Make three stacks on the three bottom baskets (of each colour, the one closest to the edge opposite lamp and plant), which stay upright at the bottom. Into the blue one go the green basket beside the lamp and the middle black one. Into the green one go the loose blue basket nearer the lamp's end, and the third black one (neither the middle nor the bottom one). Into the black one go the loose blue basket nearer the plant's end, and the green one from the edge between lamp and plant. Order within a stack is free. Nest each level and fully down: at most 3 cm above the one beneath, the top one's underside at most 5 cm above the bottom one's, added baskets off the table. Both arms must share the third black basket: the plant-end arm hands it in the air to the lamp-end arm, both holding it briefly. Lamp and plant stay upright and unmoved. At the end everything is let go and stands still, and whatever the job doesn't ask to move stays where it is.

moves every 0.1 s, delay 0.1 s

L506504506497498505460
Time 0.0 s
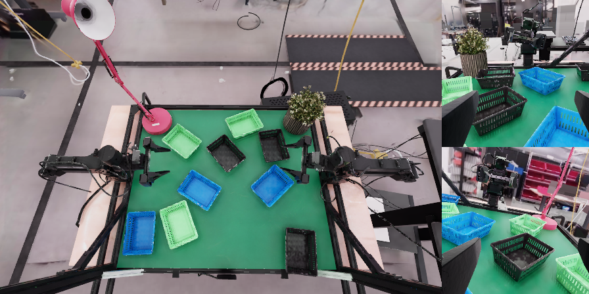C566 R556685323401500516515478596079 L451683316600500504504504400079

L512508511494497510460
L517510516491496513462
L519513518490495515482
L520513519490495516493
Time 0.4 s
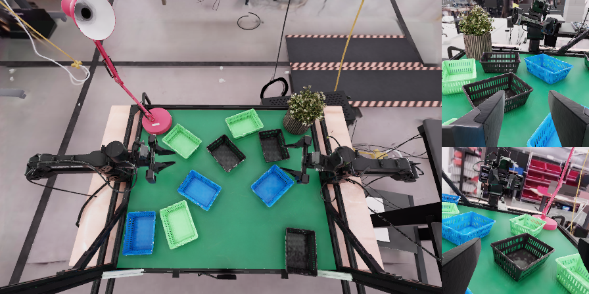C566 R556685323401500516515478596079 L456687322598517509510494401030

L520513518490495516500
R503506502500499495460 L520514519490495516500
R507512504501499489460 L520515518489495517500
R510517506502498484461 L520514519489494517500
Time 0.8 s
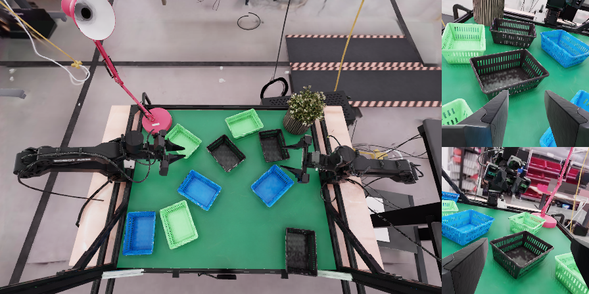C566 R557687323401507515513477596048 L464694329590542512520483404029

R511518507502498483481 L520513519490494516500
R511520507501497482492 L520514519490495516500
R511519506501497482500 L519514519490495517500
R511519507501498483500 L519513518489495517500
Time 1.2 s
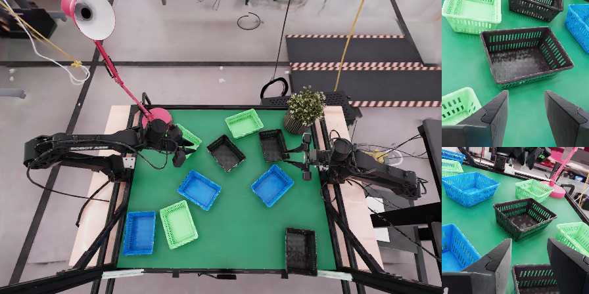C566 R562695327406533512503473596028 L473700338574566510534475409029

R511518506502498483500 L519513519489494516500
R511518506502498484500 L519513518490495516500
R510517506502498484500 L519513519490494517500
R506511504500499490500 L512507511494497510500
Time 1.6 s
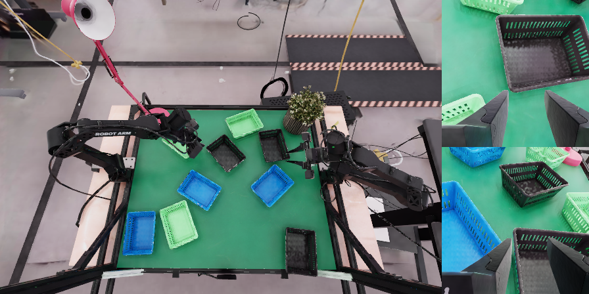C566 R566702329415551511495471596028 L480704344559581505546472415029

R505508503500499492500 L510506510495497508500
R506509504501499491500 L510509510494497510500
R506510505501499491500 L512507511494497510500
R504506503500499495500 L507504507496498506500
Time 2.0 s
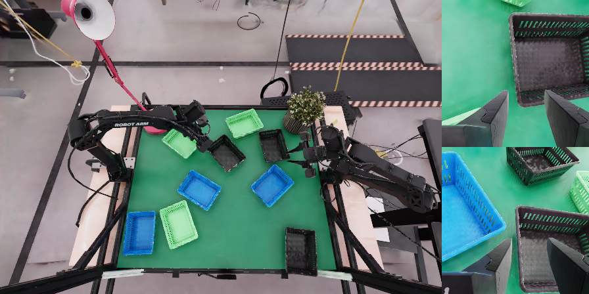C566 R568705330421561510490471595028 L484707348548588501553472420029

R503505502500500496500 L506504505497498504500
R503504501500500495500 L506505505497498505500
R503505501500499495500 L506504506497499505500
R502504502501500496500 L504503505497499504500
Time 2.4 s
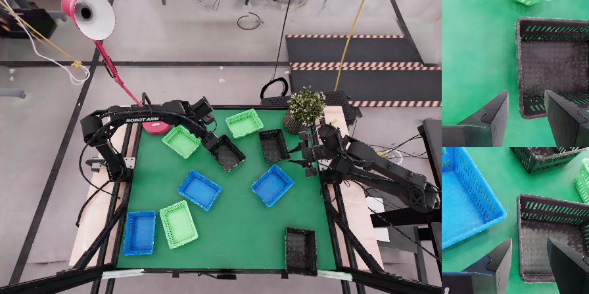C566 R570707331425566510488472595028 L486708350542591498557472423029

R501503501 L504502503498499503500
R502502501500500498500 L503503502498499503500
R502502501500499497500 L503502503498499503500
R501503501 L503502503498499503500
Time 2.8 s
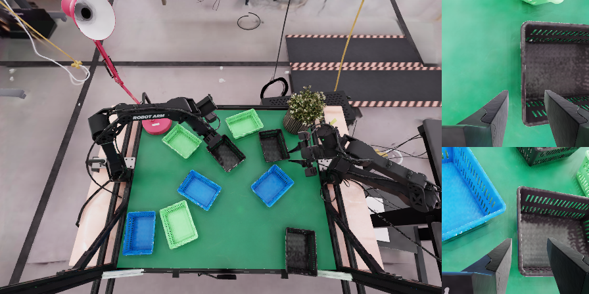C566 R570708332428569510486472595028 L487709352537593495559472424029

R501502501500500498500 L503502503499499503500
R501502501 L502501501
hold
hold
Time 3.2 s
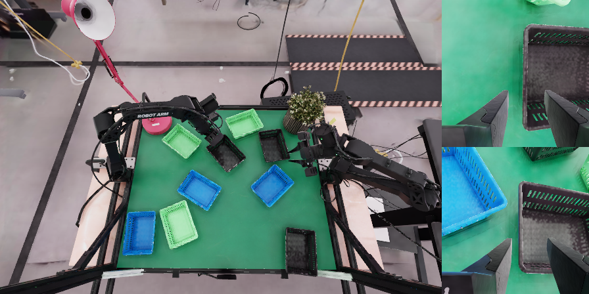C566 R571708332429570510486472595028 L488710352535593495560473425029

hold
hold
R493507499 L503508500
R485514498 L506514500
R480520500 L509520498
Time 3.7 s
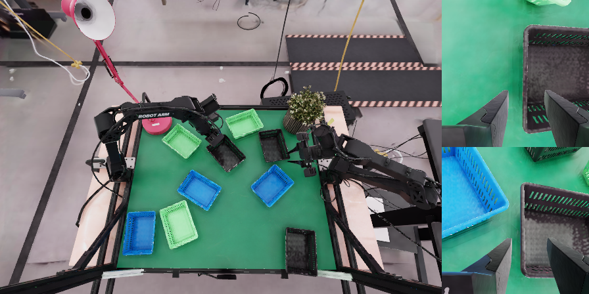C566 R568711331429570509485472595028 L489712352535593495560473425029

R478522502 L509522498
R482518501500500499489 L507517499500500499488
R487513501500500499489 L504511499500500499488
R494507501500500500476 L502506499500500500476
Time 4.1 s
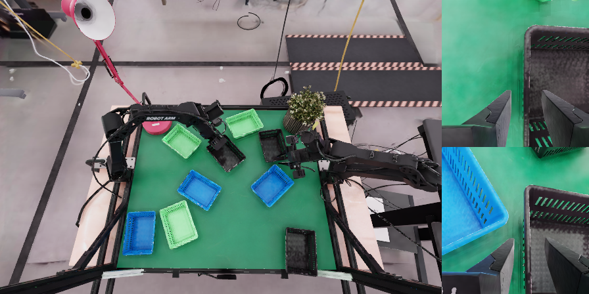C566 R561719332431571509485473595019 L492719352536593495560473425018

R498503501500500500482 L501503500500500500482
R500500500500500500492 L501501500500500500493
R500501500
R500487499 L500485499
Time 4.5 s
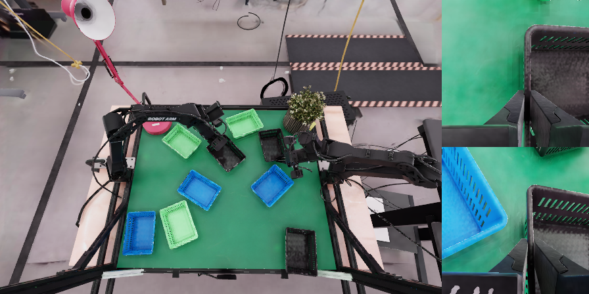C566 R560719332430571509485473595005 L492720352536593495560473425005

R499472499 L498471499
R492458493 L493458492
R486454487 L487455486
R490471491 L491472489
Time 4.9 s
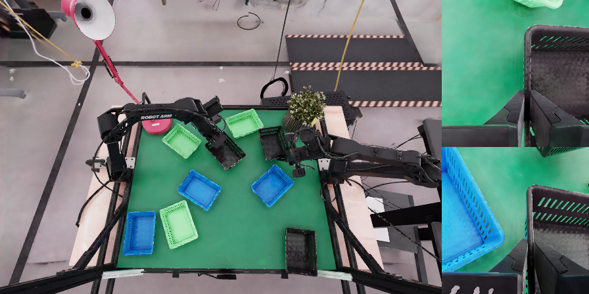C566 R557705329430571509485473595005 L489706349536593495560473425005

R497491497 L497490496
hold
hold
hold
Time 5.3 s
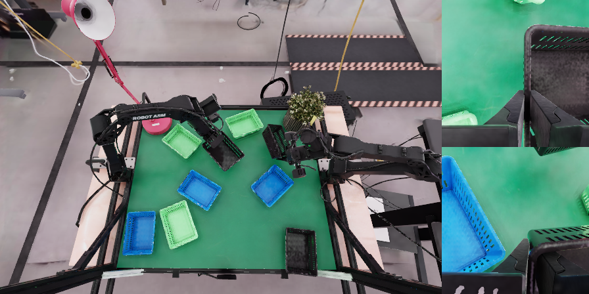C566 R557703329431571509485473595002 L489704348536593495560473425005

hold
hold
hold
R495499497502496499499 L490494490500502500496
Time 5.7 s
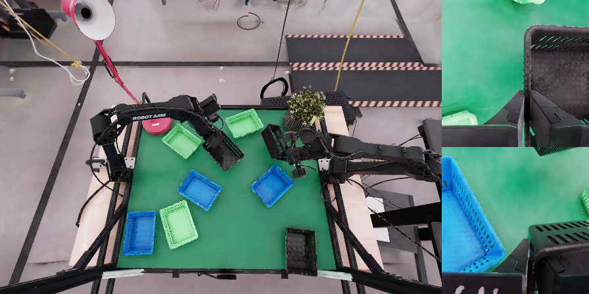C566 R557703329430571509485473595002 L489704348536593495560473425005

R490500493505491498499 L481488480
R491499493504492499499 L484491483
R491499493504492499499 L483495482500503501496
R489500492505490498499 L479496478500505500496
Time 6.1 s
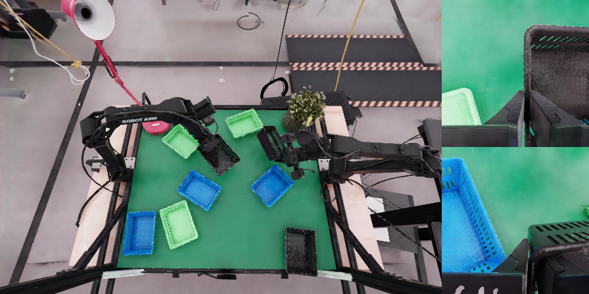C566 R552703326431573505473468591002 L481700340536593494558473423005

R488500490506488498499 L475497473500506500496
R488500489506488497499 L475500473500507501496
R487500489506488497499 L475501473500507501496
R488500491506489498499 L476501475500507500496
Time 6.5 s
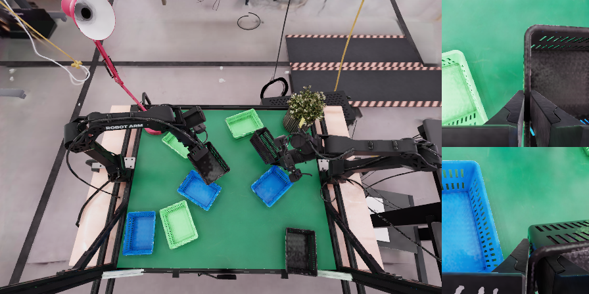C566 R547703322434575500457462582002 L471699329534593491550474418005

R489500490506488498499 L477501475499507500496
R488499488507487497499 L476501474499507500496
R489500489506489497499 L479501477500506500496
R489501490506488497499 L478501477500506501496
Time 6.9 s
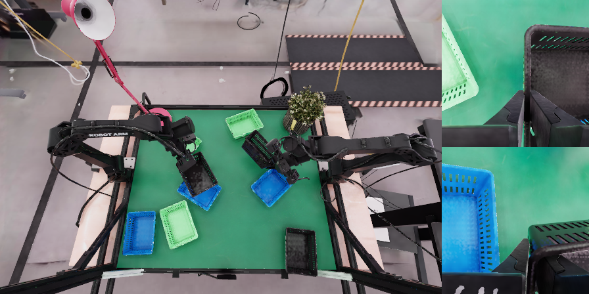C566 R542703318437578495443458570002 L462699320534593487542473413005

R488501489506487497499 L476501475500507500496
R490500490506489498499 L479501479500505500496
R490499489506489498499 L480501479500505500496
R489500487507487497499 L478501476500506501496
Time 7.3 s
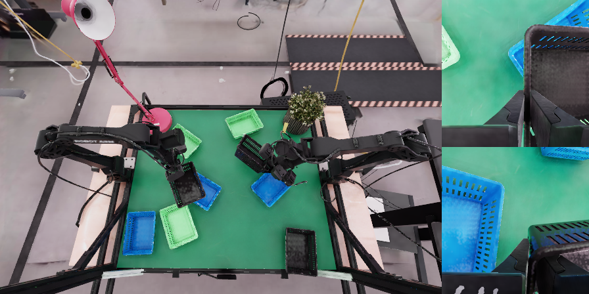C566 R538702314440580492433455559002 L455699312533593485536473411005

R491500490505489498499 L482502481500505501496
R491500489506488498499 L481501481500505500496
R490500486507486497499 L478500477500506500496
R492499489506489498499 L483501482500505500496
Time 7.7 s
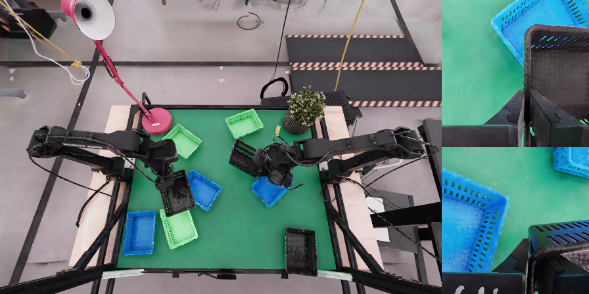C566 R533702308446583488420453538002 L446699302531593482528473408005

R493500488506489498499 L484501484500504500496
R492501485507486497499 L480501480500505500496
R492500481509482496499 L476501475500506500496
R494500481509483496499 L477501476500506501496
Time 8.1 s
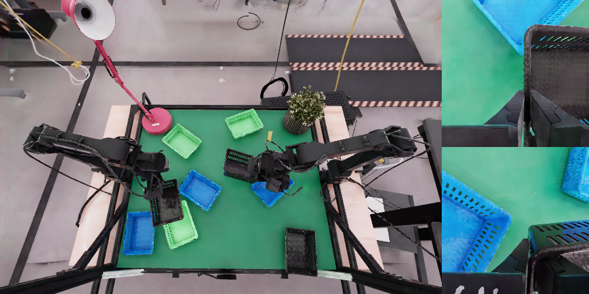C566 R530702303451586487413454520002 L439699295530593480522473406005

R496500479509483496499 L479501477500506501496
R499501477509483496499 L479501478500505501496
R501500475509482496499 L480501480500505500496
R503500474509482496499 L481502481500505500496
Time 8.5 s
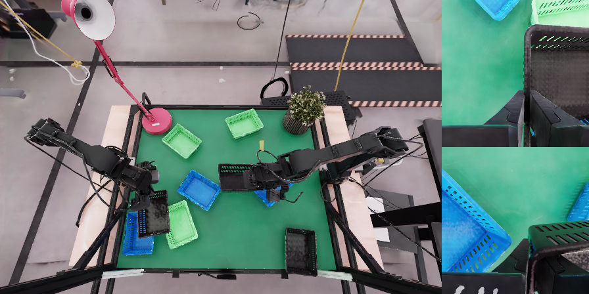C566 R529702293459590486409458493002 L430699286528594478515473405005

R503500475509482497499 L483503483500505500496
R502501475509482497499 L484503483500505500496
R499503477509483496499 L485504485500504500496
R498503479509483496499 L486504485500504500496
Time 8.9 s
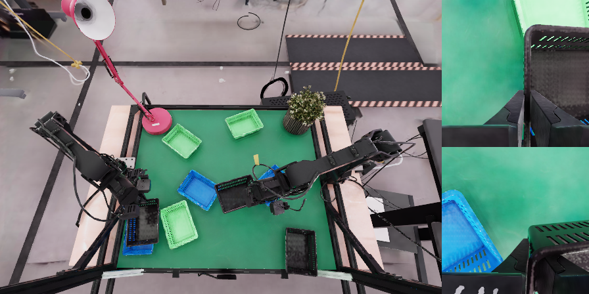C566 R529703283468594488412466466002 L424700280526594476508473404005

R498501487505490498499 L492503492
R497502490505491498499 L494502493
R496503489505490498499 L494503493500502500496
R496502487506489498499 L493503493
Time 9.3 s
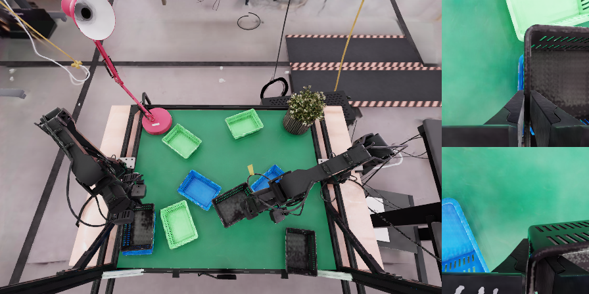C566 R527704277472596491418472450002 L420701276526593475506473404005

R498501492503494499499 L496503497
R498501494503496499499 L497502498
R498502495503495499499 L497502497500501501496
R497501494502494499499 L497502497
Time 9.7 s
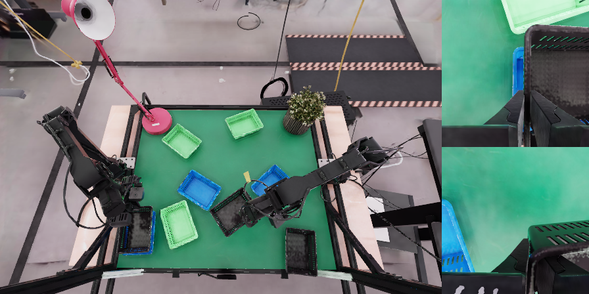C566 R526704274475597494423476441002 L419702275525593475504473404005

R497501495502495499499 L497501497
R498500495502496499499 L498502499
R498501495503496499499 L498502498
R498501495502496499499 L498501498
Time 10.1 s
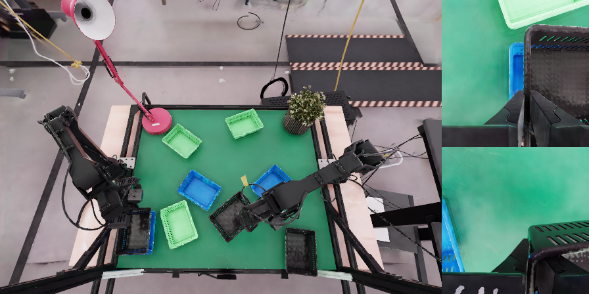C566 R525705272477597495426479436002 L418702274525594475503473404005

R498501497502497499499 L498501499500501500496
hold
hold
hold
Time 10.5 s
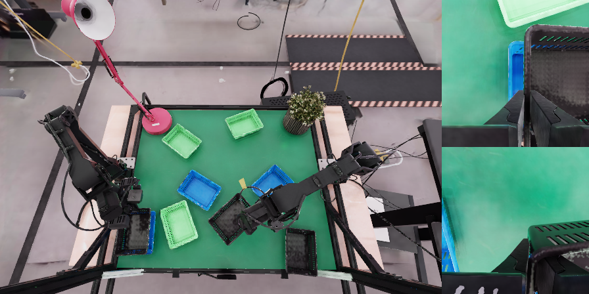C566 R525705271478597496427480435002 L418702274525594475503473404005

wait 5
L499510499
L498520497
L499528497
L500530498
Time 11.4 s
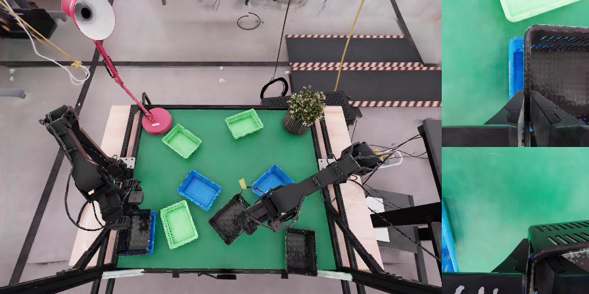C566 R525705271478597496427480434002 L417710273524594474502473404005

L500524500
L500516500
L500507500500500500524
L500503500500500500524
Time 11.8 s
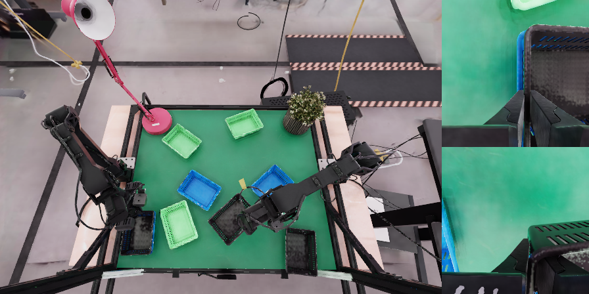C566 R525705271478597496427480434002 L417716273525593474502473404009

L500488503501501499519
L501474506502502498500
L515473502503507494500
L528480497503510491500
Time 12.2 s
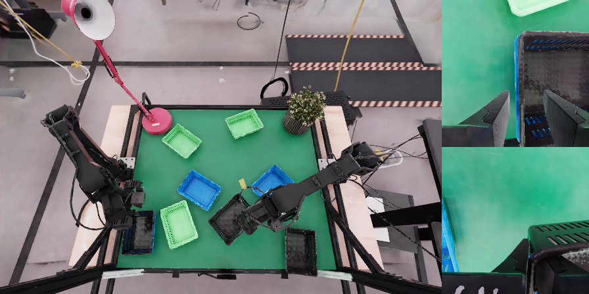C566 R525705271478597496427480434002 L421708274528593475495475403028

L523489496502508493500
L524493496503508493500
L530492494504510491500
L530492494504510491500
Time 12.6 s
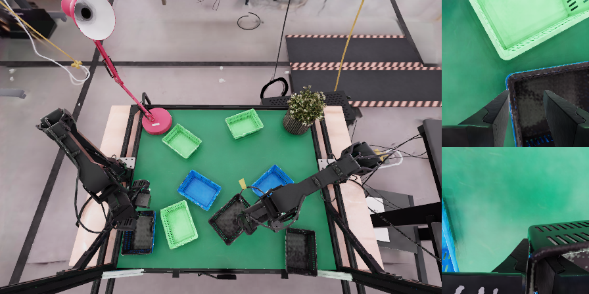C566 R525705271478597496427480434002 L430705272534591474482479404028

L529492494504510491500
L533491493504510491500
L529492494504509492500
L529491494503510492500
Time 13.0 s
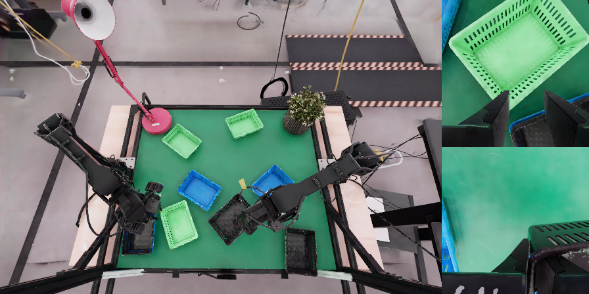C566 R525705271478597496427480434002 L442702270541588474467487407028

L531492493504511491500
L529492495503509491500
L528492493503510491500
L532491493504511491500
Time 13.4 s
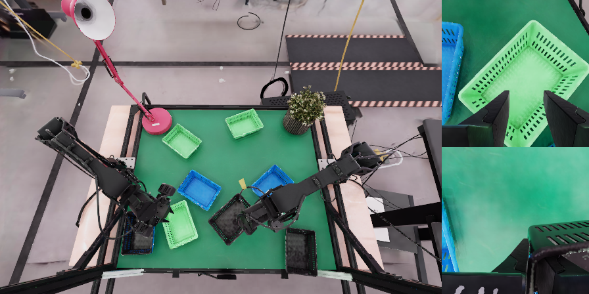C566 R525705271478597496427480434002 L455699267548583471452497412028

L529491494504510492500
L528492494504510492500
L532492493504510491500
L529492494504510492500
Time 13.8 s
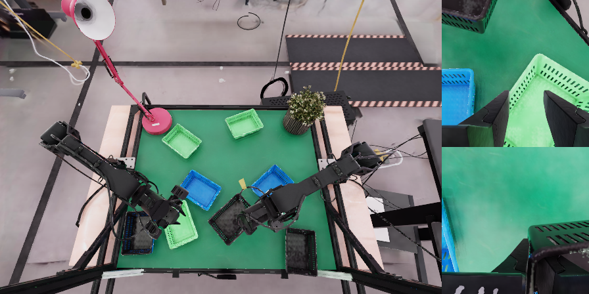C566 R525705271478597496427480434002 L465696265552579468441506419028

L528492495503509492500
L529492494503509492500
L528492494503509492500
L516496497502506495500
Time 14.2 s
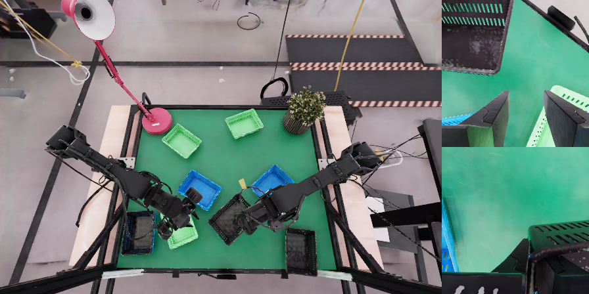C566 R525705271478597496427480434002 L477693263556574464432517429028

L512496497502505496500
L513496497502504496500
L514496496502504496500
L512498498502503497500
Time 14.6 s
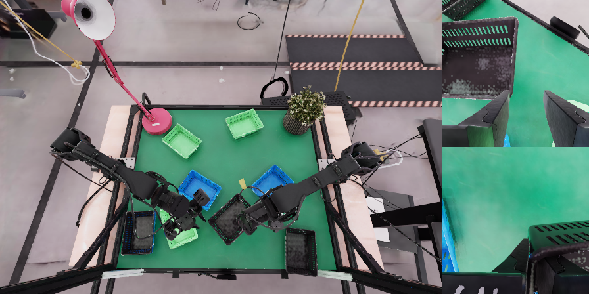C566 R525705271478597496427480434002 L482692262558572462429522433028

L509497498501503498500
L507498498501503498500
L506498499501502498500
L505499499500502498500
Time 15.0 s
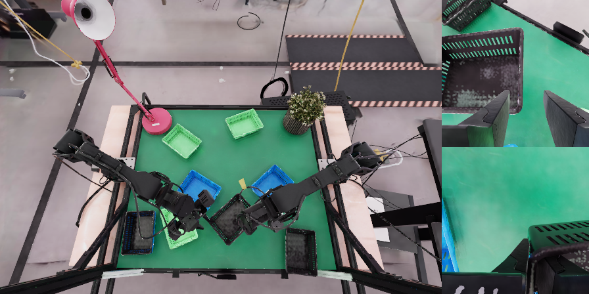C566 R525705271478597496427480434002 L485691261558571461427524436028

L505499499
L505500498501502499500
L505499499
L503500499
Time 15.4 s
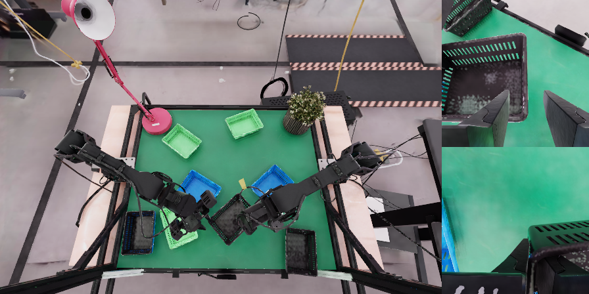C566 R525705271478597496427480434002 L487691261559571460426526438028

hold
hold
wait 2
L507508494501500499495
L513515491502500499495
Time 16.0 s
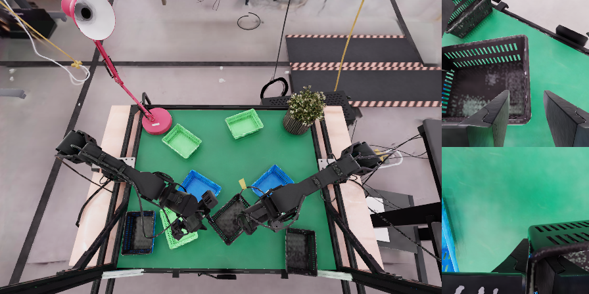C566 R525705271478597496427480434002 L488692260559571460426526438027

L514517491
L508510495
L507508496501499500500
L507508495
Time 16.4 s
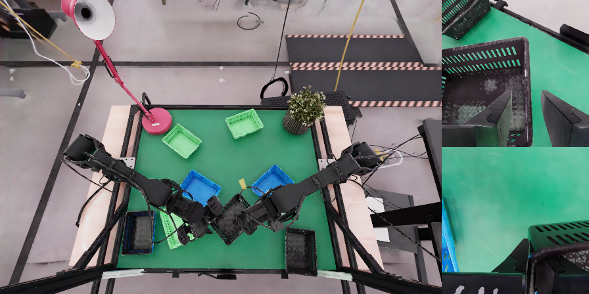C566 R525705271478597496427480434002 L492697257559571462426528438024

L507508495
L506508497501500500500
L505506497
L504504498
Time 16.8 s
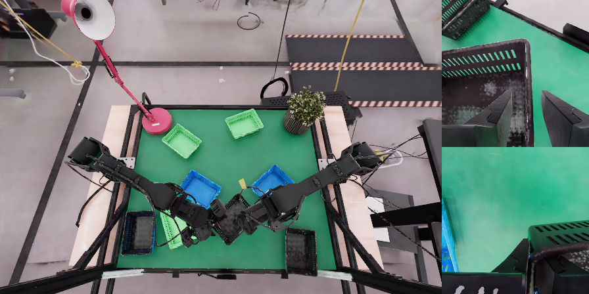C566 R525705271478597496427480434002 L494700256559571463427528438024

L503504498
L503504498
L503504498501500500500
L503504499
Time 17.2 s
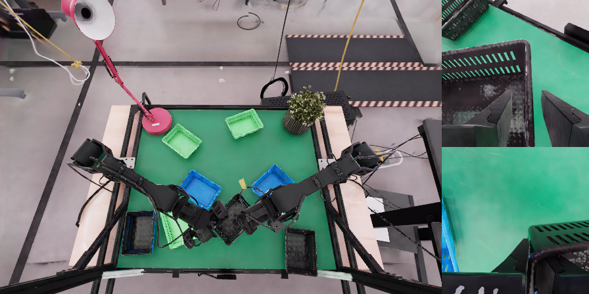C566 R525705271478597496427480434002 L495701255559571463427529438024

L502502499
L501501501501499499477
L501500500501500499477
L500501500500500500488
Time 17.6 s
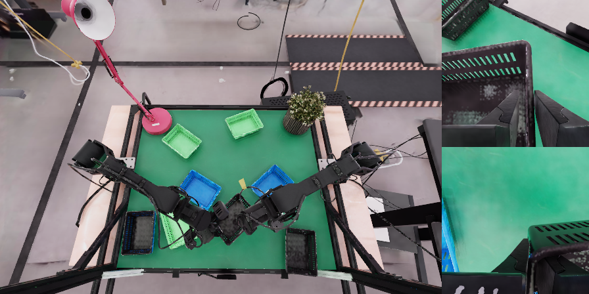C566 R525705271478597496427481434002 L495702254560572464427530438005

hold
hold
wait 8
R500500500500500500527
R501500501500500500527
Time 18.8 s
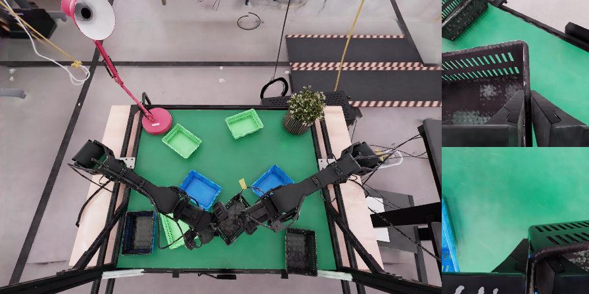C566 R525705271478597496427480434007 L496702254560571463427529438005

R504485501500500500520
R508471502
R506473501
R506479509500504500500
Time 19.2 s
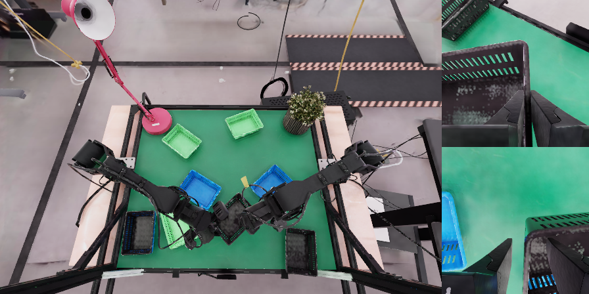C566 R527697271478597496427480434027 L496702254560571463427530438005

R505480516500509501500
R503488526500515500500
R500499531500519500500
R498506533500520500500
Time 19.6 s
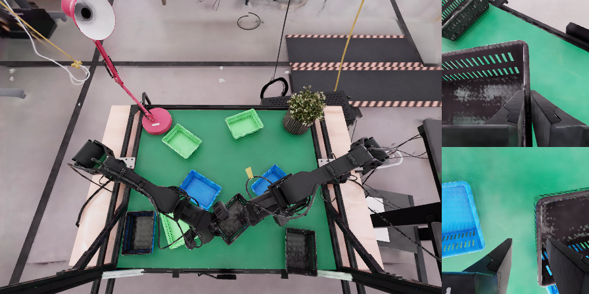C566 R528693281477597500417480448027 L496702254560571463427530438005

R499507532500520501500
R498507532500520501500 L488493499500497500496
R498507533501521500500 L477485496500494500496
R498506533501521500500 L474487496499488500496
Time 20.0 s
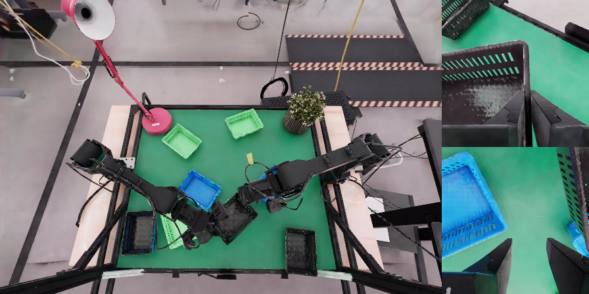C566 R527695294477597508406479473027 L492699254561571466429530436005

R499506533500521501500 L476491496499484500496
R499506532500520501500 L480495498499482501496
R499506533500520501500 L482497498498481501496
R498506532500520501500 L485498498498482500496
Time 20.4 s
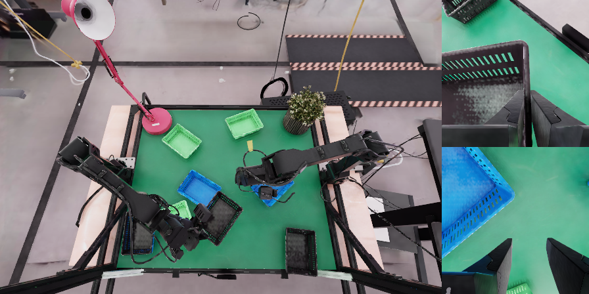C566 R527698309479597515403478504027 L482697252568571482449528419005

R498507533500521500500 L486499498499482499496
R499507533500521500500 L487499498499482500496
R499507533500520500500 L487500499499482500496
R499506533501520500500 L488501498498482500496
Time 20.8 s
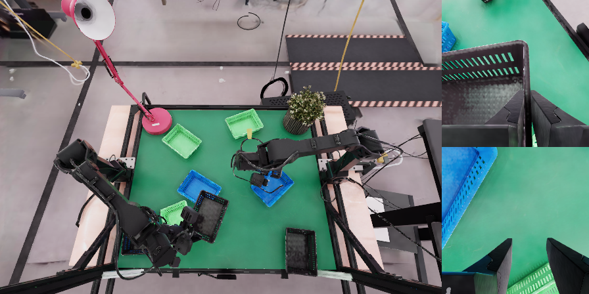C566 R527700323484596521408478531027 L477696251570571499471528409005

R498506532501521501500 L488503499499483500496
R499506532500521501500 L487503499499483500496
R498506532500520501500 L487502499499483500496
R499506533500520500500 L487504498499483500496
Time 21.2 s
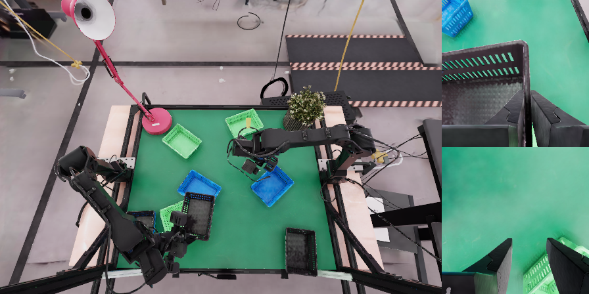C566 R527703335489596526419476553027 L473697250569571513490528404005

R499506533500520501500 L488504498498483500496
R499506532500520501500 L488505498499484500496
R499506533501521501500 L488506499499484500496
R499504520500513500500 L493503499499491500496
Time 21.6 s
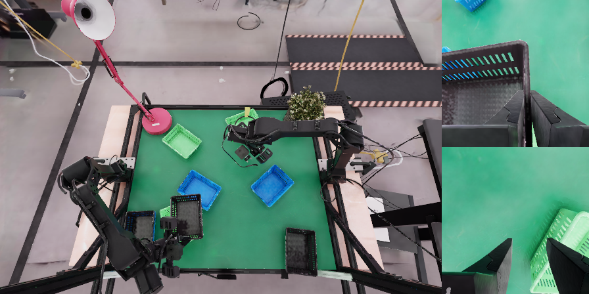C566 R527705348495596529437475573027 L468699250564571528512527404005

R499503517500511500500 L494503499499492500496
R499504518500511500500 L494504499500491500496
R500504519500512500500 L492505499500490500496
R500502511500507500500 L495503501500494500496
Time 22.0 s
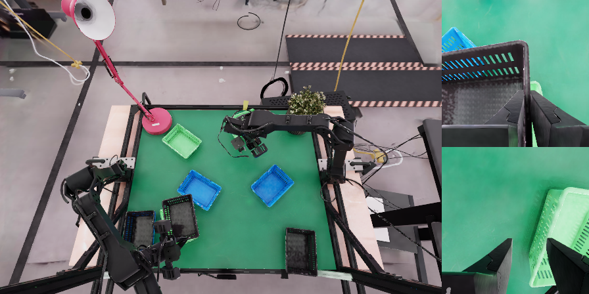C566 R527707355500596530450474583027 L465701249561571536524526407005

R500501508500506500500 L497502500499495500496
R500502510500506500500 L497503500500495500496
R500502510500506500500 L497503499500495500496
R500501508500505500500 L497502499500496500496
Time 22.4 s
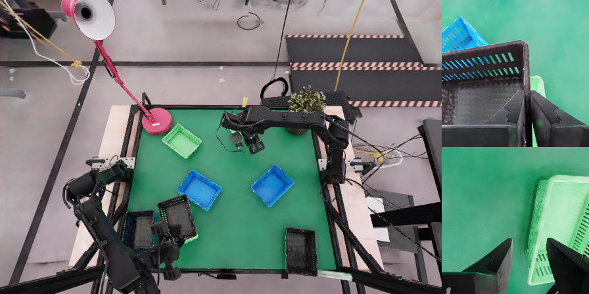C566 R527707359502595530457474586027 L464702249558571540531526409005

R500501506500504500500 L498501499
R500501505500503500500 L498501500500497500496
R500501505500503500500 L498502499
R500501505500504500500 L498502500499497500496
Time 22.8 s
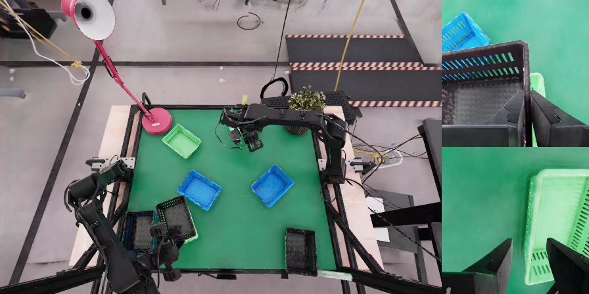C566 R527708361503595530460474588027 L463702249557571542534526410005

R500501505500504501500 L498502500
R501501504
hold
hold
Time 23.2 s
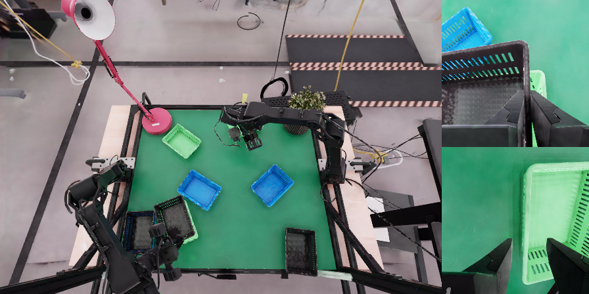C566 R527708363504595530464474589027 L463702249556571542536525410005

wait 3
R500508502 L501509497
R501515505 L503517493
R501521507 L502527494
R501523507 L502530496
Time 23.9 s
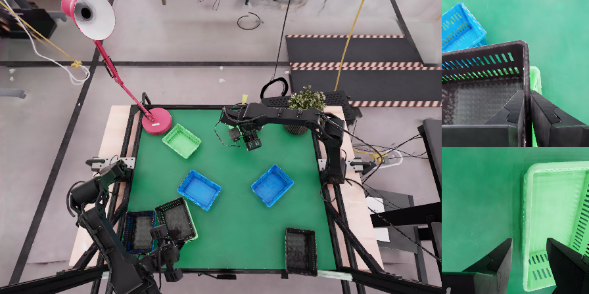C566 R527713364504595530464474589027 L463708247556571542535526410005

R500518505500499500490 L501524500
R500513503500499500490 L500516500
R500506502500500500476 L500508500500500500524
R500502501500500500481 L500503500500500500524
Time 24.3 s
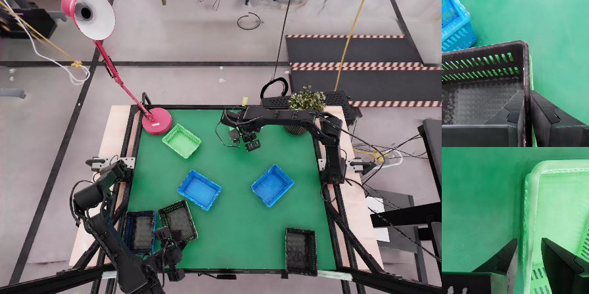C566 R527718365504595530463474589008 L463716247556571542535526410009

R500500500500500500492 L493492499499499500518
R501501501 L485483497497498501500
R501489500 L486484509493495502500
R501476499 L491491522489493503500
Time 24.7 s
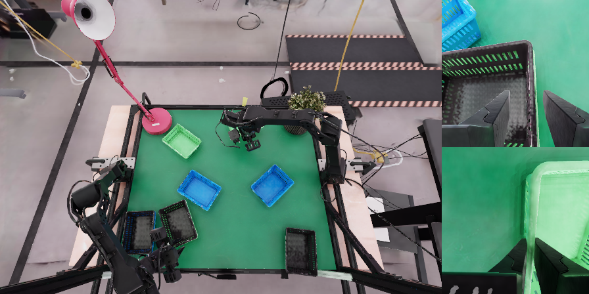C566 R527718366504595530463473589005 L459711247554574541537523410027

R501469495 L496498533486491504500
R502469491 L498500536486491504500
R501480493 L499501525491494503500
R502484493 L499501525491494503500
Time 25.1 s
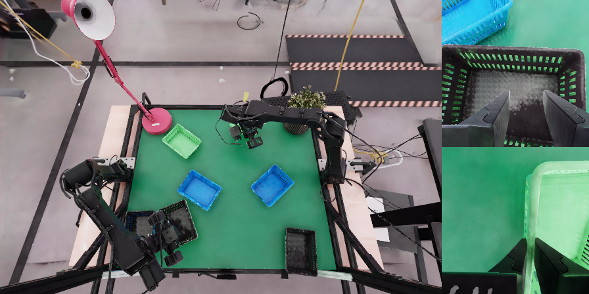C566 R528706363504595530463474589005 L459710259546582533548509412027

R503485491 L498501530488493503500
R503487493 L500501526490493503500
R501494496 L499500525490494503500
L498500530488492503500
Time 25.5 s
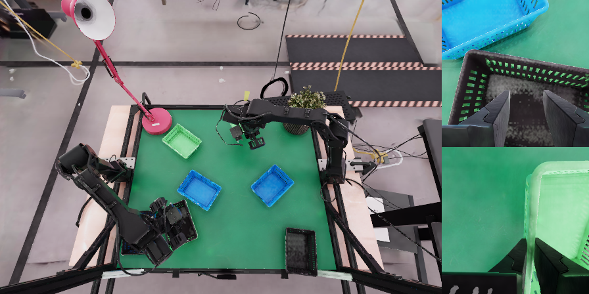C566 R529702361504595530463474589005 L458710271538589524556498417027

L499500526490493503500
L499500525490494503500
L499500530488493504500
L499501526491494503500
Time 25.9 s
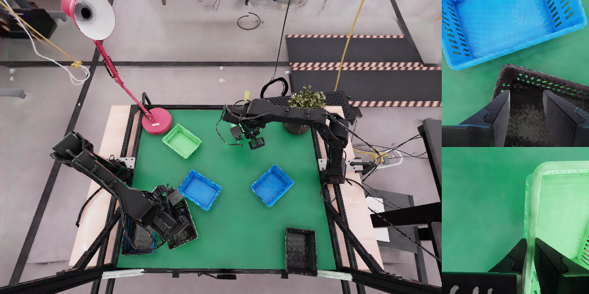C566 R529702361504595530463474589005 L458710282532594513565489425027

L499500525490494502500
L498501531488492503500
L499500525490493503500
L499499522491495503500
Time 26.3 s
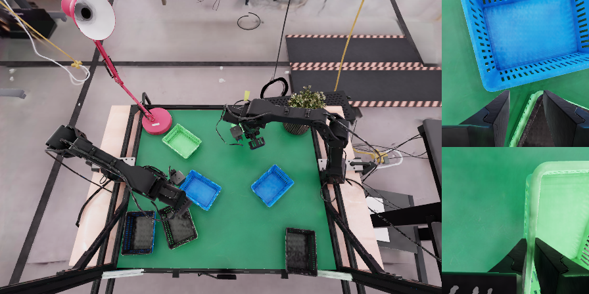C566 R529702361504595530463474589005 L458709292528596503572481433027

L498500524491495503500
L498501526491494503500
L499500514495496502500
L499500511495497502500
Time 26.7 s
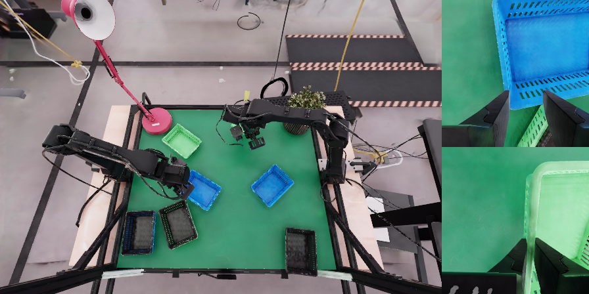C566 R529702361504595530463474589005 L458709299525597495577477440027

L499500512495497501500
L499500512495497501500
L499500510496498501500
L500500508497498501500
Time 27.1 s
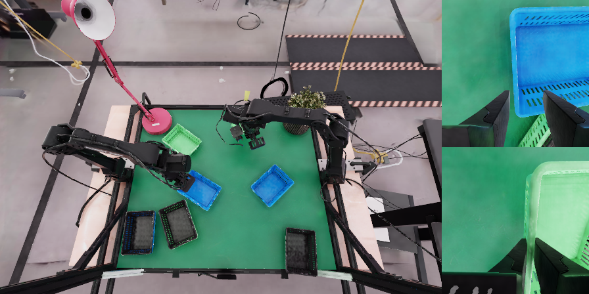C566 R529702361504595530463474589005 L457709304523597490579475445027

L500499506497498501500
L499500505
L500500505498499500500
L499501505498499501500
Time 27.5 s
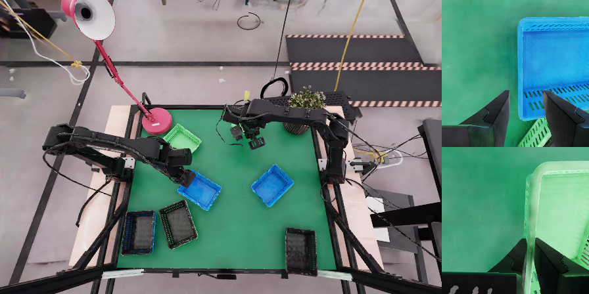C566 R529702361504595530463474589005 L457709306523597487581474447027

L500500505
L500500504499499500500
hold
hold
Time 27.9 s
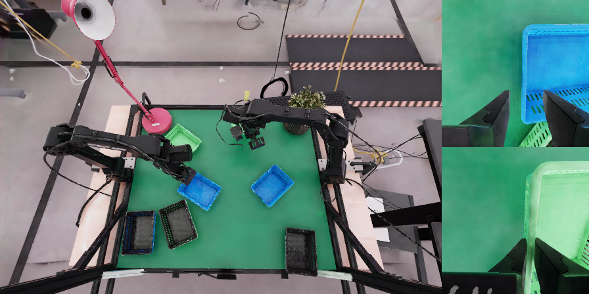C566 R529702361504595530463474589005 L457709307523596486581473448027

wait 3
L501507499
L503515497
L505522496
L507524496
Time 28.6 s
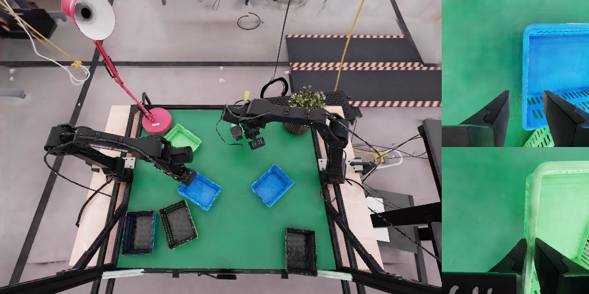C566 R529702361504595530463474589005 L458714306523596486581473448027

L505519497500500500490
L503513497500500500490
L501506499500499501476
L500502500500500501482
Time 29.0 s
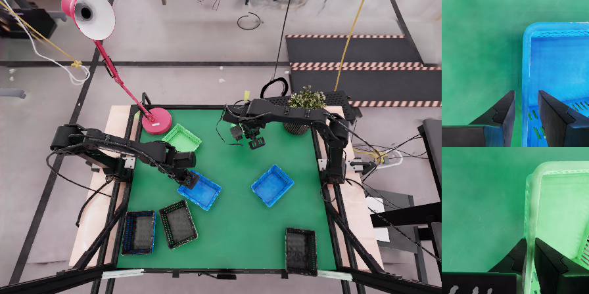C566 R529702361504595530463474589005 L460719305523596486581473448007

L500501501500500500493
hold
L500488500
L499474500
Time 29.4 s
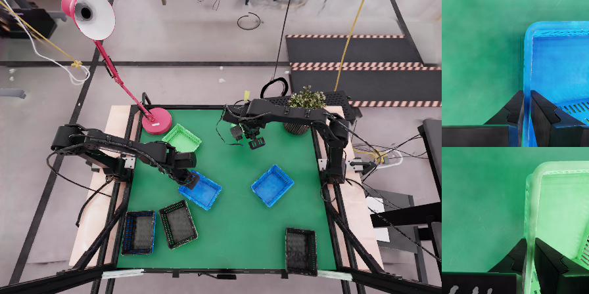C566 R529702361504595530463474589005 L460718305523596486581473449005

L500459500
L499453501
L500469500
L500490500
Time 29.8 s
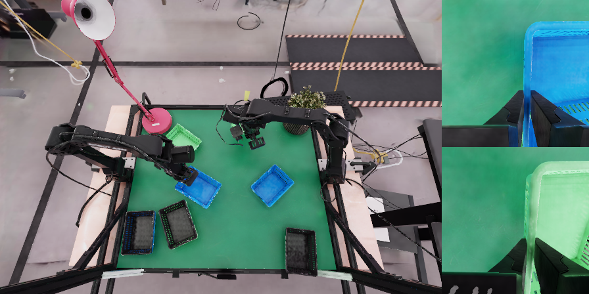C566 R529702361504595530463474589005 L460703305522596486582473449005

hold
hold
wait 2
R509501491499506499496 L498493494
R519501482499511499496 L495486488
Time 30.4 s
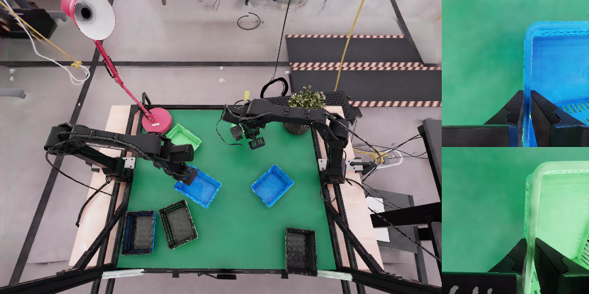C566 R531702359505595529467474591005 L459702304523596486581473448005

R525501476500515500496 L493484483500503500496
R527500474500516500496 L492485482500506500496
R521500479500513500496 L494488486500505500496
R521500479499513500496 L494492487500506500496
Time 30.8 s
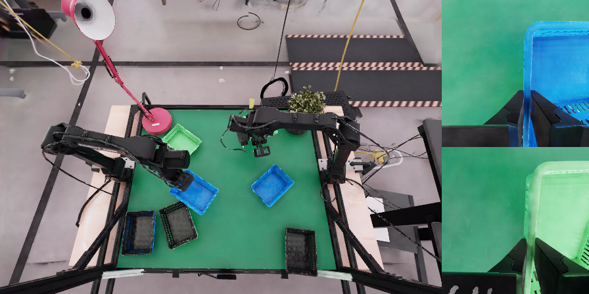C566 R541702349511595528486474595005 L456696298521596484578474443005

R523501475499515500496 L495495487500508500496
R520501479499513500496 L496496489500507500496
R520500478499514499496 L497497491500507500496
R522500475499515499496 L496498490500508500496
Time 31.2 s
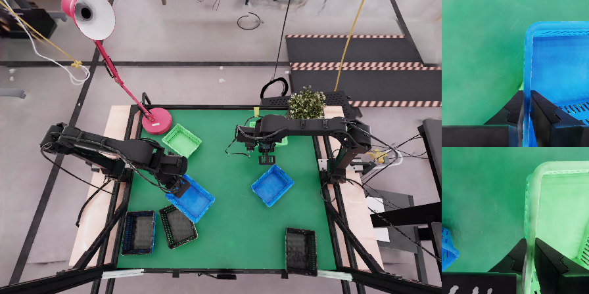C566 R548702342515595526501474597005 L455695294520597483573474437005

R517500478500513500496 L497500492500507500496
R516500477500513500496 L497501493500506500496
R519500473500515499496 L497501492499507500496
R515500478499513499496 L497501493500506500496
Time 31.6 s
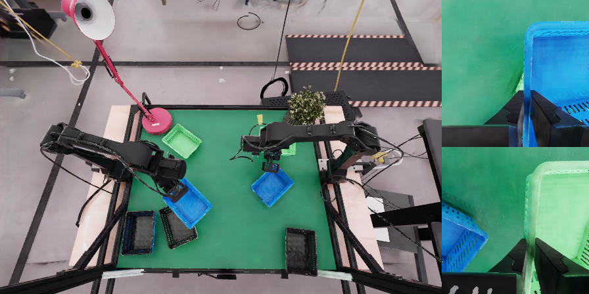C566 R555701331520595523521473594005 L453695291518596481566474430005

R514500477499513500496 L497501493500506500496
R516500472499515500496 L496502492500507500496
R513500477500513500496 L497501493500506500496
R512500476500513500496 L497502494500506501496
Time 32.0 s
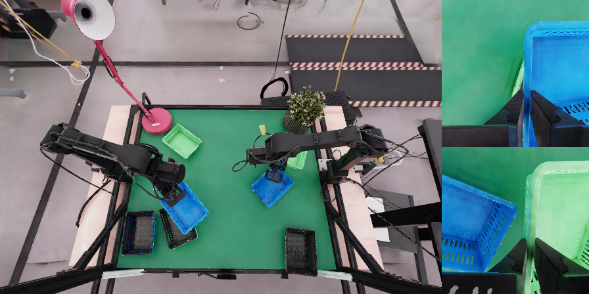C566 R561701321524595517539474588005 L452695288517596479560473424005

R513500471500515499496 L498502493500506500496
R509500477500513499496 L498502494500505500496
R508499476499513499496 L498502494500505500496
R509499471499515500496 L497502494500506500496
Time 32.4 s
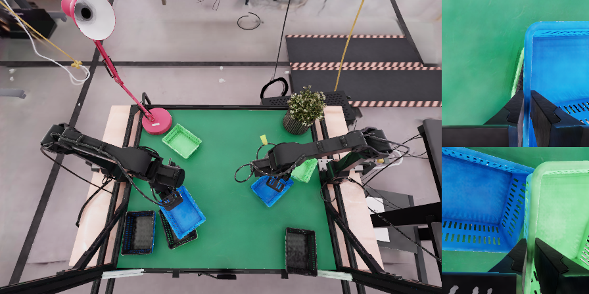C566 R565701312527595514553473581005 L451696286515596478555473421005

R508500476500513500496 L497502495500504500496
R507500476500513500496 L498502495500504501496
R506500470500515500496 L498502494500505501496
R505499475499512500496 L498501496500504500496
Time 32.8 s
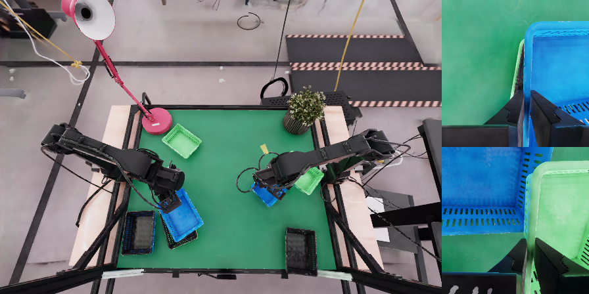C566 R568701300529595508569473568005 L450697284513596477549474417005

R504499474499513499496 L499502496500503500496
R503499469499515499496 L498502495500504500496
R503500474500513500496 L498502496500503500496
R501500474500512500496 L498502497500503500496
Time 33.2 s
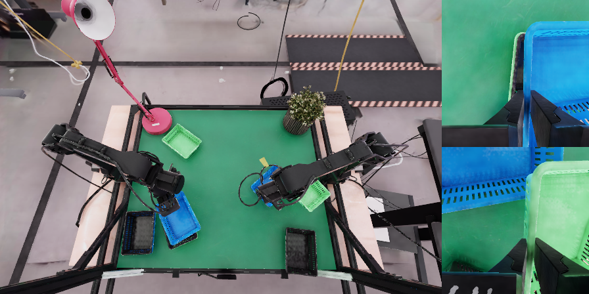C566 R570701288530595502580474554005 L449697282512596477545474415005

R500500469500515500496 L499501496500504500496
R500499474500513500496 L499501497
R498499474499513499496 L499501497500503500496
R497499468499514499496 L499502497500503500496
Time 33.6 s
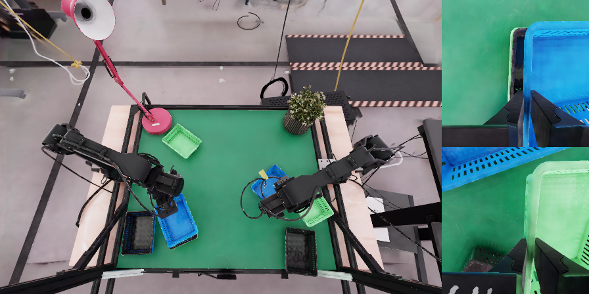C566 R569701278530595498588474540005 L448697281511596476542474413005

R498500472499513499496 L499502497
R496500472500513500496 L499502497500502500496
R493499468500514500496 L499501497
R494499472500512500496 L499501498499502500496
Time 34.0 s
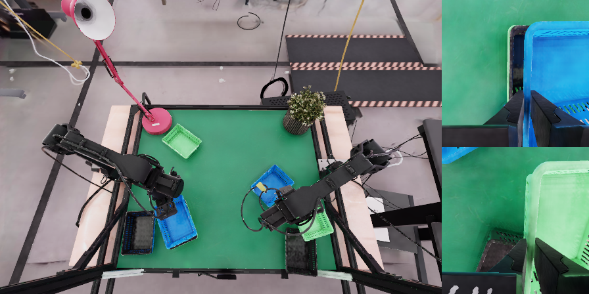C566 R567701264529595491595473519005 L448698280511596476539473412005

R494499472499513500496 L499502498
R493499471499513500496 L500501498500502500496
R495500472500513499496 L499501498
R497500484500507500496
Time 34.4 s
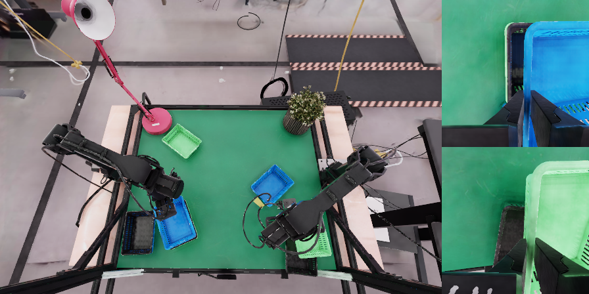C566 R565701254527595486596474504005 L448698279510596475537473411005

R497499487500506500496
R496500486499506500496
R496500486500506500496
R498500489500505499496
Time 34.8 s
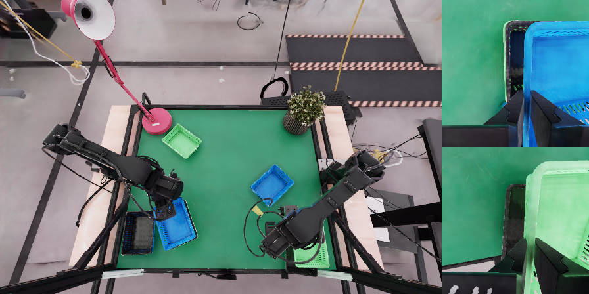C566 R563701249525595484596474496005 L447698279510596475537473411005

R498499490500504500496
R498500493500504500496
R499500494 L500500499500501500496
R499500495500502500496
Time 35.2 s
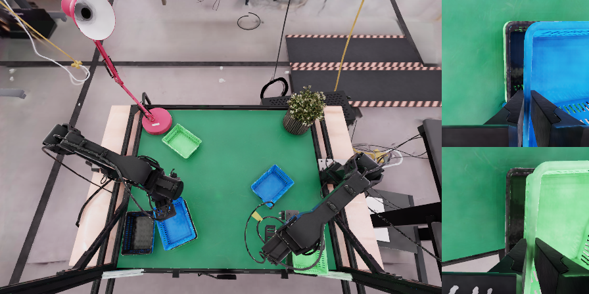C566 R563701246525595484596474492005 L447698279510596475537473411005

R499500495500502500496
R499500495500503500496
R499500495
R499500497
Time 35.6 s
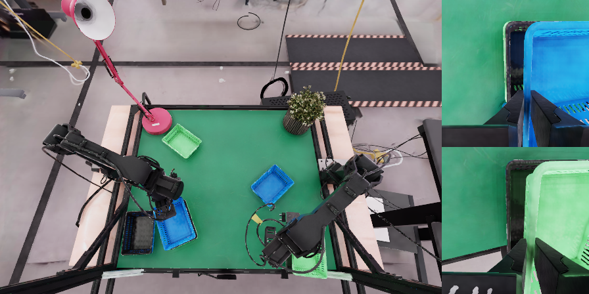C566 R562700244524596483596474489005 L448698279510596475537473411005

hold
hold
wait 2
R500510499 L501510500
R499520499 L500520500
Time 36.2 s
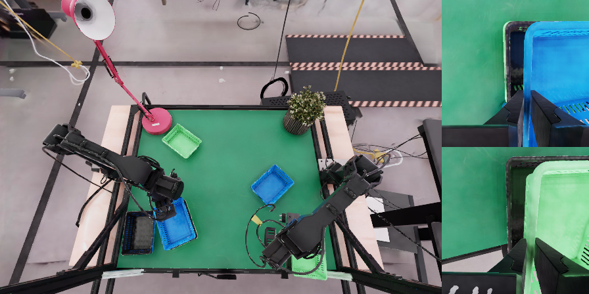C566 R562702243524596483596474489005 L448699279510596475536473411005

R499527498 L500528500
R500529498 L500530500
R501524499 L500524500
R500516499 L500516499
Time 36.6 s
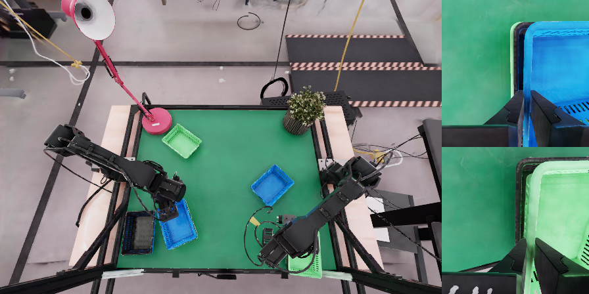C566 R562712243524596482596474489005 L448710279510596475536473411005

R500507499499500500524 L499508500500501500524
R500503500499500500524 L499504500500501500524
R498488507500499501519 L497488508500500500518
R495475514500497502500 L495475516500498500500
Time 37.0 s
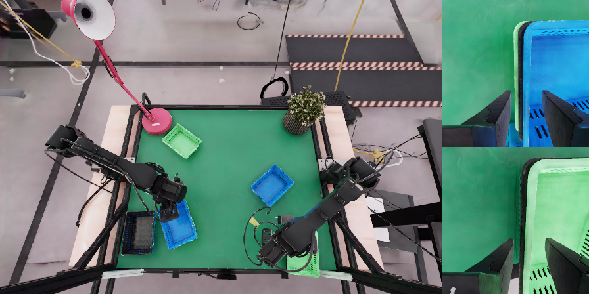C566 R562713243524595482596474489028 L448711280510596475536473411027

R497479522500494504500 L495480527500496500500
R501491527500491506500 L494493534500495500500
R502497531500490507500 L495499537500494500500
R502498519500494505500 L496500522500496501500
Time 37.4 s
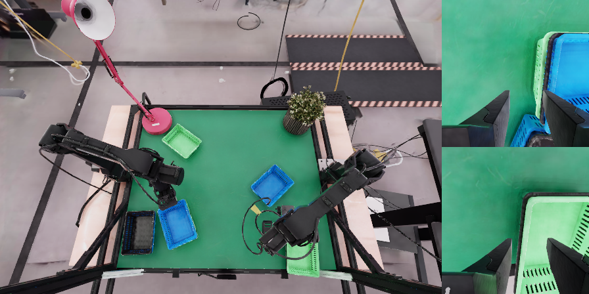C566 R562707254519597484598480499028 L446705292512596476541473413027

R502500518500494505500 L496501522500496501500
R503501523500492506500 L495501529500495500500
R503501531500490507500 L494502538501494500500
R502500522500493505500 L496502526501496500500
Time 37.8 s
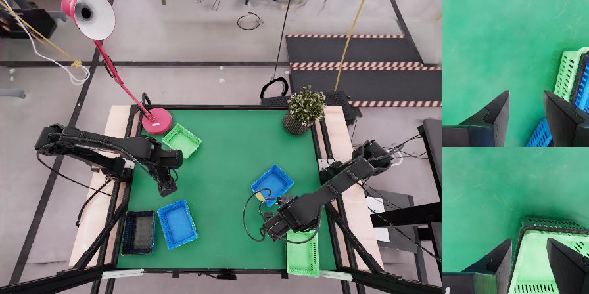C566 R563707263514598486599488510028 L444706303513596477547473416027

R502500521501493505500 L495502526500495500500
R504501526501491506500 L494502531500494500500
R503501530500489508500 L494502537500494500500
R502501521500492505500 L496502525500496501500
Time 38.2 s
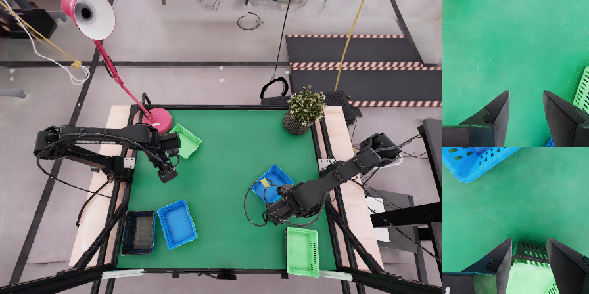C566 R565708274507599487597496523028 L442706316515596478554473420027

R502501521500493505500 L495502526500495501500
R503500526500492507500 L495502531500495500500
R504501531501490507500 L494502537500494500500
R503501521501492505500 L497501525500496500500
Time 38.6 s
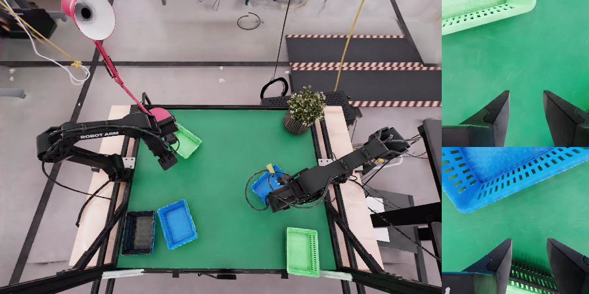C566 R566708283501599487595503532028 L441707327516596479559473424027

R502500521500493505500 L496501525500495500500
R503500526500491506500 L496501531500494500500
R503501531500490507500 L494502538500494500500
R503501520500492505500 L496501526500496500500
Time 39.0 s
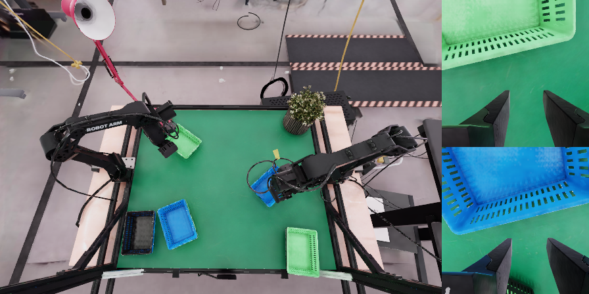C566 R567708294495599487590510543028 L439707339518596480565473429027

R502500521500493505500 L496501525500496500500
R503500525500491506500 L496501530500494500500
R503500530500490507500 L495502536500493500500
R503500521500493506500 L496502525500496500500
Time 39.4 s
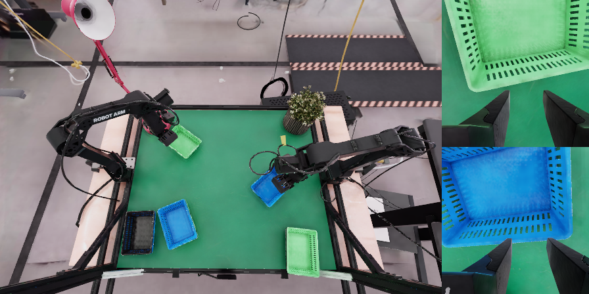C566 R568709304489598486583517553028 L438708351519596481570473434027

R502500517500494505500 L496501521500497500500
R502500516501494504500 L497500519500497500500
R502500515501494504500 L497501519500496500500
R502500512500496503500 L498501514
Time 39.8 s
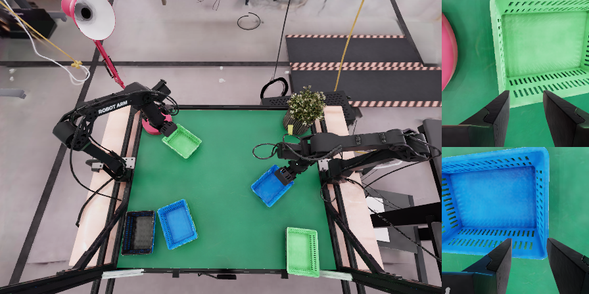C566 R569709310485598485577521560028 L437708359520596482573473437027

R501500510500497502500 L498500512500498500500
R501500507500497502500 L499500510
R501500505 L499500508500498500500
R501500505500498501500 L499500506
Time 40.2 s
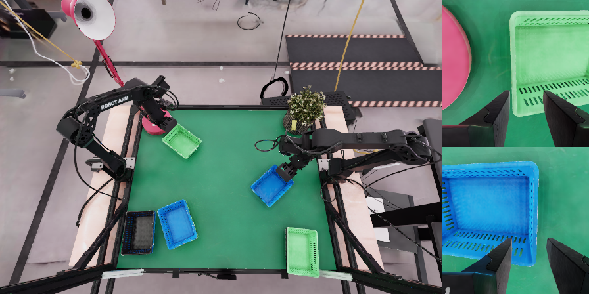C566 R570709314483597484575524562028 L436709363521596483574473438027

R501500505 L499501505
R500500504500498501500 L499501505
R501500504 L499500504500499500500
R501500504500498501500 L499500505
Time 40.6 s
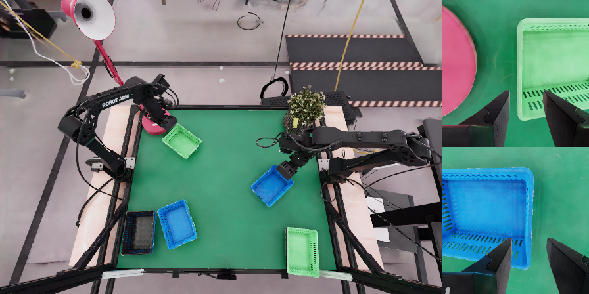C566 R570709315482597483573525563028 L436709365521596483574473439027

R500500502 L500500503
hold
hold
hold
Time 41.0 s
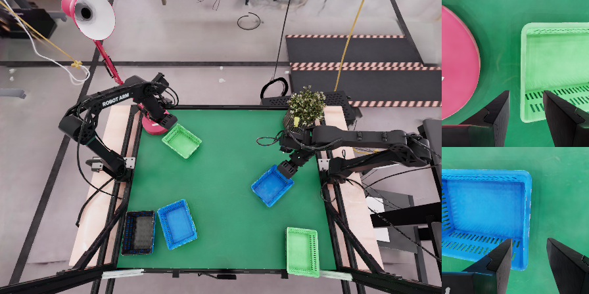C566 R570709316482597483572525565028 L436709366521596483575473439027

hold
R498508499 L501508499
R497515498 L502516498
R495521496 L504522497
R495523496 L505524497
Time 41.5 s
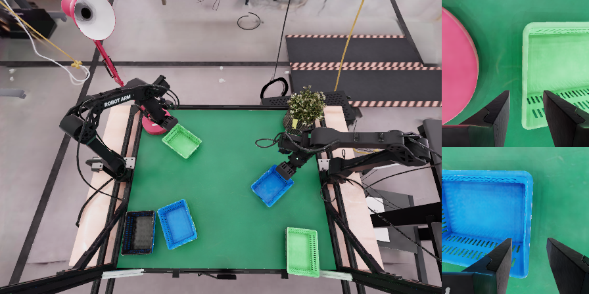C566 R569715315481597483572525565028 L437715365521596483575473439027

R496518497500501501489 L505519497500500500490
R497513498500501500489 L503513498500499500490
R499507499500500500476 L501506499500499500476
R499502500500500500482 L500503499500500501482
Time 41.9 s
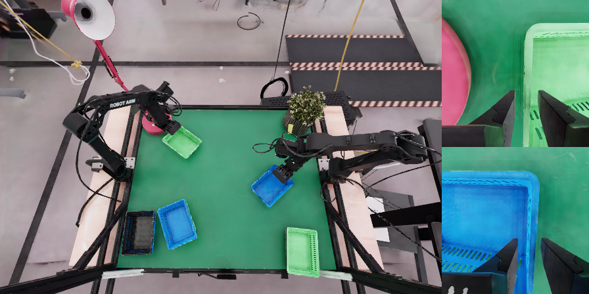C566 R568720314481597483573525564008 L438720364521596484575473440007

R500500500500500500492 L501501499500500500493
hold
R500486499 L500486498
R500472499 L499472497
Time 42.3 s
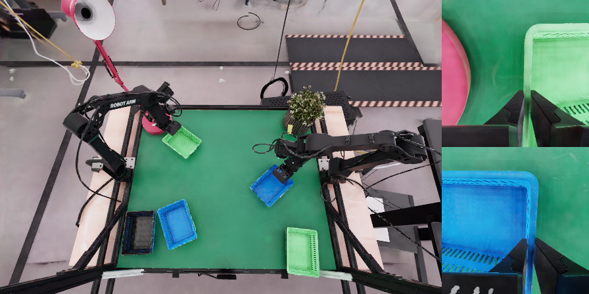C566 R568717314481597483572525564005 L438717364521596484575473440005

R502459490 L498460489
R504455481 L496456481
R502472486 L497472486
R501490496 L499490495
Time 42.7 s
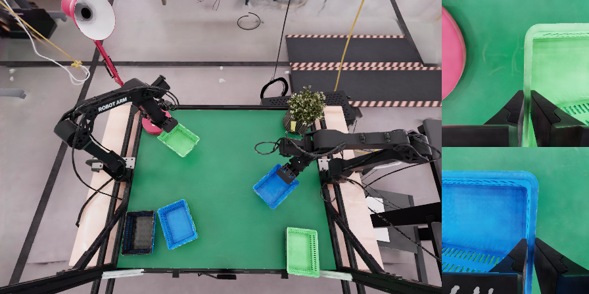C566 R568703309481597484573525564005 L437703358521596483575473440005

hold
hold
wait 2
R502491486499498500496 L497490486499501500496
R505482472499497500496 L494480472
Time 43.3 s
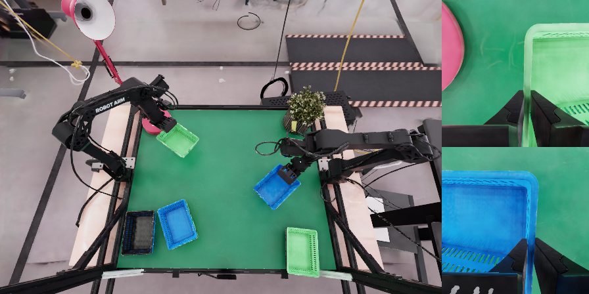C566 R569701306481597483571525565005 L436701356521596484575473439005

R505482466500494500496 L492479465500503501496
R506487467500491500496 L491484466500504501496
R506490468500490500496 L493485467500505500496
R504494478499494500496 L494490477500503500496
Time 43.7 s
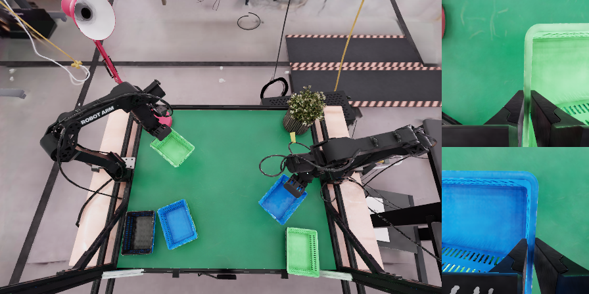C566 R571697295483597481564525572005 L434695344519596482572474435005

R503497481500493500496 L495494476500506500496
R503498479500491500496 L493495470500508500496
R504497475500489500496 L492494464500510500496
R503498483500493500496 L494496475500507500496
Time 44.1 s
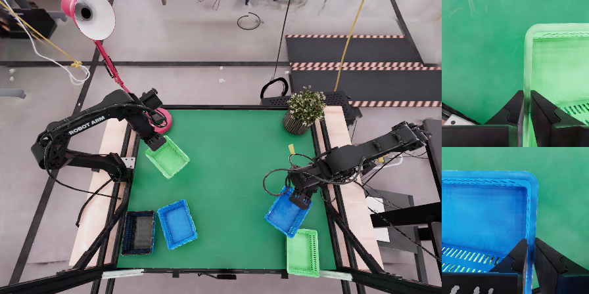C566 R572696287486597479555525579005 L431692332517597480565474429005

R503499485500493500496 L495498475500508499496
R503499483500492500496 L494500469500510499496
R503499479500490500496 L492500463499512500496
R502500485500493500496 L494500475499508500496
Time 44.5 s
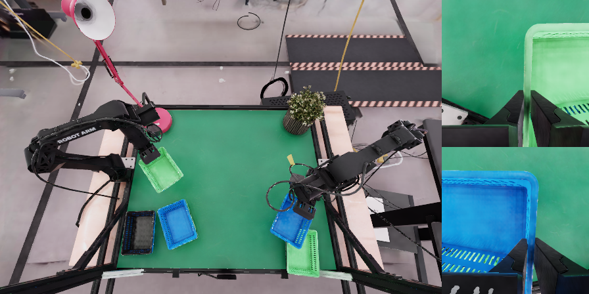C566 R573695280488597478546525585005 L428692321515596478555473421005

R502500486500494500496 L494499475500508500496
R503500484500493500496 L494499469500510500496
R504499480500490500496 L492500463500512500496
R502500487500493500496 L494500476500509500496
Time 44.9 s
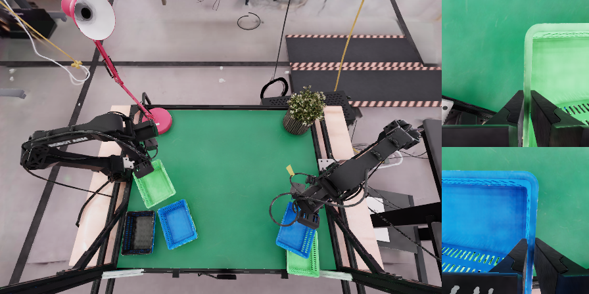C566 R574695273491597477536525590005 L425692308511596476542473413005

R502500488499494500496 L494500476500509500496
R502501486499493500496 L494500470500510500496
R503502482500491500496 L492500462500512500496
R501501487500494500496 L495499475500508499496
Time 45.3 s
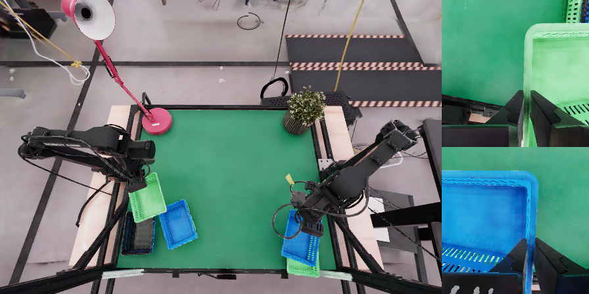C566 R574696269493597476528525592005 L422692297507596475531474409005

R502502488500495500496 L494501475500508499496
R501502487500494500496 L494503470499510500496
R503504485500493500496 L493503465499512500496
R501502489500495500496 L496502476500508500496
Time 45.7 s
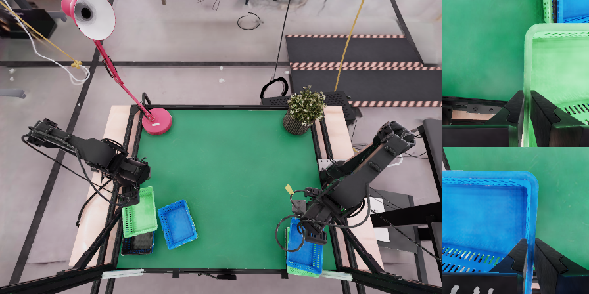C566 R575697263495597475520525595005 L419693285504596473517473405005

R501502491500496500496 L496505481500506500496
R501502492500496500496 L497508483500505500496
R502503493500496500496 L497509484500505500496
R501502494 L497507487500504500496
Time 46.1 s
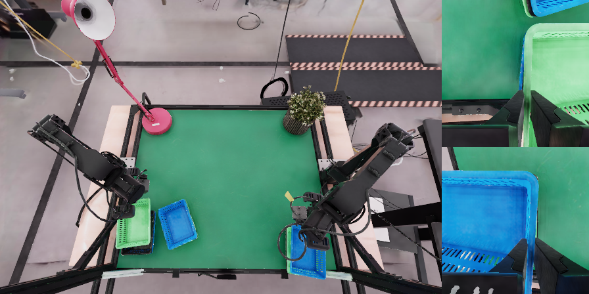C566 R575698260497597475515525596005 L418695278502596473509473404005

R500501495500498500496 L498506490500503500496
R500501496 L499504491500503500496
R501501497 L499503493
R500501497499499500496 L499502495500502500496
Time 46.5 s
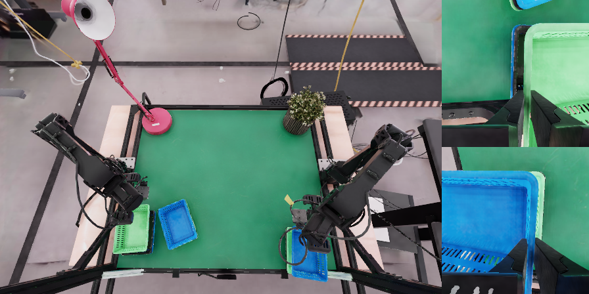C566 R575698259497597475513525596005 L417697275501596473506473404005

R500500497 L499502495
R501500498500498500496 L499503496
R501501498 L499503496500501500496
R500501498 L499502496
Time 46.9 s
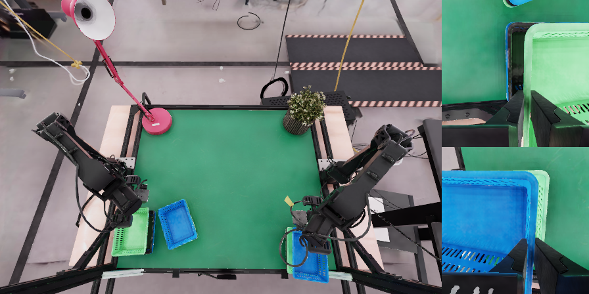C566 R576698258498597475512525596005 L417698274500596473505473404005

L500501497
hold
hold
hold
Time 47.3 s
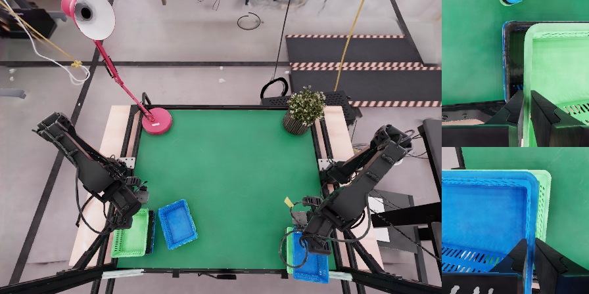C566 R575699258498597475512525596005 L416698273500596473504473404005

hold
R500510502 L500510500
R500519505500499501496 L500520500500501500496
R500527504 L500528501
R500530502 L501530500
R500524501 L501524500
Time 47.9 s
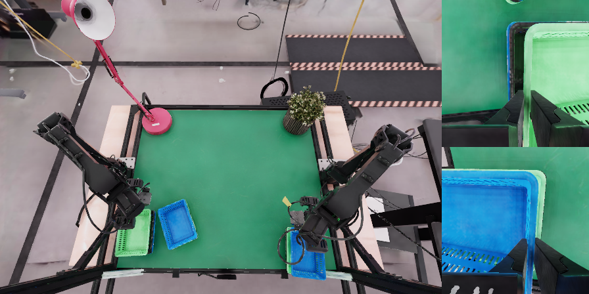C566 R576708259497597475510526596005 L417708273500596474504474404005

R500517501 L500516500
R499508500500500500524 L500507500500500500524
R500503500500500500524 L500504500500500500524
R501483504500500500519 L499484505500500500518
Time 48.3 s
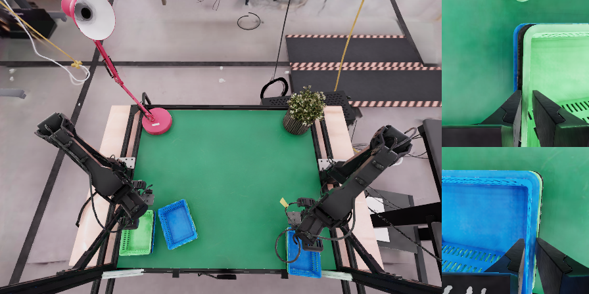C566 R575712259497597475510526596025 L417712273500596473504473404025

R501466510 L499466511
R502450514 L499449515
R503444517 L498444516
R502465510 L499464510
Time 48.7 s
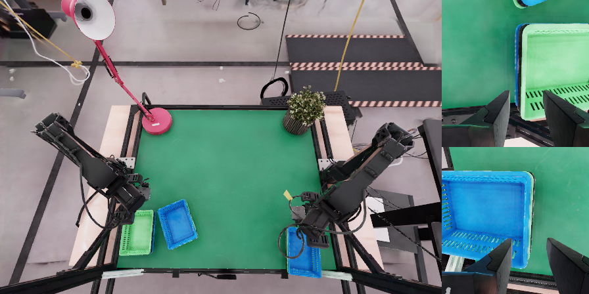C566 R576695264497597475511525596028 L417695278500596474504474404027

R500488504 L500488504
hold
hold
hold
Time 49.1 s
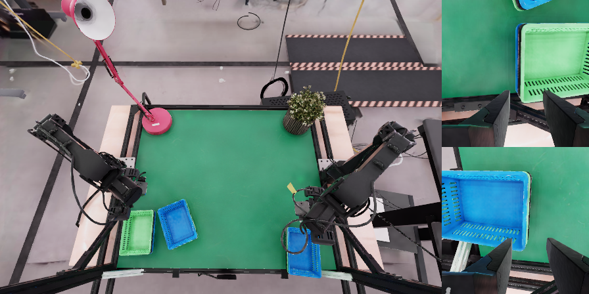C566 R576692265497597475510525596028 L417692279500596473503473404027

hold
hold
hold
hold
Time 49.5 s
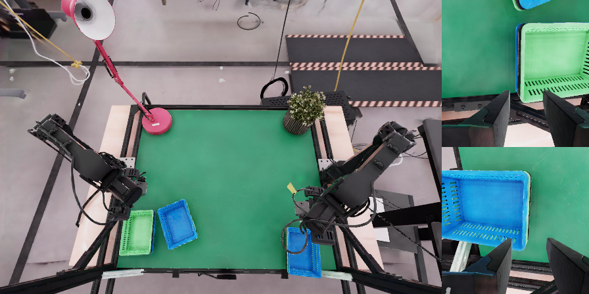C566 R576692265497597475510525596028 L417692279500596473503473404027

hold
hold
hold
hold
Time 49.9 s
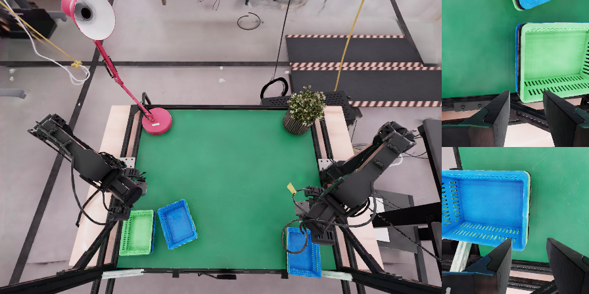C566 R576692265497597475510525596028 L417692279500596473503473404027

hold
hold
hold
hold
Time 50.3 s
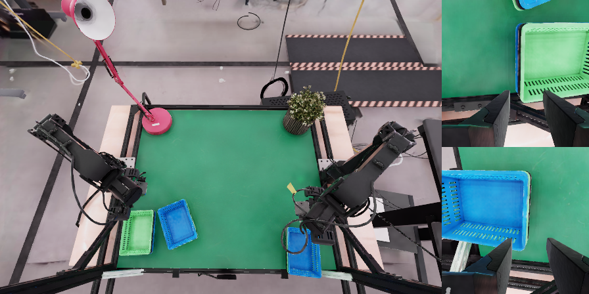C566 R576692265497597475510525596028 L417692279500596473503473404027

done
